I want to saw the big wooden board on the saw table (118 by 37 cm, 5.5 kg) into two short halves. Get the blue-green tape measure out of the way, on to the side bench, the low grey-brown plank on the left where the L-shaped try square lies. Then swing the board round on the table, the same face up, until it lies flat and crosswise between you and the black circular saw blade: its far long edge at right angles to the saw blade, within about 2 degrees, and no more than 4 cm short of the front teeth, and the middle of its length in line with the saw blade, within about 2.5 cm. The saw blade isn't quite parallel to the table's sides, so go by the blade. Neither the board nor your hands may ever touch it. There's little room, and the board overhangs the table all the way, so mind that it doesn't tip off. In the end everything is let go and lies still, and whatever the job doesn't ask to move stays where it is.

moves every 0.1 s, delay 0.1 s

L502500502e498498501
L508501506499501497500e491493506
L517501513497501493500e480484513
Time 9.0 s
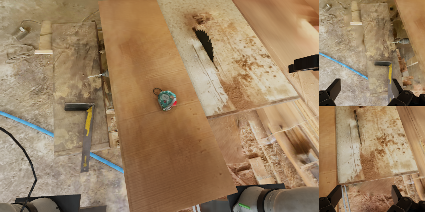C565 R603608329497589545600500507088e597558180 L384606320497588548600501506088e409558171

L530502522495502488500e467474523
L543503532493502483500e455464537
L553506540490502480500e448455553
L561511546486501479500e447450570
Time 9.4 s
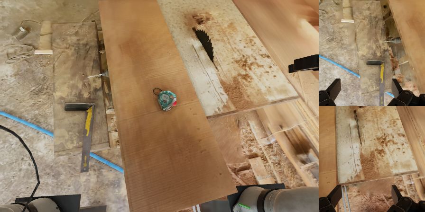C565 R603608329497589545600500507088e597558180 L392607324506589545600491503088e402553176

L569516550482500479500e451448587
L576523554479498481500e462449603
L582531555476496485500e477453615
L588539554475495489500e496460624
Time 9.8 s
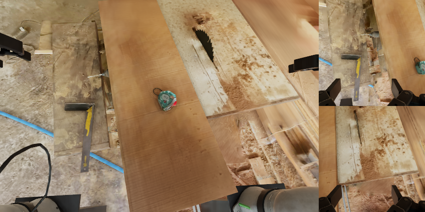C565 R603608329497589545600500507088e597558180 L417613337528592527595470506088e389540201

L593546552475493494500e518469626
L597553548476492500500e541479623
L600558543478492505500e562491615
L601561537482492509500e581502601
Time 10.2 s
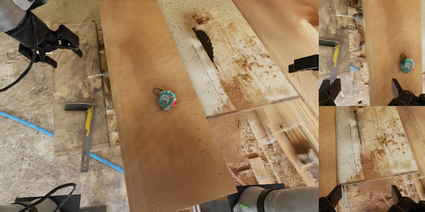C565 R603608329497589545600500507088e597558180 L446629346531595504593469519088e394532232

L601561530486492513500e595512583
L599560522490492516500e602522564
L598556515495493516500e604530545
L595551508499495517500e604535525
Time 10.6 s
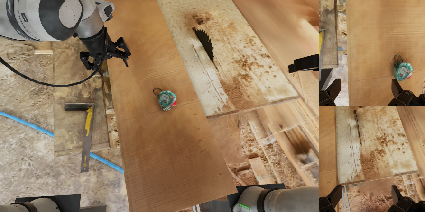C565 R603608329497589545600500507088e597558180 L475648349518598493595485528088e418535252

L591544503503496517500e601539508
L583537500506498516500e591541495
L571529498507498513500e577539488
L558521498507499510500e561535484
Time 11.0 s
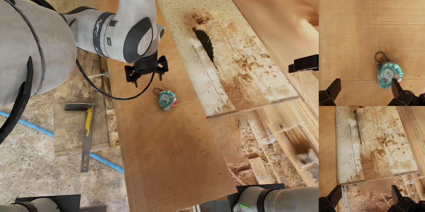C565 R603608329497589545600500507088e597558180 L502661346503600497596498529088e443544254

L544513498506499508500e545528485
L528506500505499505500e530520489
L514501503502498503500e516511494
L505497503
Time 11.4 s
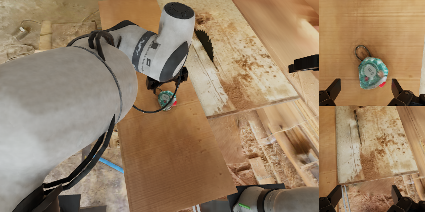C565 R603608329497589545600500507088e597558180 L513666344496600503596503528088e455551250

L501495503
L501494501
L502495500
L503496499
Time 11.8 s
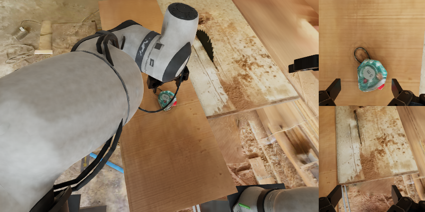C565 R603608329497589545600500507088e597558180 L513666345495600503596504529088e457552250

L503497499
L502498499
hold
hold
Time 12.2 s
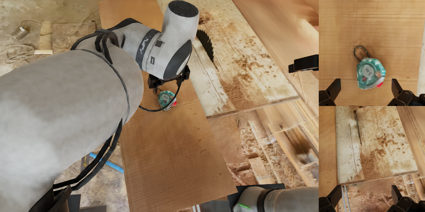C565 R603608329497589545600500507088e597558180 L514665345496600502595504530088e457552250

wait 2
L503515499500498500500
L506530497500496500500
L507540497501495500500
L507543500502495501500
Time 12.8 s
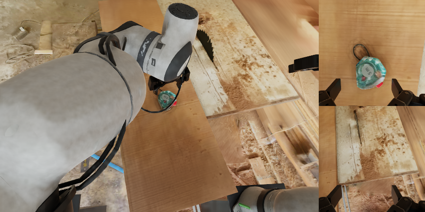C565 R603608329497589545600500507088e597558180 L515670343495600501594504534088e459554250

L506539502502496501500
L505526503502497500500
L504519505
L504515505
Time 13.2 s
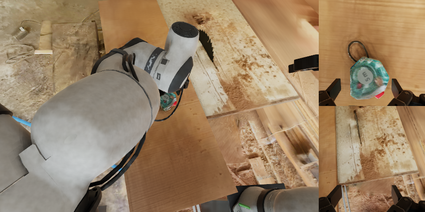C565 R603608329497589545600500507088e597558180 L515679342493600501593506537088e463559251

L503514505
L503513504
L503513504
L503513503
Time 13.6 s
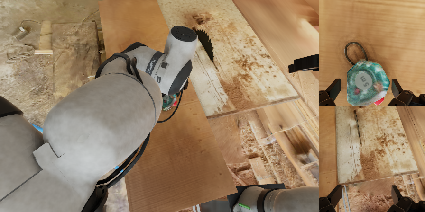C565 R603608329497589545600500507088e597558180 L515683343494600501592505538088e464561251

L502515503
L502514503
L503510503
L503507503
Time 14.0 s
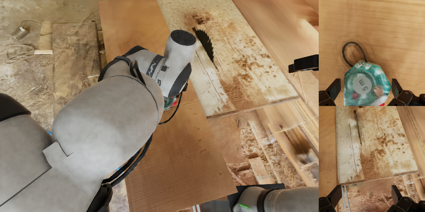C565 R603608329497589545600500507088e597558180 L515686343494600501592506539088e465562252

L503504503502502498500
L503502503502502498500
L503502503501502498500
L503502503
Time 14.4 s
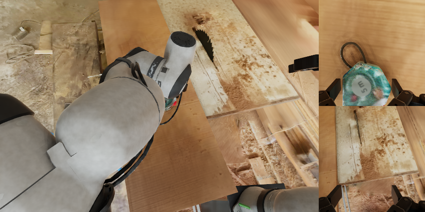C565 R603608329497589545600500507088e597558180 L515687343494600501592505539088e466563252

L502502502
hold
hold
hold
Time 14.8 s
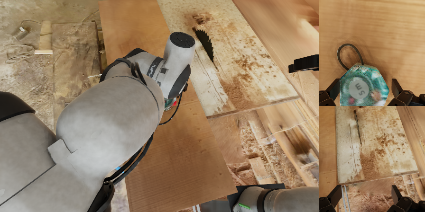C565 R603608329497589545600500507088e597558180 L516687344495600502593504538088e466563253

hold
hold
hold
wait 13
L499499499500500500460
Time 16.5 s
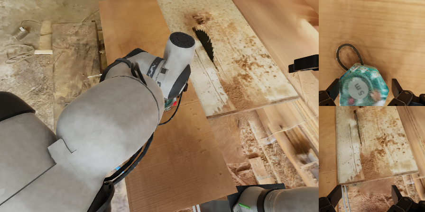C565 R603608329497589545600500507088e597558180 L516687344495600502593504537088e466563253

L499499499500500500460
L499499499500500500460
L499500499500500500460
L500500499500500501460
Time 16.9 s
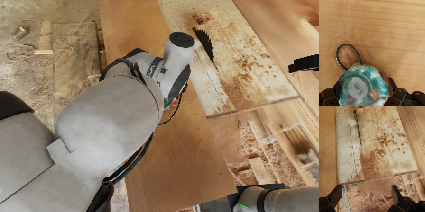C565 R603608329497589545600500507088e597558180 L516687344495600502593504537076e465563253

L500500499500500501460
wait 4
L499494499
L499488499
L498468500
L496449501
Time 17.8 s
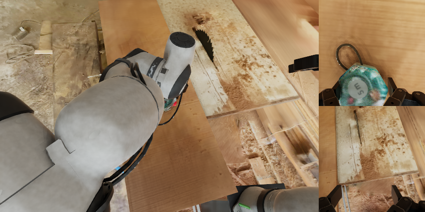C565 R603608329497589545600500507088e597558180 L516686343495600502593504537076e464561252

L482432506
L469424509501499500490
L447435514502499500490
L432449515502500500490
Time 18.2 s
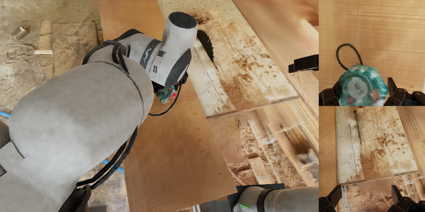C565 R603608329497589545600500507088e597558180 L512670347494600504593504536074e459555250

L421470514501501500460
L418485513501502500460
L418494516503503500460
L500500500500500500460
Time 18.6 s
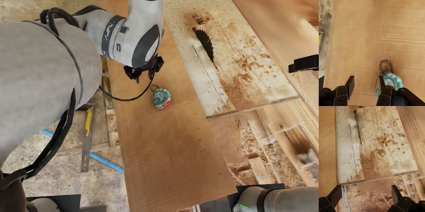C565 R603608329497589545600500507088e597558180 L485660354493600505593505536037e447545250

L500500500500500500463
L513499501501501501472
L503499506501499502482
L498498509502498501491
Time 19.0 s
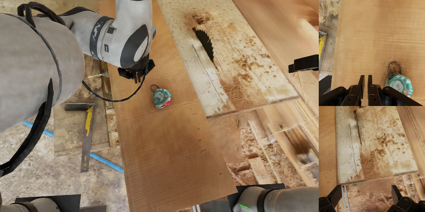C565 R603608329497589545600500507088e597558180 L485660351494600504594504535000e444543250

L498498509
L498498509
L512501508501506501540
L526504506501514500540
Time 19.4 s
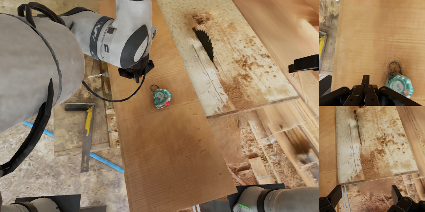C565 R603608329497589545600500507088e597558180 L485660352494600504594504535001e444543250

L540507504501521500540
L547510503500525499540
L547511504500525499540
L545512506500524498540
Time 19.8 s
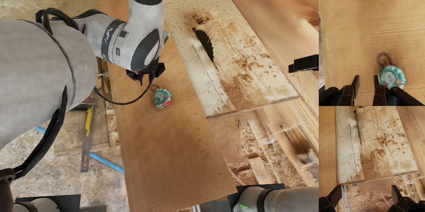C565 R603608329497589545600500507088e597558180 L497662349496600504599504513038e447545251

L536510507500518499540
L530508508500512499540
L522506508500506499533
L517505507500504500524
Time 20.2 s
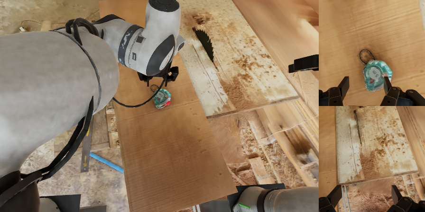C565 R603608329497589545600500507088e597558180 L506664349497600505600503500073e451548252

L511504506500502500516
L508503505500502500507
L506503505
L505503504
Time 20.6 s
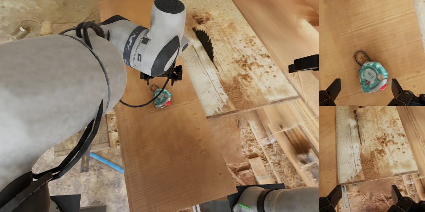C565 R603608329497589545600500507088e597558180 L507664350497600506600503499088e452550252

L505503504
L505503504
L504502503
L503502502
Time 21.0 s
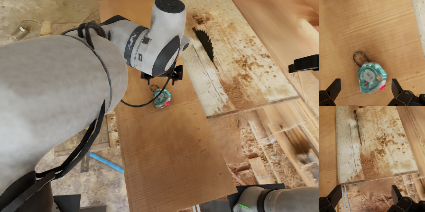C565 R603608329497589545600500507088e597558180 L508665350498600506600503498088e453550252

hold
hold
hold
hold
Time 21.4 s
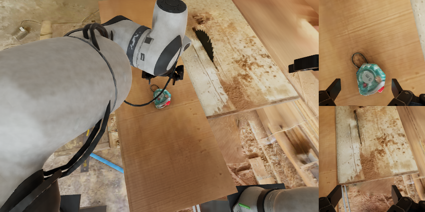C565 R603608329497589545600500507088e597558180 L509665351497600505600503498088e454551253

hold
L501511492499495499500
L504524486498489499500
L504536483498485499500
L503542484499484500500
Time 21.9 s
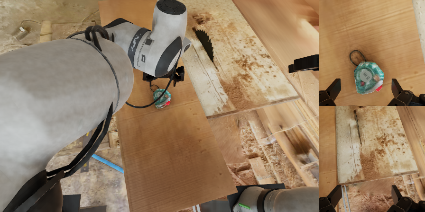C565 R603608329497589545600500507088e597558180 L510669348498600502600502504088e456552253

L501534490501488501500
L499530496502492501500
L498525500503495500500
L498522501503496499500
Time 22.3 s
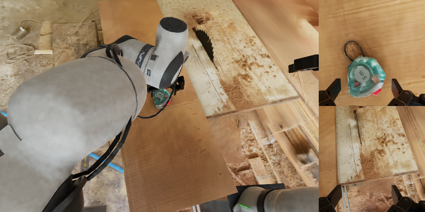C565 R603608329497589545600500507088e597558180 L511679344497600500599503511088e459556253

L498520501503496499500
L498516501502497499500
L498513501502498499500
L498511502502498500500
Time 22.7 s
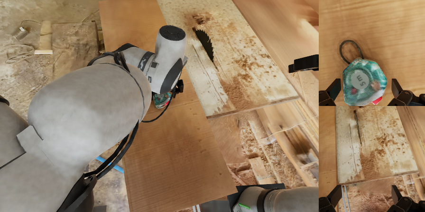C565 R603608329497589545600500507088e597558180 L511684344497600500599503513088e461558254

L498510502503499500500
L498510503503499499500
L499510503503499499500
L498509502
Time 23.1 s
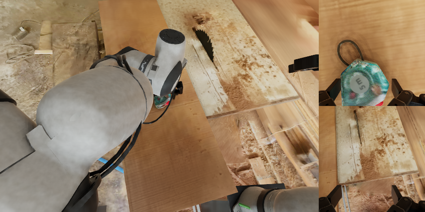C565 R603608329497589545600500507088e597558180 L511687344497600501599503514088e462560254

L498507502
L498504502
L499502502502500499460
L499501502502500499460
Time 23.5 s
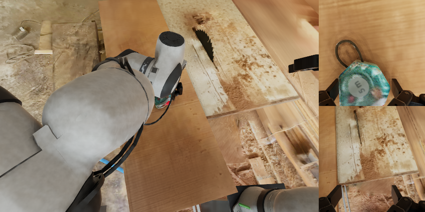C565 R603608329497589545600500507088e597558180 L511688344497600501599503514086e463560255

L499501502502500499460
L498501501502500500460
L498501501501500500460
L498501500501500500460
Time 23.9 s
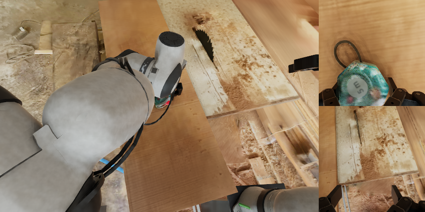C565 R603608329497589545600500507088e597558180 L511688345497600502599502514076e463560255

L498501500
L497501500
L497501499
L497501499
L498501499
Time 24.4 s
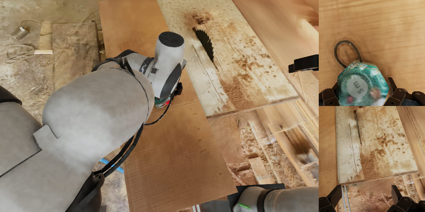C565 R603608329497589545600500507088e597558180 L511688345498600502599502514076e463560255

L498501499
L498501498
L498501498
L498501498
L498501498
L498501498
L498501498
L497495498
L497490498
L496470499
L496450499
L484430501501500500490
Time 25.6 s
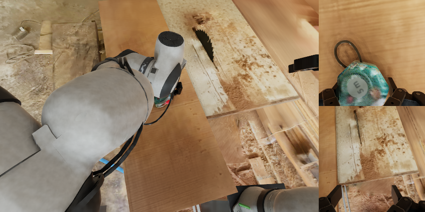C565 R603608329497589545600500507088e597558180 L511687346498600503599502514076e462559254

L473417500
L453424501499497500490
L437436502499496501490
L424457504499495501490
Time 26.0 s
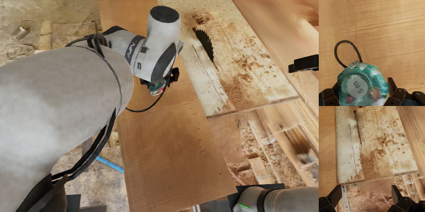C565 R603608329497589545600500507088e597558180 L503668351498600507599501513076e454551252

L419472505499496501490
L419483506500497500490
L421489509501498500490
L423491511502499499490
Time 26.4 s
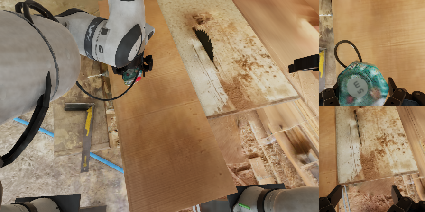C565 R603608329497589545600500507088e597558180 L478661357495600508598503518076e442543252

L424491513502499499490
L425490516503499499490
L425490517503499499490
L425490518503499498490
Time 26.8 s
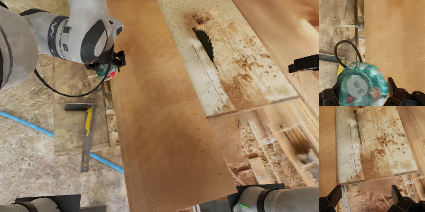C565 R603608329497589545600500507088e597558180 L451662364493599511598504520076e433539254

L425490519503499498490
L425493521503499499490
L425496522503499499490
L428506522503499499490
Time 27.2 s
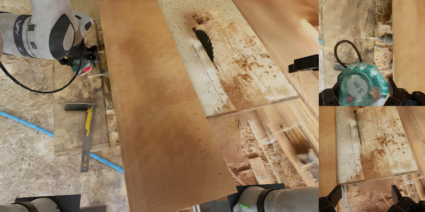C565 R603608329497589545600500507088e597558180 L429662369493599513597504522076e428538258

L431516523503499499490
L438533523503498500490
L443546523503498502490
L455560520503498503490
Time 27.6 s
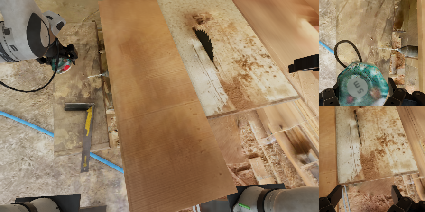C565 R603608329497589545600500507088e597558180 L405670375496598517597500524076e426542267

L464570520503499503490
L473575519502499503490
L477578520
L482573521
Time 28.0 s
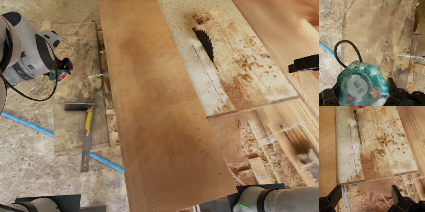C565 R603608329497589545600500507088e597558180 L395692376493598519597502526076e428552281

L485568521
L489558521
L493551521
L497541520
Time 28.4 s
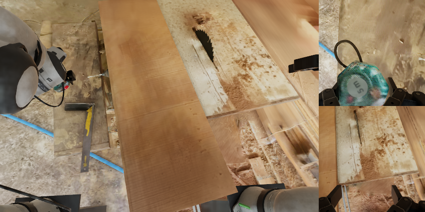C565 R603608329497589545600500507088e597558180 L390713377491598518596504526076e428564294

L499534518
L501525517
L502519515
L503513514
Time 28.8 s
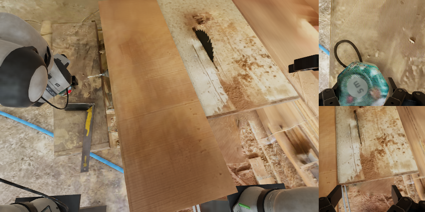C565 R603608329497589545600500507088e597558180 L389722378491598518596504526076e426572300

L503509513
L503506513
L503504512
L503503511
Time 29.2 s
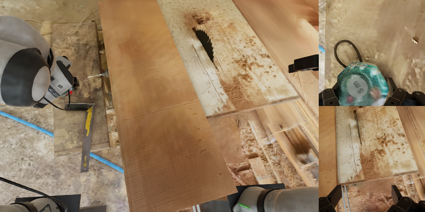C565 R603608329497589545600500507088e597558180 L389724379491598519597504526076e425574301

L503503511
L503503510
L503503510
L503503509
L502504507
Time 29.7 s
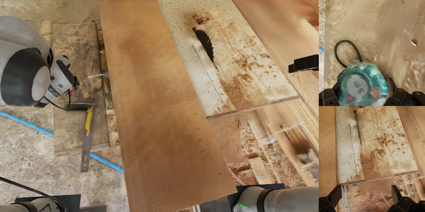C565 R603608329497589545600500507088e597558180 L389724380491598520597503526076e425574302

L502504505
L502504502
L502504501
L502504499
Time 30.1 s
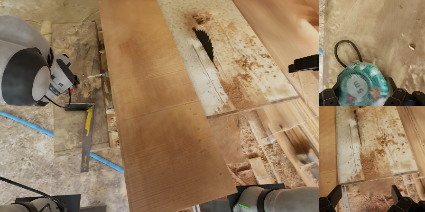C565 R603608329497589545600500507088e597558180 L389724382492597521597503526076e425575302

L502505499
L502505499
R475507497498506501488 L502505499499501499514
R450514494496512502488 L502505499499501499512
R428520492494517503477 L502478499499500499512
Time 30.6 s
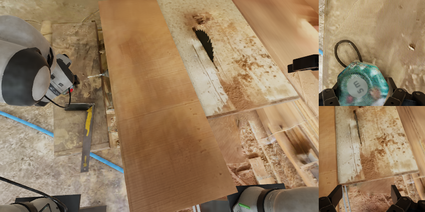C565 R600608329497589545600501505081e596558180 L390724382492597521597503526079e425574302

R418524489493520503487 L501451499499500499507
R418526488493521503476 L501432498502498491500
R418527488492522504485 L505421494506496482500
R419527488491522505476 L507421487508494473500
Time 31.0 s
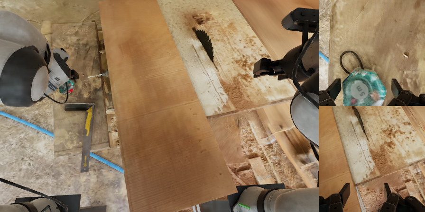C565 R574616326504591540599502484056e593556181 L389713386496597524596498526088e422568298

R417525488490522505483 L507423483511494468500
R415524487490522505476 L513426488512495466494
R414524485489522505481 L520428493514495466494
R414525482489522505478 L530438502514495466493
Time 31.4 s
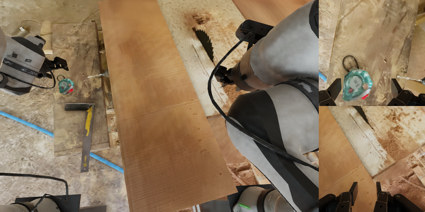C565 R550623322509593535593505463028e587551187 L389694388525590536588463531082e408555291

R415526481488522505487 L538447509514495467500
R417527479488522505476 L544462516513495467500
R417527477488523506486 L546474521513495468500
R418527472488523506485 L545484527512494468500
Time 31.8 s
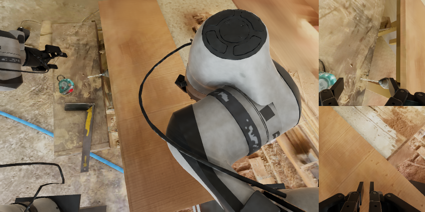C565 R526631316511596527583506445007e580546196 L401680395551569551567431527080e400551287

R419527469488523505492 L543493531512494468500
R422527463488523505500 L541501534512494468500
R424527458488523505500 L540506536512494468500
R428527452488523505500 L538511536512494468494
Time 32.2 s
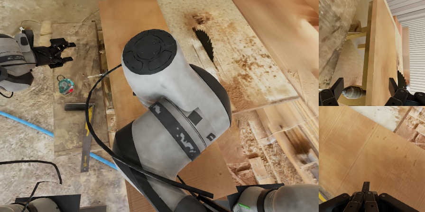C565 R504640306511598518570505429000e572542206 L414677405566540563537409519080e396558293

R432526447488523505500 L538515536512495468494
R436528443488523505500 L537526535510496473494
R440530441488523505500 L535535534508497477500
R444536442489523504500 L529540527504499486500
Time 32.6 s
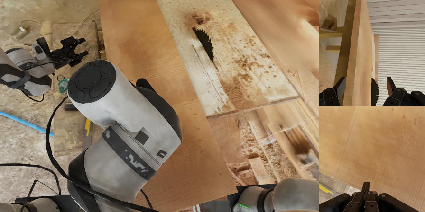C565 R487648293510599510556503417000e566542211 L424680415570514570511401509074e393571302

R447541445489523504500 L524541520502500492500
R453550453491519503500 L517535513500501496500
R458558462494516503500 L513527508
R469562477497511501500 L511520503
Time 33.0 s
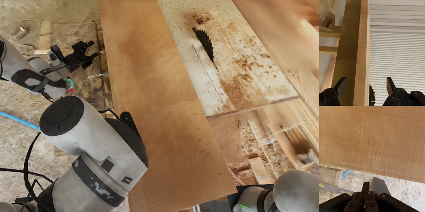C565 R470664274506600496537494407000e556547212 L430691423568505573501400506073e392587309

R478564488500507500500 L511515500
R486558498501505500500 L511510497498503500500
R490551503502503500500 L511507495498503500500
R491538505 L510505493498503500500
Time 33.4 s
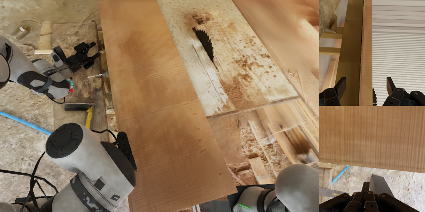C565 R467681269507600496532494405000e546555210 L430694424568504573501400505073e392591310

R491529505 L509505492498503500500
R491520504 L509505491498502500500
R491514503 L509505491497503500500
R491509503 L508504491498502500500
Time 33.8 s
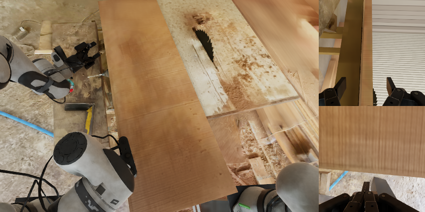C565 R467689270508600497531495405000e542559208 L431694424569504572501400505073e393591311

R492505503 L506503492
R492503502 L503501494
R492503502 L500500496
R493503501 L498498498
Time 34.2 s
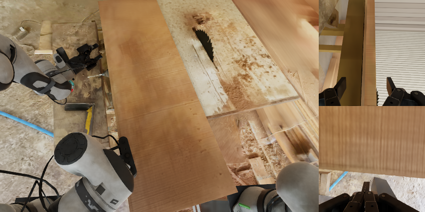C565 R467689270508600497532495405000e541560208 L433696423570505571501400506073e394591311

R493503501 L498497499
R494503502 L499497499
R496502502 L500497500
R498502501 L500497500
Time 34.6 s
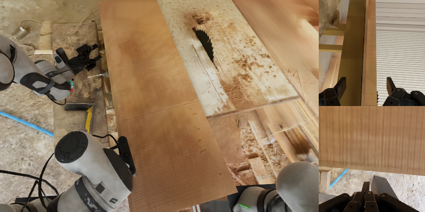C565 R465690271506600496532494405000e541561209 L432696422570505571501400506073e394591311

L500497500
L500498499
L500499499
hold
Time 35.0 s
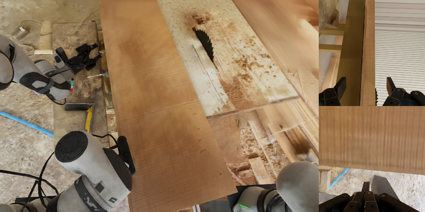C565 R465690271506600496532495405000e540561209 L432695422570505571501400506073e394591311

hold
hold
hold
L509501510500500500487
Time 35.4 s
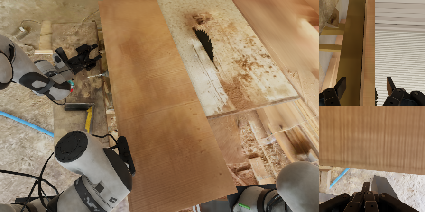C565 R465690271506600496532495405000e540561209 L432695422570505571501400506073e394590311

L517502520500500500487
L525503529500500500485
L530505535499500500494
L528509535499500500495
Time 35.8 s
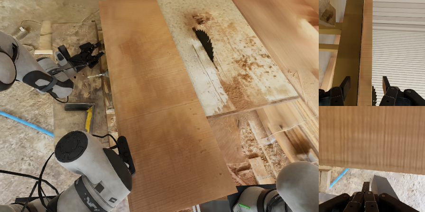C565 R465690271506600496532495405000e540561209 L438693426570505571501400506055e397591311

L523512532
L515514527
L509514523
L504513518
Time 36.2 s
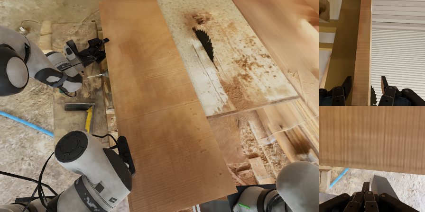C565 R465690271506600496532495405000e540561209 L445693432571506570501400507055e401594312

L502512515
L500511512500499500460
L500510511500499500460
L500509510500499500460
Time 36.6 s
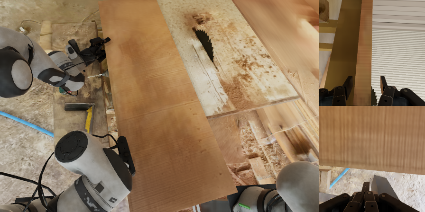C565 R465690271506600496532495405000e540561209 L445694434571505570501400507043e402596312

L500509509500499500460
L500509508500499500467
L501505509501499499475
L501505509501499500475
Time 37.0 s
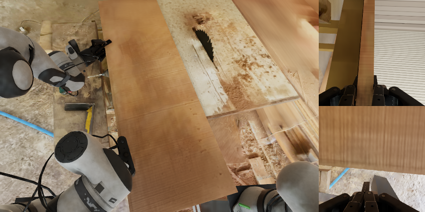C565 R465690271506600496532495405000e540561209 L445695434571506571501400508025e402597313

L501505509501499500475
L501505509
L501505509
L501505509
L501505509
L501505509
L501505509
L501505509
L501505509
L501505509
L501505509
L501505509
L501505509
R505500503 L496498512502498499490
R511501504 L491489516503497498490
R515501505 L486480520504496497490
R518501504499500499500 L481471524506495496490
R519501503 L477462528507494496490
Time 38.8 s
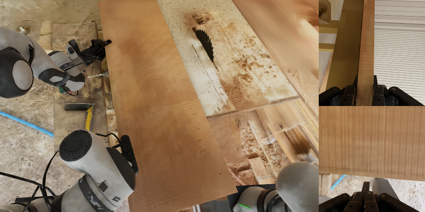C565 R468691272507600497530495405000e541561208 L445695434570506571501400508025e402597313

R519501503 L472453532508493495490
R513500506499499500500 L470453537508493495490
R507500510499500500500 L468453542508493495490
R508501514 L467454545508493495490
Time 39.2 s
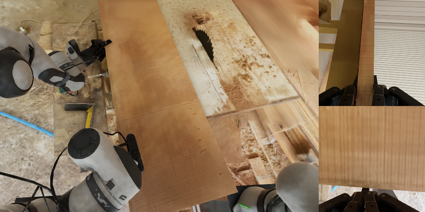C565 R471691273507600497529495405000e542560208 L445695434570506571501400508025e402597313

R510501511 L467456544508493495490
R511503512499501498500 L467456545508493495490
R512505513499501497500 L467458546508493495490
R514506515499502497500 L467460547508494495490
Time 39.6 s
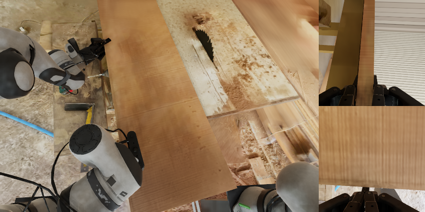C565 R471690276506600498528496404000e542560209 L444695437570507571501400508025e402598313

R521508519499503496500 L468463546508494495490
R528510523499503494500 L469464544507494495490
R537511523500500494500 L472465539507494495490e492512501
R546512526500498493500 L474466537507494496490
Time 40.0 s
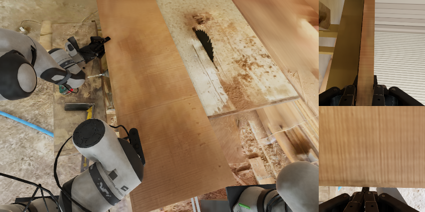C565 R472690279505600497525496403000e541560210 L443695439569506572501400508025e402600313

R551512526500496493500 L473464536507493496490e493506500
R556511527501495493500 L472463535507492496490
R557511525501494494500 L473464532507491496490
R557509523501494494500 L473465529507491496490e493499500
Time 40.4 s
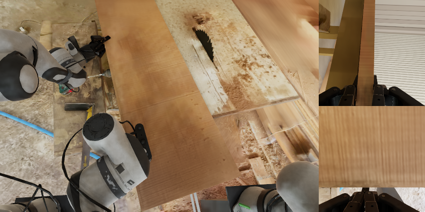C565 R478691283506600497528495404000e541559211 L443695441568507573501400508025e402602313

R557509523501494495500 L471466528507490496490
R557508522501494495500 L472467526507490497490
R556508520501494495500 L473468524508491497490
R556508518501494495500 L474467522508492498490
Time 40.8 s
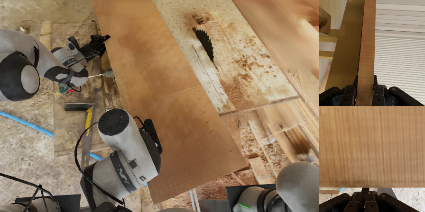C565 R485691286506600498532497405000e543557211 L442695443565506576500400508025e403602313

R556508518500494494500 L475467521508493498490
R556507517500494494500 L475468520507493498490
R557507517500494494500 L475468519507493498490
R558507518501494494500 L475468518507493498490
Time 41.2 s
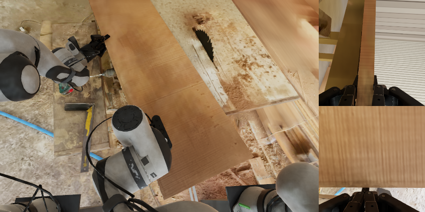C565 R493692289506600499537497407000e545555212 L442695444563506578499400508025e403602313

R558507519501494494500 L474469517507493498490
R558507519501494494500 L474468516507493499490
R559507520501493494500e505492507 L472470515507493499490
R566507523502493494500 L471469514507492499490
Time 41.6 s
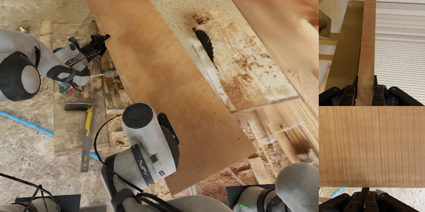C565 R498692291505600499541497409000e547553214 L442695444561506579499400508025e403602313

R566507523501493494500 L467469512507493499490
R562506522501493494500 L464469510506494499490
R558506521501492495500 L460467507506494499490
R555506522502491495500 L457465505506494499490
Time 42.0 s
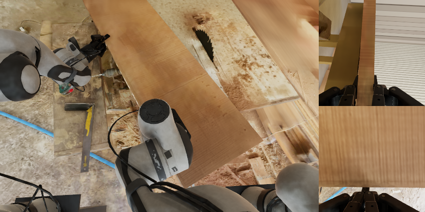C565 R506692294505600500545497411000e549550215 L441695444560505580499400507025e403601313

R560506526502489494500e503493512 L459466499506495499490
R564505530502489495500 L460468494506496499490
R559504530502491495500e501493516 L465470488506498499490
R558504531502490495500 L471470485505499499490
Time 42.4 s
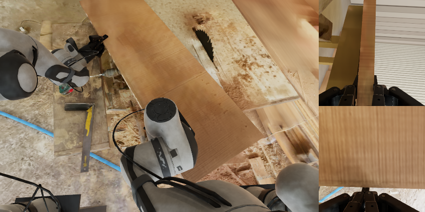C565 R511692295504600500552497415000e550548217 L440695443560506580499400508025e402600313

R550504527503493495500 L471467485506499499490e484469493
R539503525503494495500 L468467481506499499490
R533503524503495495500 L471469482505499499490
R530502524503495495500 L477468484505499500490
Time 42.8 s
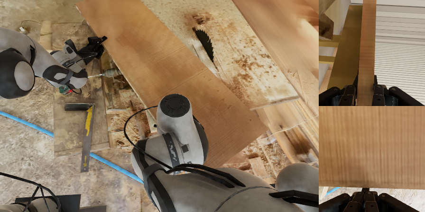C565 R517692297504600499556497417000e552546220 L437695439560505580498400508025e402597313

R527502524504496495500 L482468486505500500490
R526501525504496495500 L485468486505500500490
R526501526504496495500 L487469486506501499490
R525501526504496496500 L488470485506501499490
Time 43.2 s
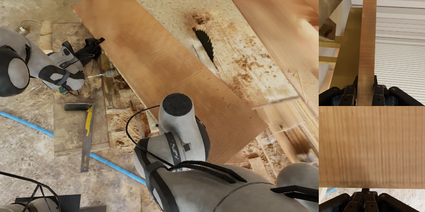C565 R518693297504600498557496418000e552546221 L435695437559506580499400508025e400595312

R524501526504496496500 L489470486506501499490
R523500526504496496500 L490471488506501499490
R522500526504497496500 L491473490506501499490
R521500525505497496500 L492474491506501499490
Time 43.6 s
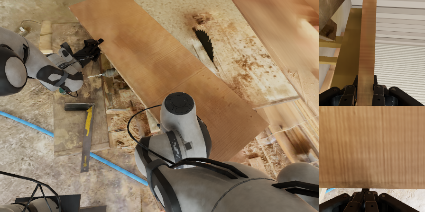C565 R519693298504600498558496419000e552546221 L434694435559506581499400508025e400594312

R521500525505497495500 L492474491506501499490
R500500500500500500500 L500500500500500500490
hold
L500500501
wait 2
Re499501499
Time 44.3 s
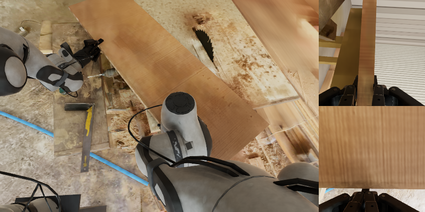C565 R519693297503600497558496419000e552545222 L434694435559506581499400508025e400594312

Re499501499
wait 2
R502500505501500499500 L498496502501500500490
R507500507502500498500 L496490503502500500490
R511500510502500497500 L494484503503499500490
R516500512503501497500 L491479504504499500490
R520500514504501496500 L489474505505499500490
R525500516505501495500 L487469506506499500490
R528500520505499495500 L485469498506499500490
R531500523505497496500 L482468490506499500490
R534499525504495496500 L480468483506500500490
R535499528504493496500 L478468476506501500490
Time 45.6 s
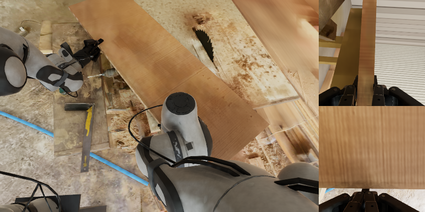C565 R519693297503600497559496419000e553545222 L434694435559506581499400508025e399593312

R535499530504492496500 L478469471506502499490
R534499532504492497500 L478467468506503499490
R531499532505492497500 L482466465506504499490
R530499533505492497500e493503507 L487468462506505499490
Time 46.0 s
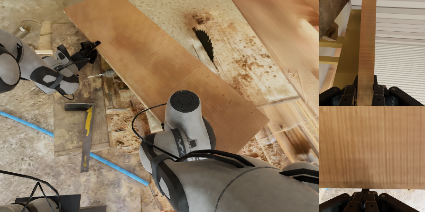C565 R522693299503600497564496423000e553544224 L430694430559505580499400507025e397590311

R528498532505492498500 L491468460506505499490
R527498531504492498500 L493466459506505499490
R525498530504492498500 L496466458505506499490
R523497529504492498500 L497465458505506498490e497464486
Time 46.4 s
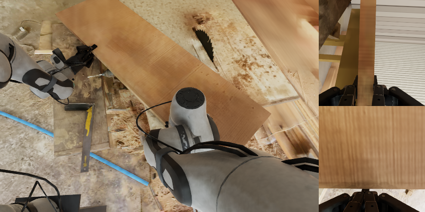C565 R526693302503600497568496427000e553544226 L427694423561505579500400507025e395587310

R522497527504492499500 L499465457505506498490e498465486
R523497529504490499500e496501507 L501466457505507498490
R524497529503490499500e496500509 L505466457506507498490
R521497526503492499500 L508467456506508498490
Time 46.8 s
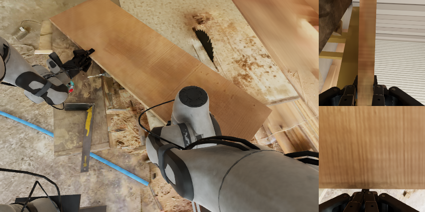C565 R528693303503600497572496431000e554543228 L426693416563505578499400507025e394583308

R518497521502492500500 L514468454506508498490
R515496516502492500500 L519468452505509498490
R514496514502493501500 L520468451505509497490
R514496512501493501500 L521467450505509497490
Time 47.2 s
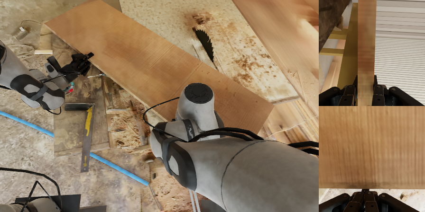C565 R531693305503600498576497435000e554542230 L426693409564505576500400507025e394581307

R513497510501493501500 L521466451505509497490
R512497509501493501500 L521466452505508497490
R512497508500493501500 L522466451505508497490
R512497508500493501500 L522466451506509497490
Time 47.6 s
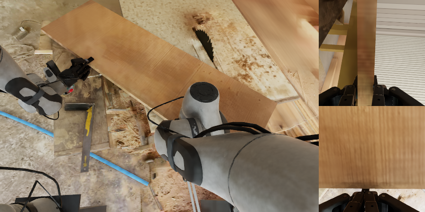C565 R533693305502600497579497439000e556541232 L428692401566505575500400508025e394578306

R512497507500493501500 L523467451506509497490
R512497506500493501500 L524466449506509497490e504472486
R513498505500493501500 L528465442506510497490e505470484
R511498503500493501500e505497502 L532465442505510497490
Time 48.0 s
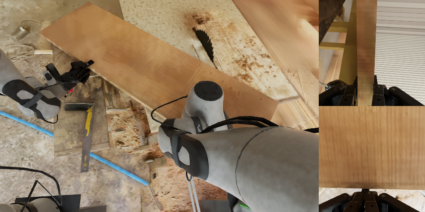C565 R535693305501600496582497442000e558540233 L429692396567505574500400507025e393576305

R509497501499493502500e505497501 L534465446505510497490
R509497500499493502500 L535466449505510497490
R510497499499493502500 L535466450506510497490
R511498499499494502500 L536465451506510496490
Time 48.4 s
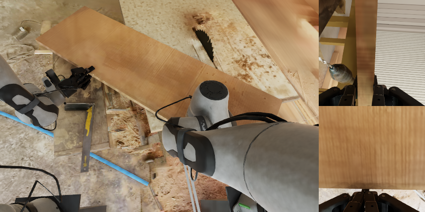C565 R538693304500600495584497446000e559539234 L431692388569505573500400507025e394574304

R510498500499494502500 L535466452506510496490
R510498500500494502500 L535467453506510496490
R510497501500494502500 L536466453506510496490
R510497501500494502500 L536467453505510497490
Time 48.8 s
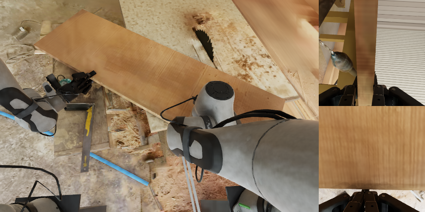C565 R541693302499600493586497450000e561538235 L434691380570504571499400507025e394572303

R510497502500494502500 L538467452505511497490
R509497502500494502500e502499497 L539466451505511497490
R509497503500494501500e501500496 L540466451505511496490
R507497505500494501500 L540467452505510496490
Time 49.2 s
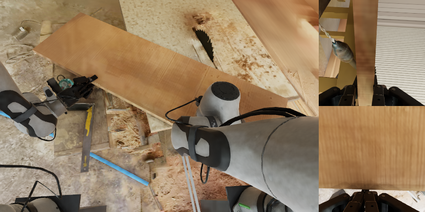C565 R544693301499600492588497453000e563537235 L437691374571505570500400507025e394570302

R507497507500494502500 L540466452506510496490
R507496508500494502500 L541466452506510496490
R507496509500494502500e498501500 L541467452505510496490
R506496511500494502500e497501500 L541466453505510496490
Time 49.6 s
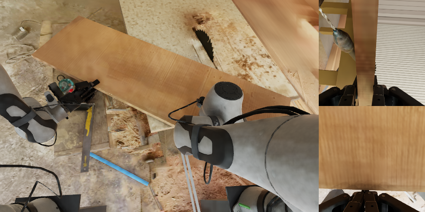C565 R546694300498600490590497457000e564537236 L440691368573504569500400507025e395569301

R507496511500494502500 L542467452505511496490e515480488
R509495511499494502500 L543468452505511496490e515481489
R511495511498495503500 L544468451505511496490
R512496509498495502500 L544469451505511496490
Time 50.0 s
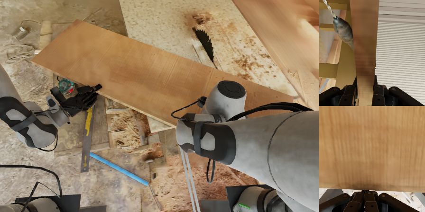C565 R547693301498599489592498461000e564537237 L444690361574504567499400507025e397568301

R512496507497494502500e498501501 L543468453505510496490
R510496505497494502500 L542469454505510496490
R510496504497494502500 L542468454505510496490
R511496504497494502500 L543467454505510496490
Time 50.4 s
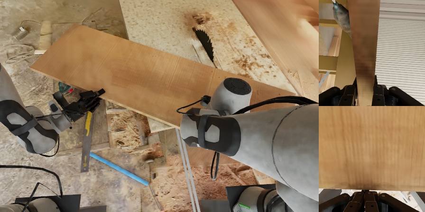C565 R550693301497599487593498464000e565536238 L448690355575504566499400507025e398567301

R511496504497494502500 L544468453505510496490
R511496504497494502500 L545467453505510496490
R508496505498494502500 L546468453505510496490
R506496506498494502500 L546469453505509496490
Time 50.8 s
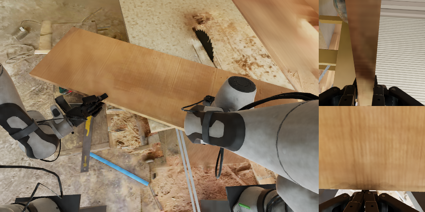C565 R553693300496599485595498468000e565536238 L452690349577504564499400507025e399567300

R503496506499495501500e494503498 L542468459505509496490
R502497505498495501500e493503497 L541466462505508496490
R502497504499495501500 L540468465505508496490
R501497504499495501500 L539468468506508496490
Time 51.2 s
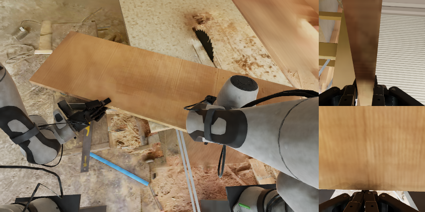C565 R554693300496599484595499470000e566536239 L455690344577504563499400507025e400567300

R501496505499496501500 L539467469506508496490
R501496504499496501500 L539467470506508495490
R502496504499496501500 L540466471506508495490
R502496504498496501500 L540467471506508495490e519485490
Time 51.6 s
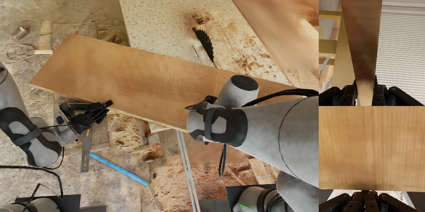C565 R555693300496599484596499473000e565536239 L457689341577504563500400507025e401566300

R503496504498497501500 L540467472506508495490
R502496504498497501500e489505493 L538467474506508495490
R501496504499497501500e490505493 L536467476506508495490
R500496504 L533467478506508495490
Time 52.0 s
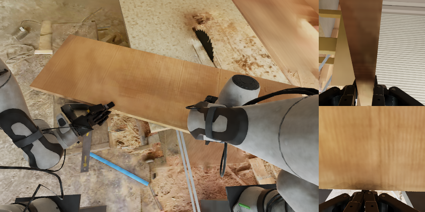C565 R556693300496598483596499474000e565536239 L459689340577504563500400507025e402566300

R499496504 L532468479506508495490
R500500500500500500500 L500500500500500500490
R500500500
hold
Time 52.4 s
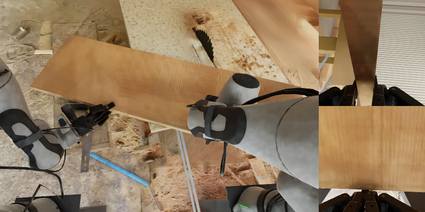C565 R556693300496598482597499475000e564537238 L459689340577504563500400507025e403566300

hold
hold
Re505498505
Re505498505
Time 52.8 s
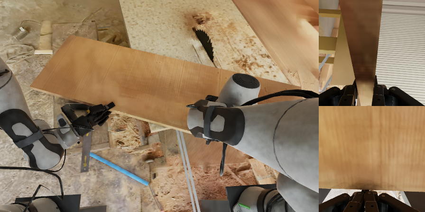C565 R556693300496598482597499474000e563537238 L459689340577504563500400507025e403566300

hold
hold
hold
hold
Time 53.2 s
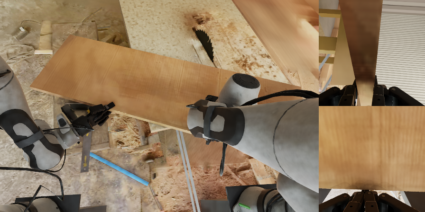C565 R556693300496598482597499474000e564537238 L459689340577504563500400507025e404566300

hold
hold
hold
hold
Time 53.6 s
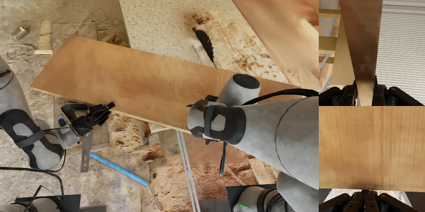C565 R555693300495598482597500474000e564536238 L459689340577504563500400507025e404566300

hold
hold
hold
hold
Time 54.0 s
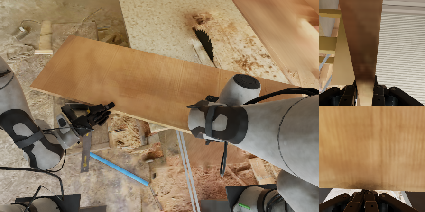C565 R555693300495598482597500474000e565536239 L459689340577504563500400507025e404566300

hold
hold
hold
L500501500501500501539
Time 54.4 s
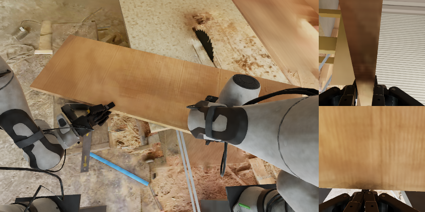C565 R555693300496598482597500474000e565536239 L459689340577504563500400507025e404566300

L500503500501500502539
L480501484501500502539
L458498469501500502531
L435494464502500501522
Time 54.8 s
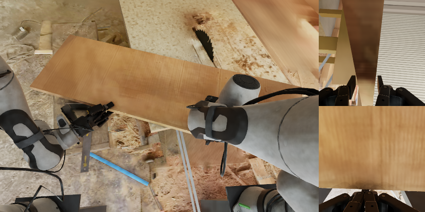C565 R555693300496598482597500474000e565536239 L457690337578506563501400508051e402566300

L421490465502500500513
L415489480503501499505
L414489492503503499500
L416491504502505499500e466506497
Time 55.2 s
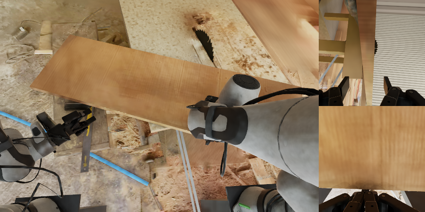C565 R555693300496598482597500474000e565536239 L432688329578506563502400507064e393566299

L417493513501507499500e471510500
L419496516500509499500
L419499516500509498500
L418502514500509498500
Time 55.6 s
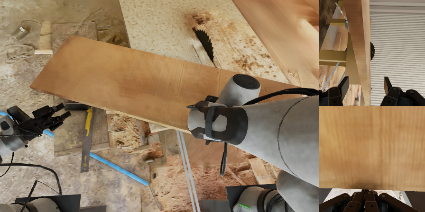C565 R556693300496598482597499474000e565536239 L408684336580505560502400505064e384567297

L416504512499509498500
L415505510499510498500
L414505509498510498500
L414506509498511498500
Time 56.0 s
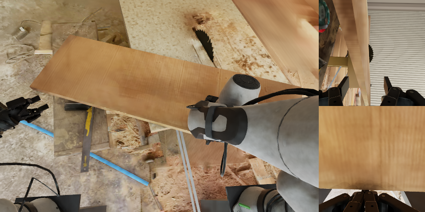C565 R556693300496598482597499474000e565536239 L383681342583504556502400504064e375572297

L414507509498511498500
L419509516498511498500
L423511524498511498500
L451517540498512498500
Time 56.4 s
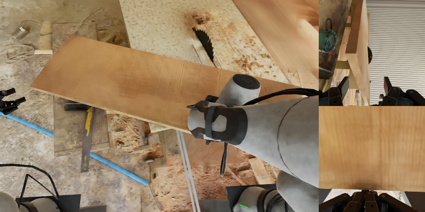C565 R556693300496598482597499474000e565536239 L359680350586504551502400504064e365581297

L477523555498512498500
L506527565499511498500
L523529570499510498500
L526530564498509499500
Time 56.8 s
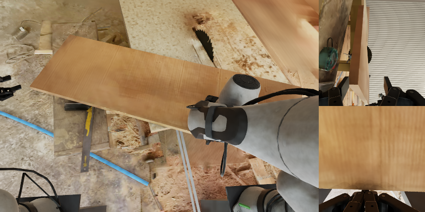C565 R556693300496598482597499474000e565536239 L358682369590502543500400504064e362593300

L523529557498508500500
L514525545498506501500
L507522536498504501500
L501520526498503501500
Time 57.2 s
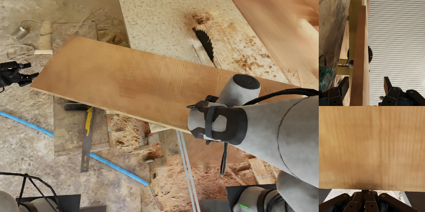C565 R556693300496598482597499474000e565536239 L368686385593502537500400505064e365602303

L498518519
L495516513
L494515508
L492513504
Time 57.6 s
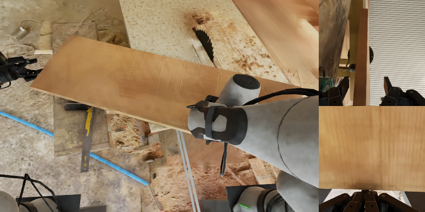C565 R556693300496598482597499474000e565536239 L371688392594502535501400505064e365607304

L491512501
L490511499
L490510498
L490510498
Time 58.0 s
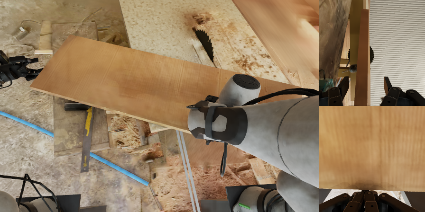C565 R556693300496598482597499474000e565536239 L371689393594503535501400505064e365609304

L491509497
L494506498
L497503499
hold
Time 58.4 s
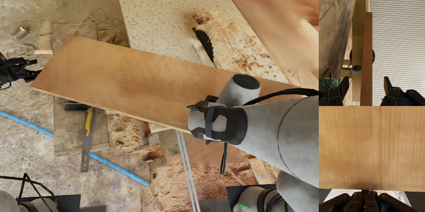C565 R556693300496598482597499474000e565536239 L368691393593503536501400506064e364611304

hold
L502499499
L502500498
L501501498
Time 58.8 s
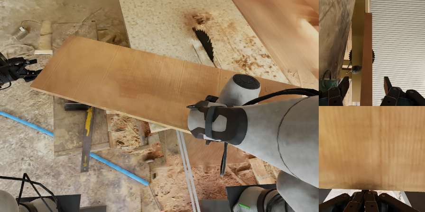C565 R556693300496598482597499474000e565536239 L368691393593503536501400506064e363611303

L501500498
hold
hold
hold
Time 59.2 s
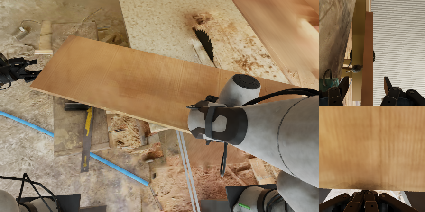C565 R556693300496598482597499474000e565536239 L368691393594503535501400506064e363611303

hold
L512500505500500500494
L524501509500500500494
L535502514500500500492
L541502516
L537500515
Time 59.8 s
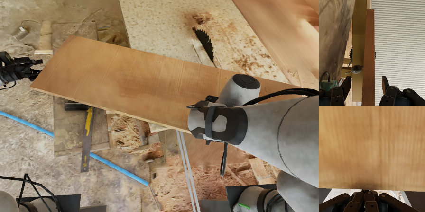C565 R556693300496598482597499474000e565536239 L376693395594504533501400507055e366611305

L530498513
L520496510502497499500
L512496507502496499500
L506495505502496499500
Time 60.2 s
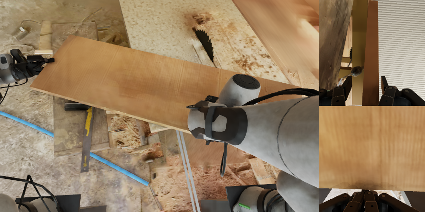C565 R556693300496598482597499474000e565536239 L385694398595504532502400508055e371610307

L502495504502496499500
L501495503502496499460
L500495503502496500460
L500495503502496500460
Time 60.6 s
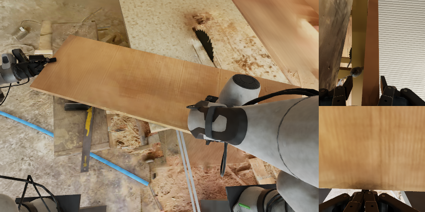C565 R556693300496598482597499474000e565536239 L386694399595504532502400508043e371609307

L500496502502496500460
L501500501502497500467
L501503500501497500475
L501503500501497500475
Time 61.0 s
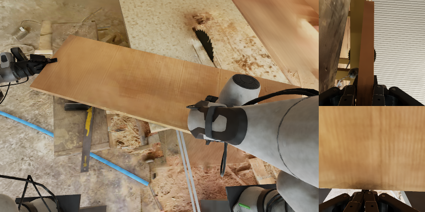C565 R556693300496598482597499474000e565536239 L386692399594504533502400507025e371608307

L501503500501497500475
L501503499
L502503499
L502503499
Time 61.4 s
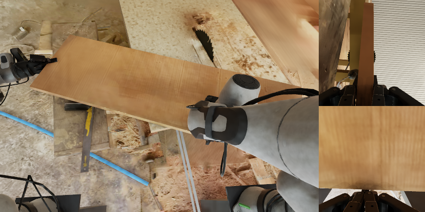C565 R556693300496598482597499474000e565536239 L386692400594503535501400507025e372608307

L502503499
L502503499
L502503499
L502503499
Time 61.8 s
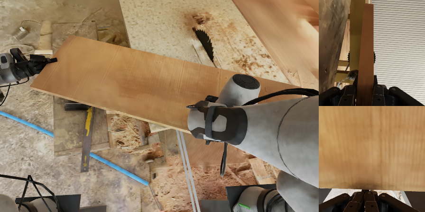C565 R556693300496598482597499474000e565536239 L385692400593503535501400507025e372607307

L502503499
L502503499
L502503499
L502503499
L502503499
R499499501 L505500497501501499490
R499499502 L508495496501502498490
R500498503500501500500 L511489495502503497490
R501498504500502500500 L514484494502504496490
R502498504 L517479493503505495490
R502497505500503500500 L520475492503506494490
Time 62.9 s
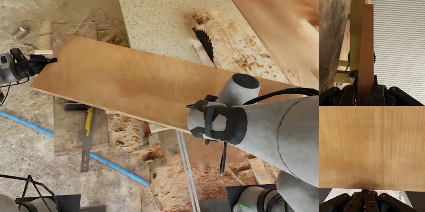C565 R555693301496598482597500474000e565536239 L385692400593503535501400507025e372607307

R503498505 L521475484503506494490
R503498505501501500500e494503496 L522474476503506494490
R504498505501499500500e494503496 L526474469503506494490
R503498504500498501500 L530474464503507493490
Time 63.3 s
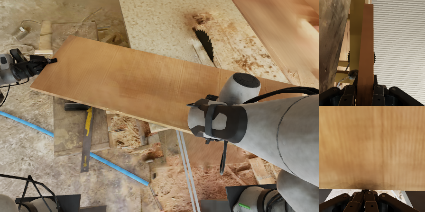C565 R556693301496598482596499473000e564536239 L386692398593503536501400506025e372605307

R505498503500497501500 L534472462503508493490
R506499502499497501500 L537471460503510493490
R507499502499496501500 L539470458502510493490
R508499503499496501500 L540469457502511492490
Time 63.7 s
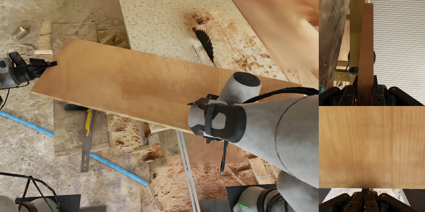C565 R557693301496598481597499475000e564537238 L388691392593504538501400506025e374599307

R509499503499496501500 L540468457502511492490
R510499503499495501500e496502501 L541468455502512492490
R510499503499495501500e496502501 L540466457502512492490
R511499503499495501500 L539465457502512492490
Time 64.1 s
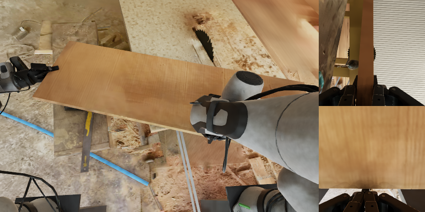C565 R558693301495598480598500478000e563537239 L391691387593504537502400506025e376595307

R512499503499495501500 L543463452502513492490e514471497
R512499502499496500500 L542463453502513492490
R514499503499496500500 L543461455502513491490e515471497
R514499502499497500500 L542461455502513491490
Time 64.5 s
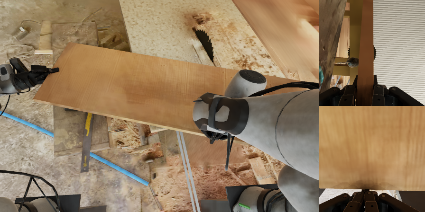C565 R560693301495597478598501480000e563537240 L393691382593504536502400506025e377592307

R516499503499496500500 L541461460502512491490
R519498503498496500500e498501504 L538462465502511492490
R521498503498495500500e498501505 L537464465502511492490
R523498503498495500500 L536463465502510491490
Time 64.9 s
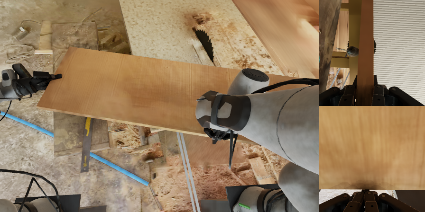C565 R564693301495597476598501483000e563537241 L397690374594504534502400506025e379589307

R523498504498495500500 L538461463502511491490e512475495
R523498505498495500500 L541460457501512491490
R523498506499495501500 L542459458501512491490e514473494
R522498507499496501500 L545459453501513491490
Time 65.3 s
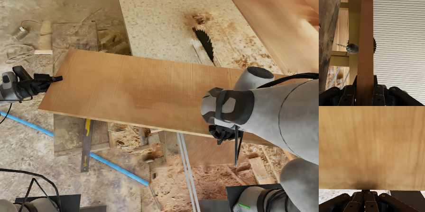C565 R569693300496596472599500486000e563537243 L400690370594504533502400506025e380587306

R521499508500496501500 L544459457501512491490
R520499508500495501500e501500510 L540459464501510491490
R519499508500495501500e501500510 L541457462502511492490e515472493
R521499509500495501500 L545456456501512492490
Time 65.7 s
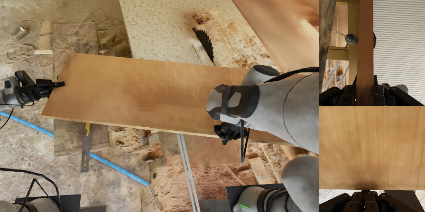C565 R574693300496595470599501489000e563537245 L404690362595503531502400505026e382584306

R521499508500495500500 L545456461501511491490
R519500507500494500500 L543455467502511491490e516472492
R519500507500494500500 L546454464502511491490
R519500507500495501500 L545457468501510491490
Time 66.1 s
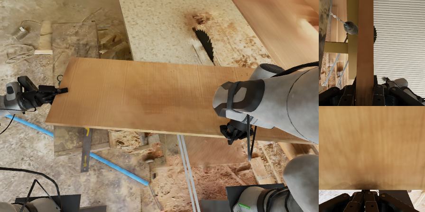C565 R579693300497595468600501492000e563537248 L409690355596504529502400506026e384581305

R520500508500495501500 L541460473501509491490
R520500509500495501500e503500512 L538463476502509491490
R520500509501495501500e503500512 L536465479502509491490
R520500510501494501500 L535466479502508492490
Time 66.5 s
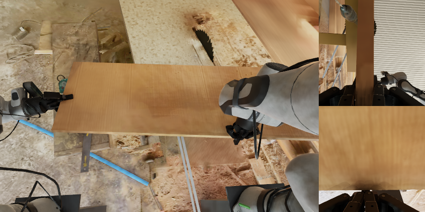C565 R586693300497594466600501495000e564537251 L416689347596503526501400506026e388578305

R522499511502494501500 L535465480502508492490
R523500512502494500500 L536464479502508492490
R524500513503495500500 L537465479502509493490
R524500514503495500500 L537466479503509493490
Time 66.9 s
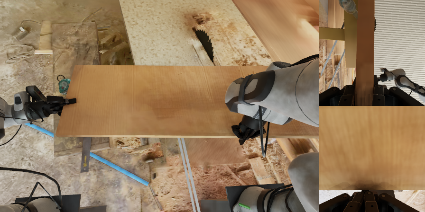C565 R592693300498594465600501498000e564538254 L421689342597502525501400507026e389576305

R524500515504495500500 L538464480503509493490e514480492
R524500516505494500500 L542463475503510493490
R524501518506494500500 L542464476503510492490
R521501519506494501500 L540465479503509492490
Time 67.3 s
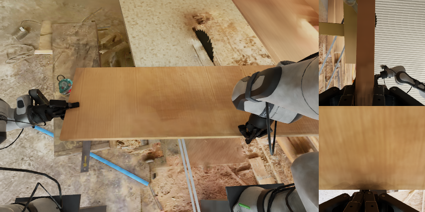C565 R598693301499594466600501501000e565538256 L425689337597503524501400507026e391575304

R520501520507494501500 L541465478503510492490e514482492
R519501522508494501500e509499509 L545463475503510492490
R513501520507495501500e507499507 L541466480503510492490
R512501520507496501500 L537467484504509492490
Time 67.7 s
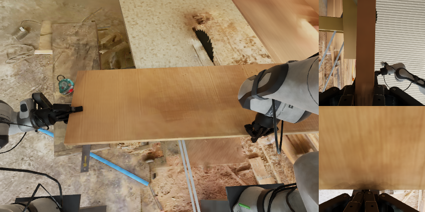C565 R604693302500595467600502504000e566538258 L429688332597503523501400508026e393573304

R510501519507496501500 L533470488504508492490
R510501519507496501500 L530468491504508492490
R507501518506496501500 L527470494504507493490
R507501518506496501500 L526471495504507493490
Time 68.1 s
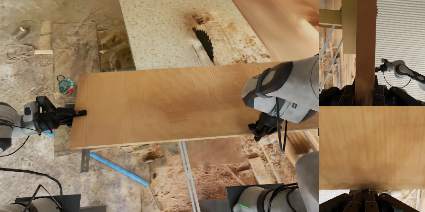C565 R608693303500595469600502506000e567538260 L433688328598502521500400508026e395573303

R507501518507496501500 L526470495504507493490
R508500518507496501500 L527469495504507493490
R509500519507497501500e510498504 L528469495505507493490
R508500518507497501500e509498504 L527470496505507493490
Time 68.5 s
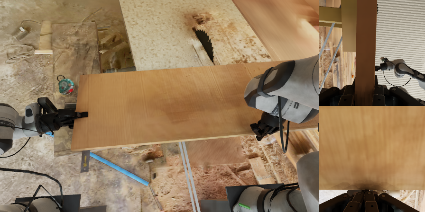C565 R609693304500596471600502508000e567538261 L435688326598502521500400508026e396572303

R505501517506497501500 L525470498505507493490
R502501516506498500500 L522469500505507493490
R500501516506498500500 L520470502505506493490
R499500516506498500500 L520470502505506493490
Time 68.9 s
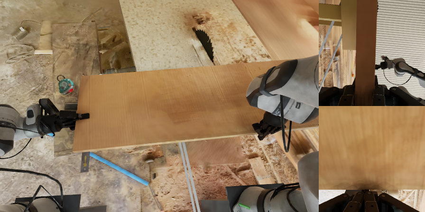C565 R611693304501596471600502509000e568538262 L436688325598502520501400509026e396572303

R500500500500500500500 L500500500500500500490
hold
L500500501
L499500501
L499499502
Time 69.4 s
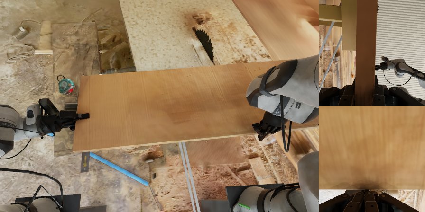C565 R611693305501596471600502509000e568538262 L436688325598502521501400509026e396572303

L498499503
L498499503
L498499503
L498499503
L498499503
L498499503
L498499503
L498499503
L498499503
L498499503
R498500502 L502495503501501499490
R498500504502499500500 L506490503502502498490
R498499506 L511485504503502496490
R497499508503499500500 L515481504503503495490
R497499510504498500500 L519476504504503494490
R497499513505498500500 L523472504505504493490
R504499515506497500500 L529472500505505493490
R511499518508496501500 L535471496505505493490
R517499521509495501500 L540471493505506493490
R521500522510495502500e516496507 L543472491505506493490
R521500523511495502500e520495508 L544471491505507493490
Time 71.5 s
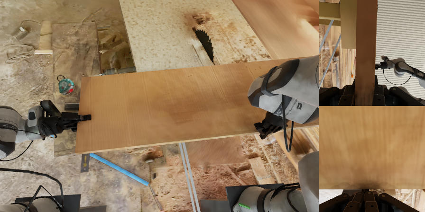C565 R615693306502597475599501512000e569538263 L440688322598502520500400509026e398571303

R519501522511496503500 L543472492505507494490
R517501523511496503500 L541473493506507494490
R516501523511496504500 L540473494506506494490
R515501524511495504500 L540474496506506493490
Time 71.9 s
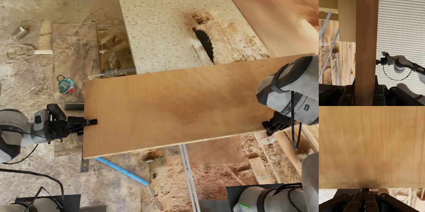C565 R622693309502598481599501515000e573537265 L446688318598502518500400509027e400570302

R515501525511495504500 L540471497506506493490e517488493
R517500528512495504500 L546469495506507493490e520486491
R519499530512495503500 L551469492506507493490
R517498531511495503500e535496505 L552469493506508493490
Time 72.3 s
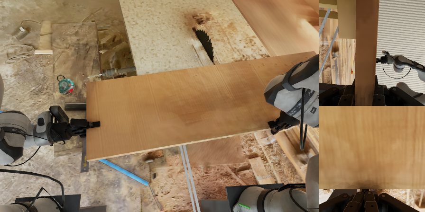C565 R629694312501599487598501518000e580536268 L451688314598502517500400509027e403569302

R515497530509494504500 L548470495506507493490
R514497530508494503500 L544469499506506493490
R515497530508494503500 L542470501506506493490
R514496530508494502500 L540472503506505493490
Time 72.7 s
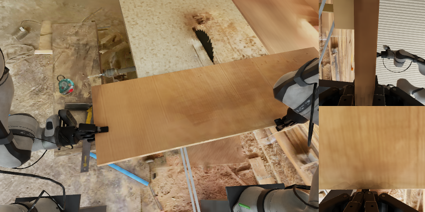C565 R635694316499600491598503522000e587536271 L459688309599502514501400509027e407568301

R513496529508495502500 L538472505506505492490
R512495528508496502500 L535472507506505492490
R509495525507497501500 L530473509506505493490
R508495524507497501500 L528473511505504493490
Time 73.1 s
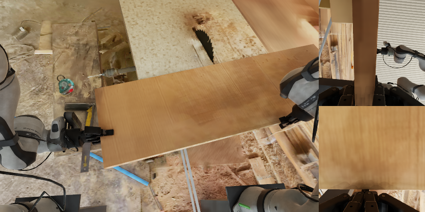C565 R640695319498600494597504525000e590537273 L463688307599502512501400509027e409568301

R508495524506497500500 L528474511505504493490
R510496524506497500500 L528473512505504493490
R511496524506498500500 L529472511505504492490
R511496524506498500500 L529473512505504493490
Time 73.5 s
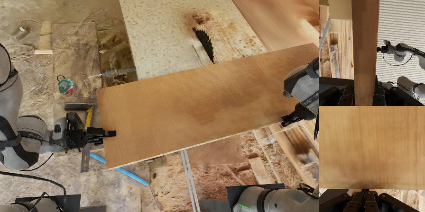C565 R642695320497600496596504526000e592537274 L466688306599502511501400509027e410568301

R509495522505498499500 L526473513506503493490
R507495520504498499500e494503506 L523474514506503493490
R506495518504498499500 L521472515505503493490
R506496518504499500500 L520473516505503492490
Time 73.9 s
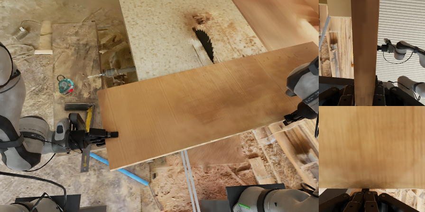C565 R644695322497600497596504527000e592538276 L467688305599502511501400509027e411567300

R500500500500500500500 L500500500500500500490
R500500500
hold
L500500501
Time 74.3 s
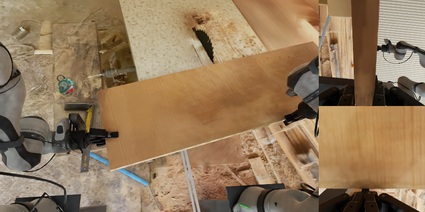C565 R644695322497600497596504527000e591538276 L467688305599502512501400509027e411567300

L500500502
L500500503
L500499504
L501499505
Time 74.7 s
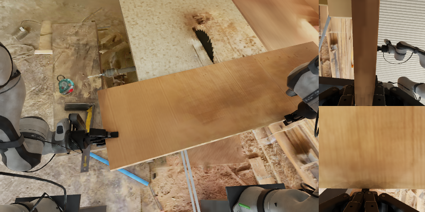C565 R644695322497600497596504527000e591538276 L467688305599502512501400509027e411567300

L501499505
L501499505
Re505499498 L501499505
Re505499498 L501499505
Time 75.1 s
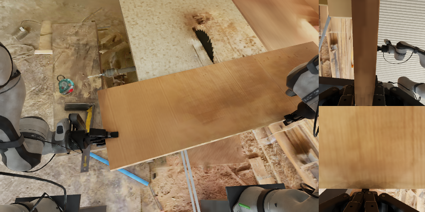C565 R644695322497600497596504527000e590539277 L467688305599502512501400509027e411567300

L501499505
L501499505
L501499505
L501499505
L501499505
L501499505
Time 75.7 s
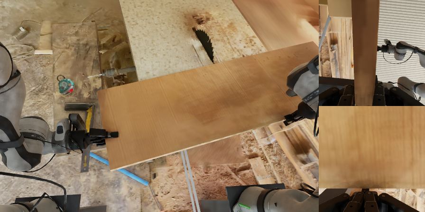C565 R645695321497600497596504527000e591539277 L467688305599502512501400509027e411567300

L501499505
R498499501 L501499505
L501499505
L501499505
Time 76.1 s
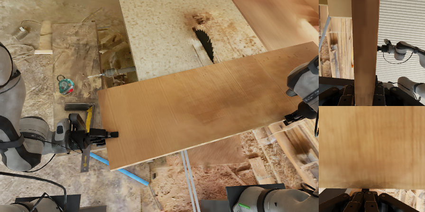C565 R645695322497600497596504528000e591538277 L467688305599502512501400509027e411567300

L501499505
L501499505
L501499505
R502484491 L501501505502501500540
R505469481 L500502504504501500540
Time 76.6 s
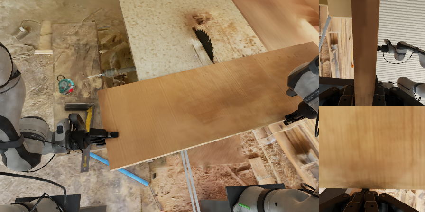C565 R645694322497600497596504528000e592537274 L467688305599502512501400509027e411567300

R503452482e474483448 L481502502504501500540
R496442483501501503500e447491451 L460500504503501499533
R492433486500501503500e424500455 L441497508503500499525
R495421493e407508458 L430493512502499498516
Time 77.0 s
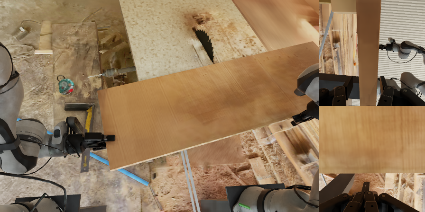C565 R646686316495600496597506525000e588535266 L461689300599505509504400508060e409567300

R499415501502498498500e403513462 L436476514502498496507
R501414509504497496500e406518465 L445462514502499496500
R500427513505497495500 L461454515503500496500
R498446511504497495500 L473449516502501497500
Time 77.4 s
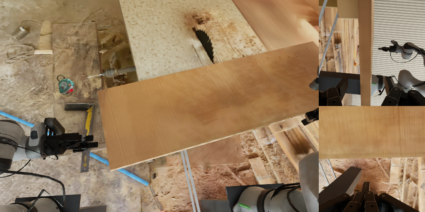C565 R647668315494600494597507524000e573536259 L445683299599504511503400507067e402564298

R497466508504497497500 L482454517
R497478508504497499500 L486460517
R497484509504498501500 L489472516
R496487509504498501500 L491481515
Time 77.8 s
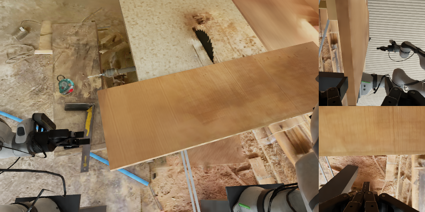C565 R647663314498600494597504525000e564538256 L442673299599502511502400505067e400557292

R496487509504498501500 L491488514
R496487510504498501500 L491492514
R497488509504498501500 L490494514
R498491507503498500500 L489494515
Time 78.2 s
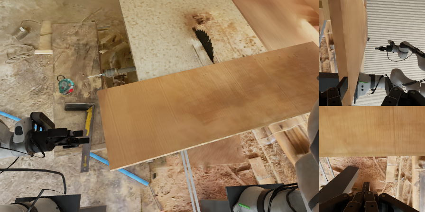C565 R646661316496600496596505526000e563538256 L443672299599502512501400506067e400554290

R499495504 L490495514
R499498501 L493495511
L496497507
L499498503
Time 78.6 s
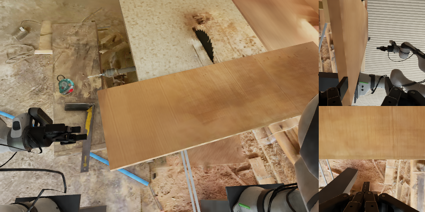C565 R646659317497600498596504528000e561539255 L440670303599503510502400506067e399554289

R500502499
R500502499
R500502499 L500501498
R500502499 L500502498
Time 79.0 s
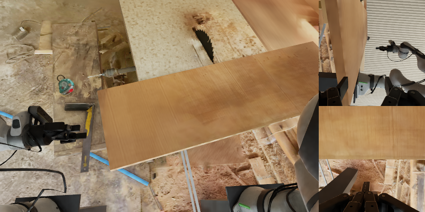C565 R646659317497600498596504528000e561539255 L440670303599502510501400506067e399554289

R500502499 L500502498
R500502499 L500502499
R500502499 L500502499
L500502499
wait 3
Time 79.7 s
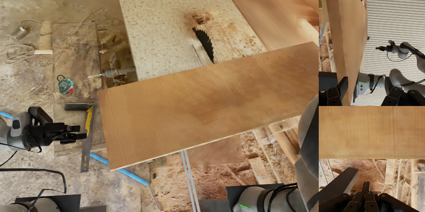C565 R646660317496600498596504527000e561539255 L440670303599502510501400507067e399554290

hold
hold
hold
hold
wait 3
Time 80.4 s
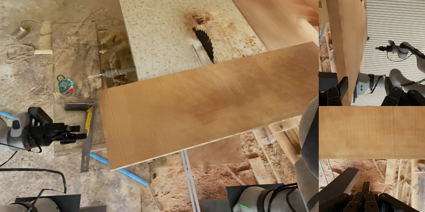C565 R646660317496600498596504527000e561539255 L440670303599502510501400506067e399554290

hold
hold
hold
hold
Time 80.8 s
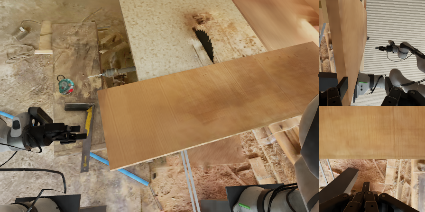C565 R646660317496600498596504527000e561539255 L440670303599502510501400506067e399554290

hold
hold
hold
hold
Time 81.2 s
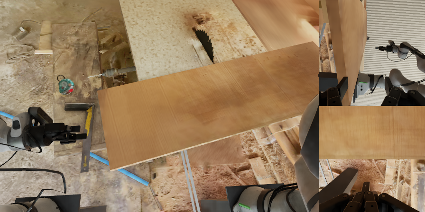C565 R646660317497600498596504527000e561539255 L440670303599502510501400506067e399554290

done
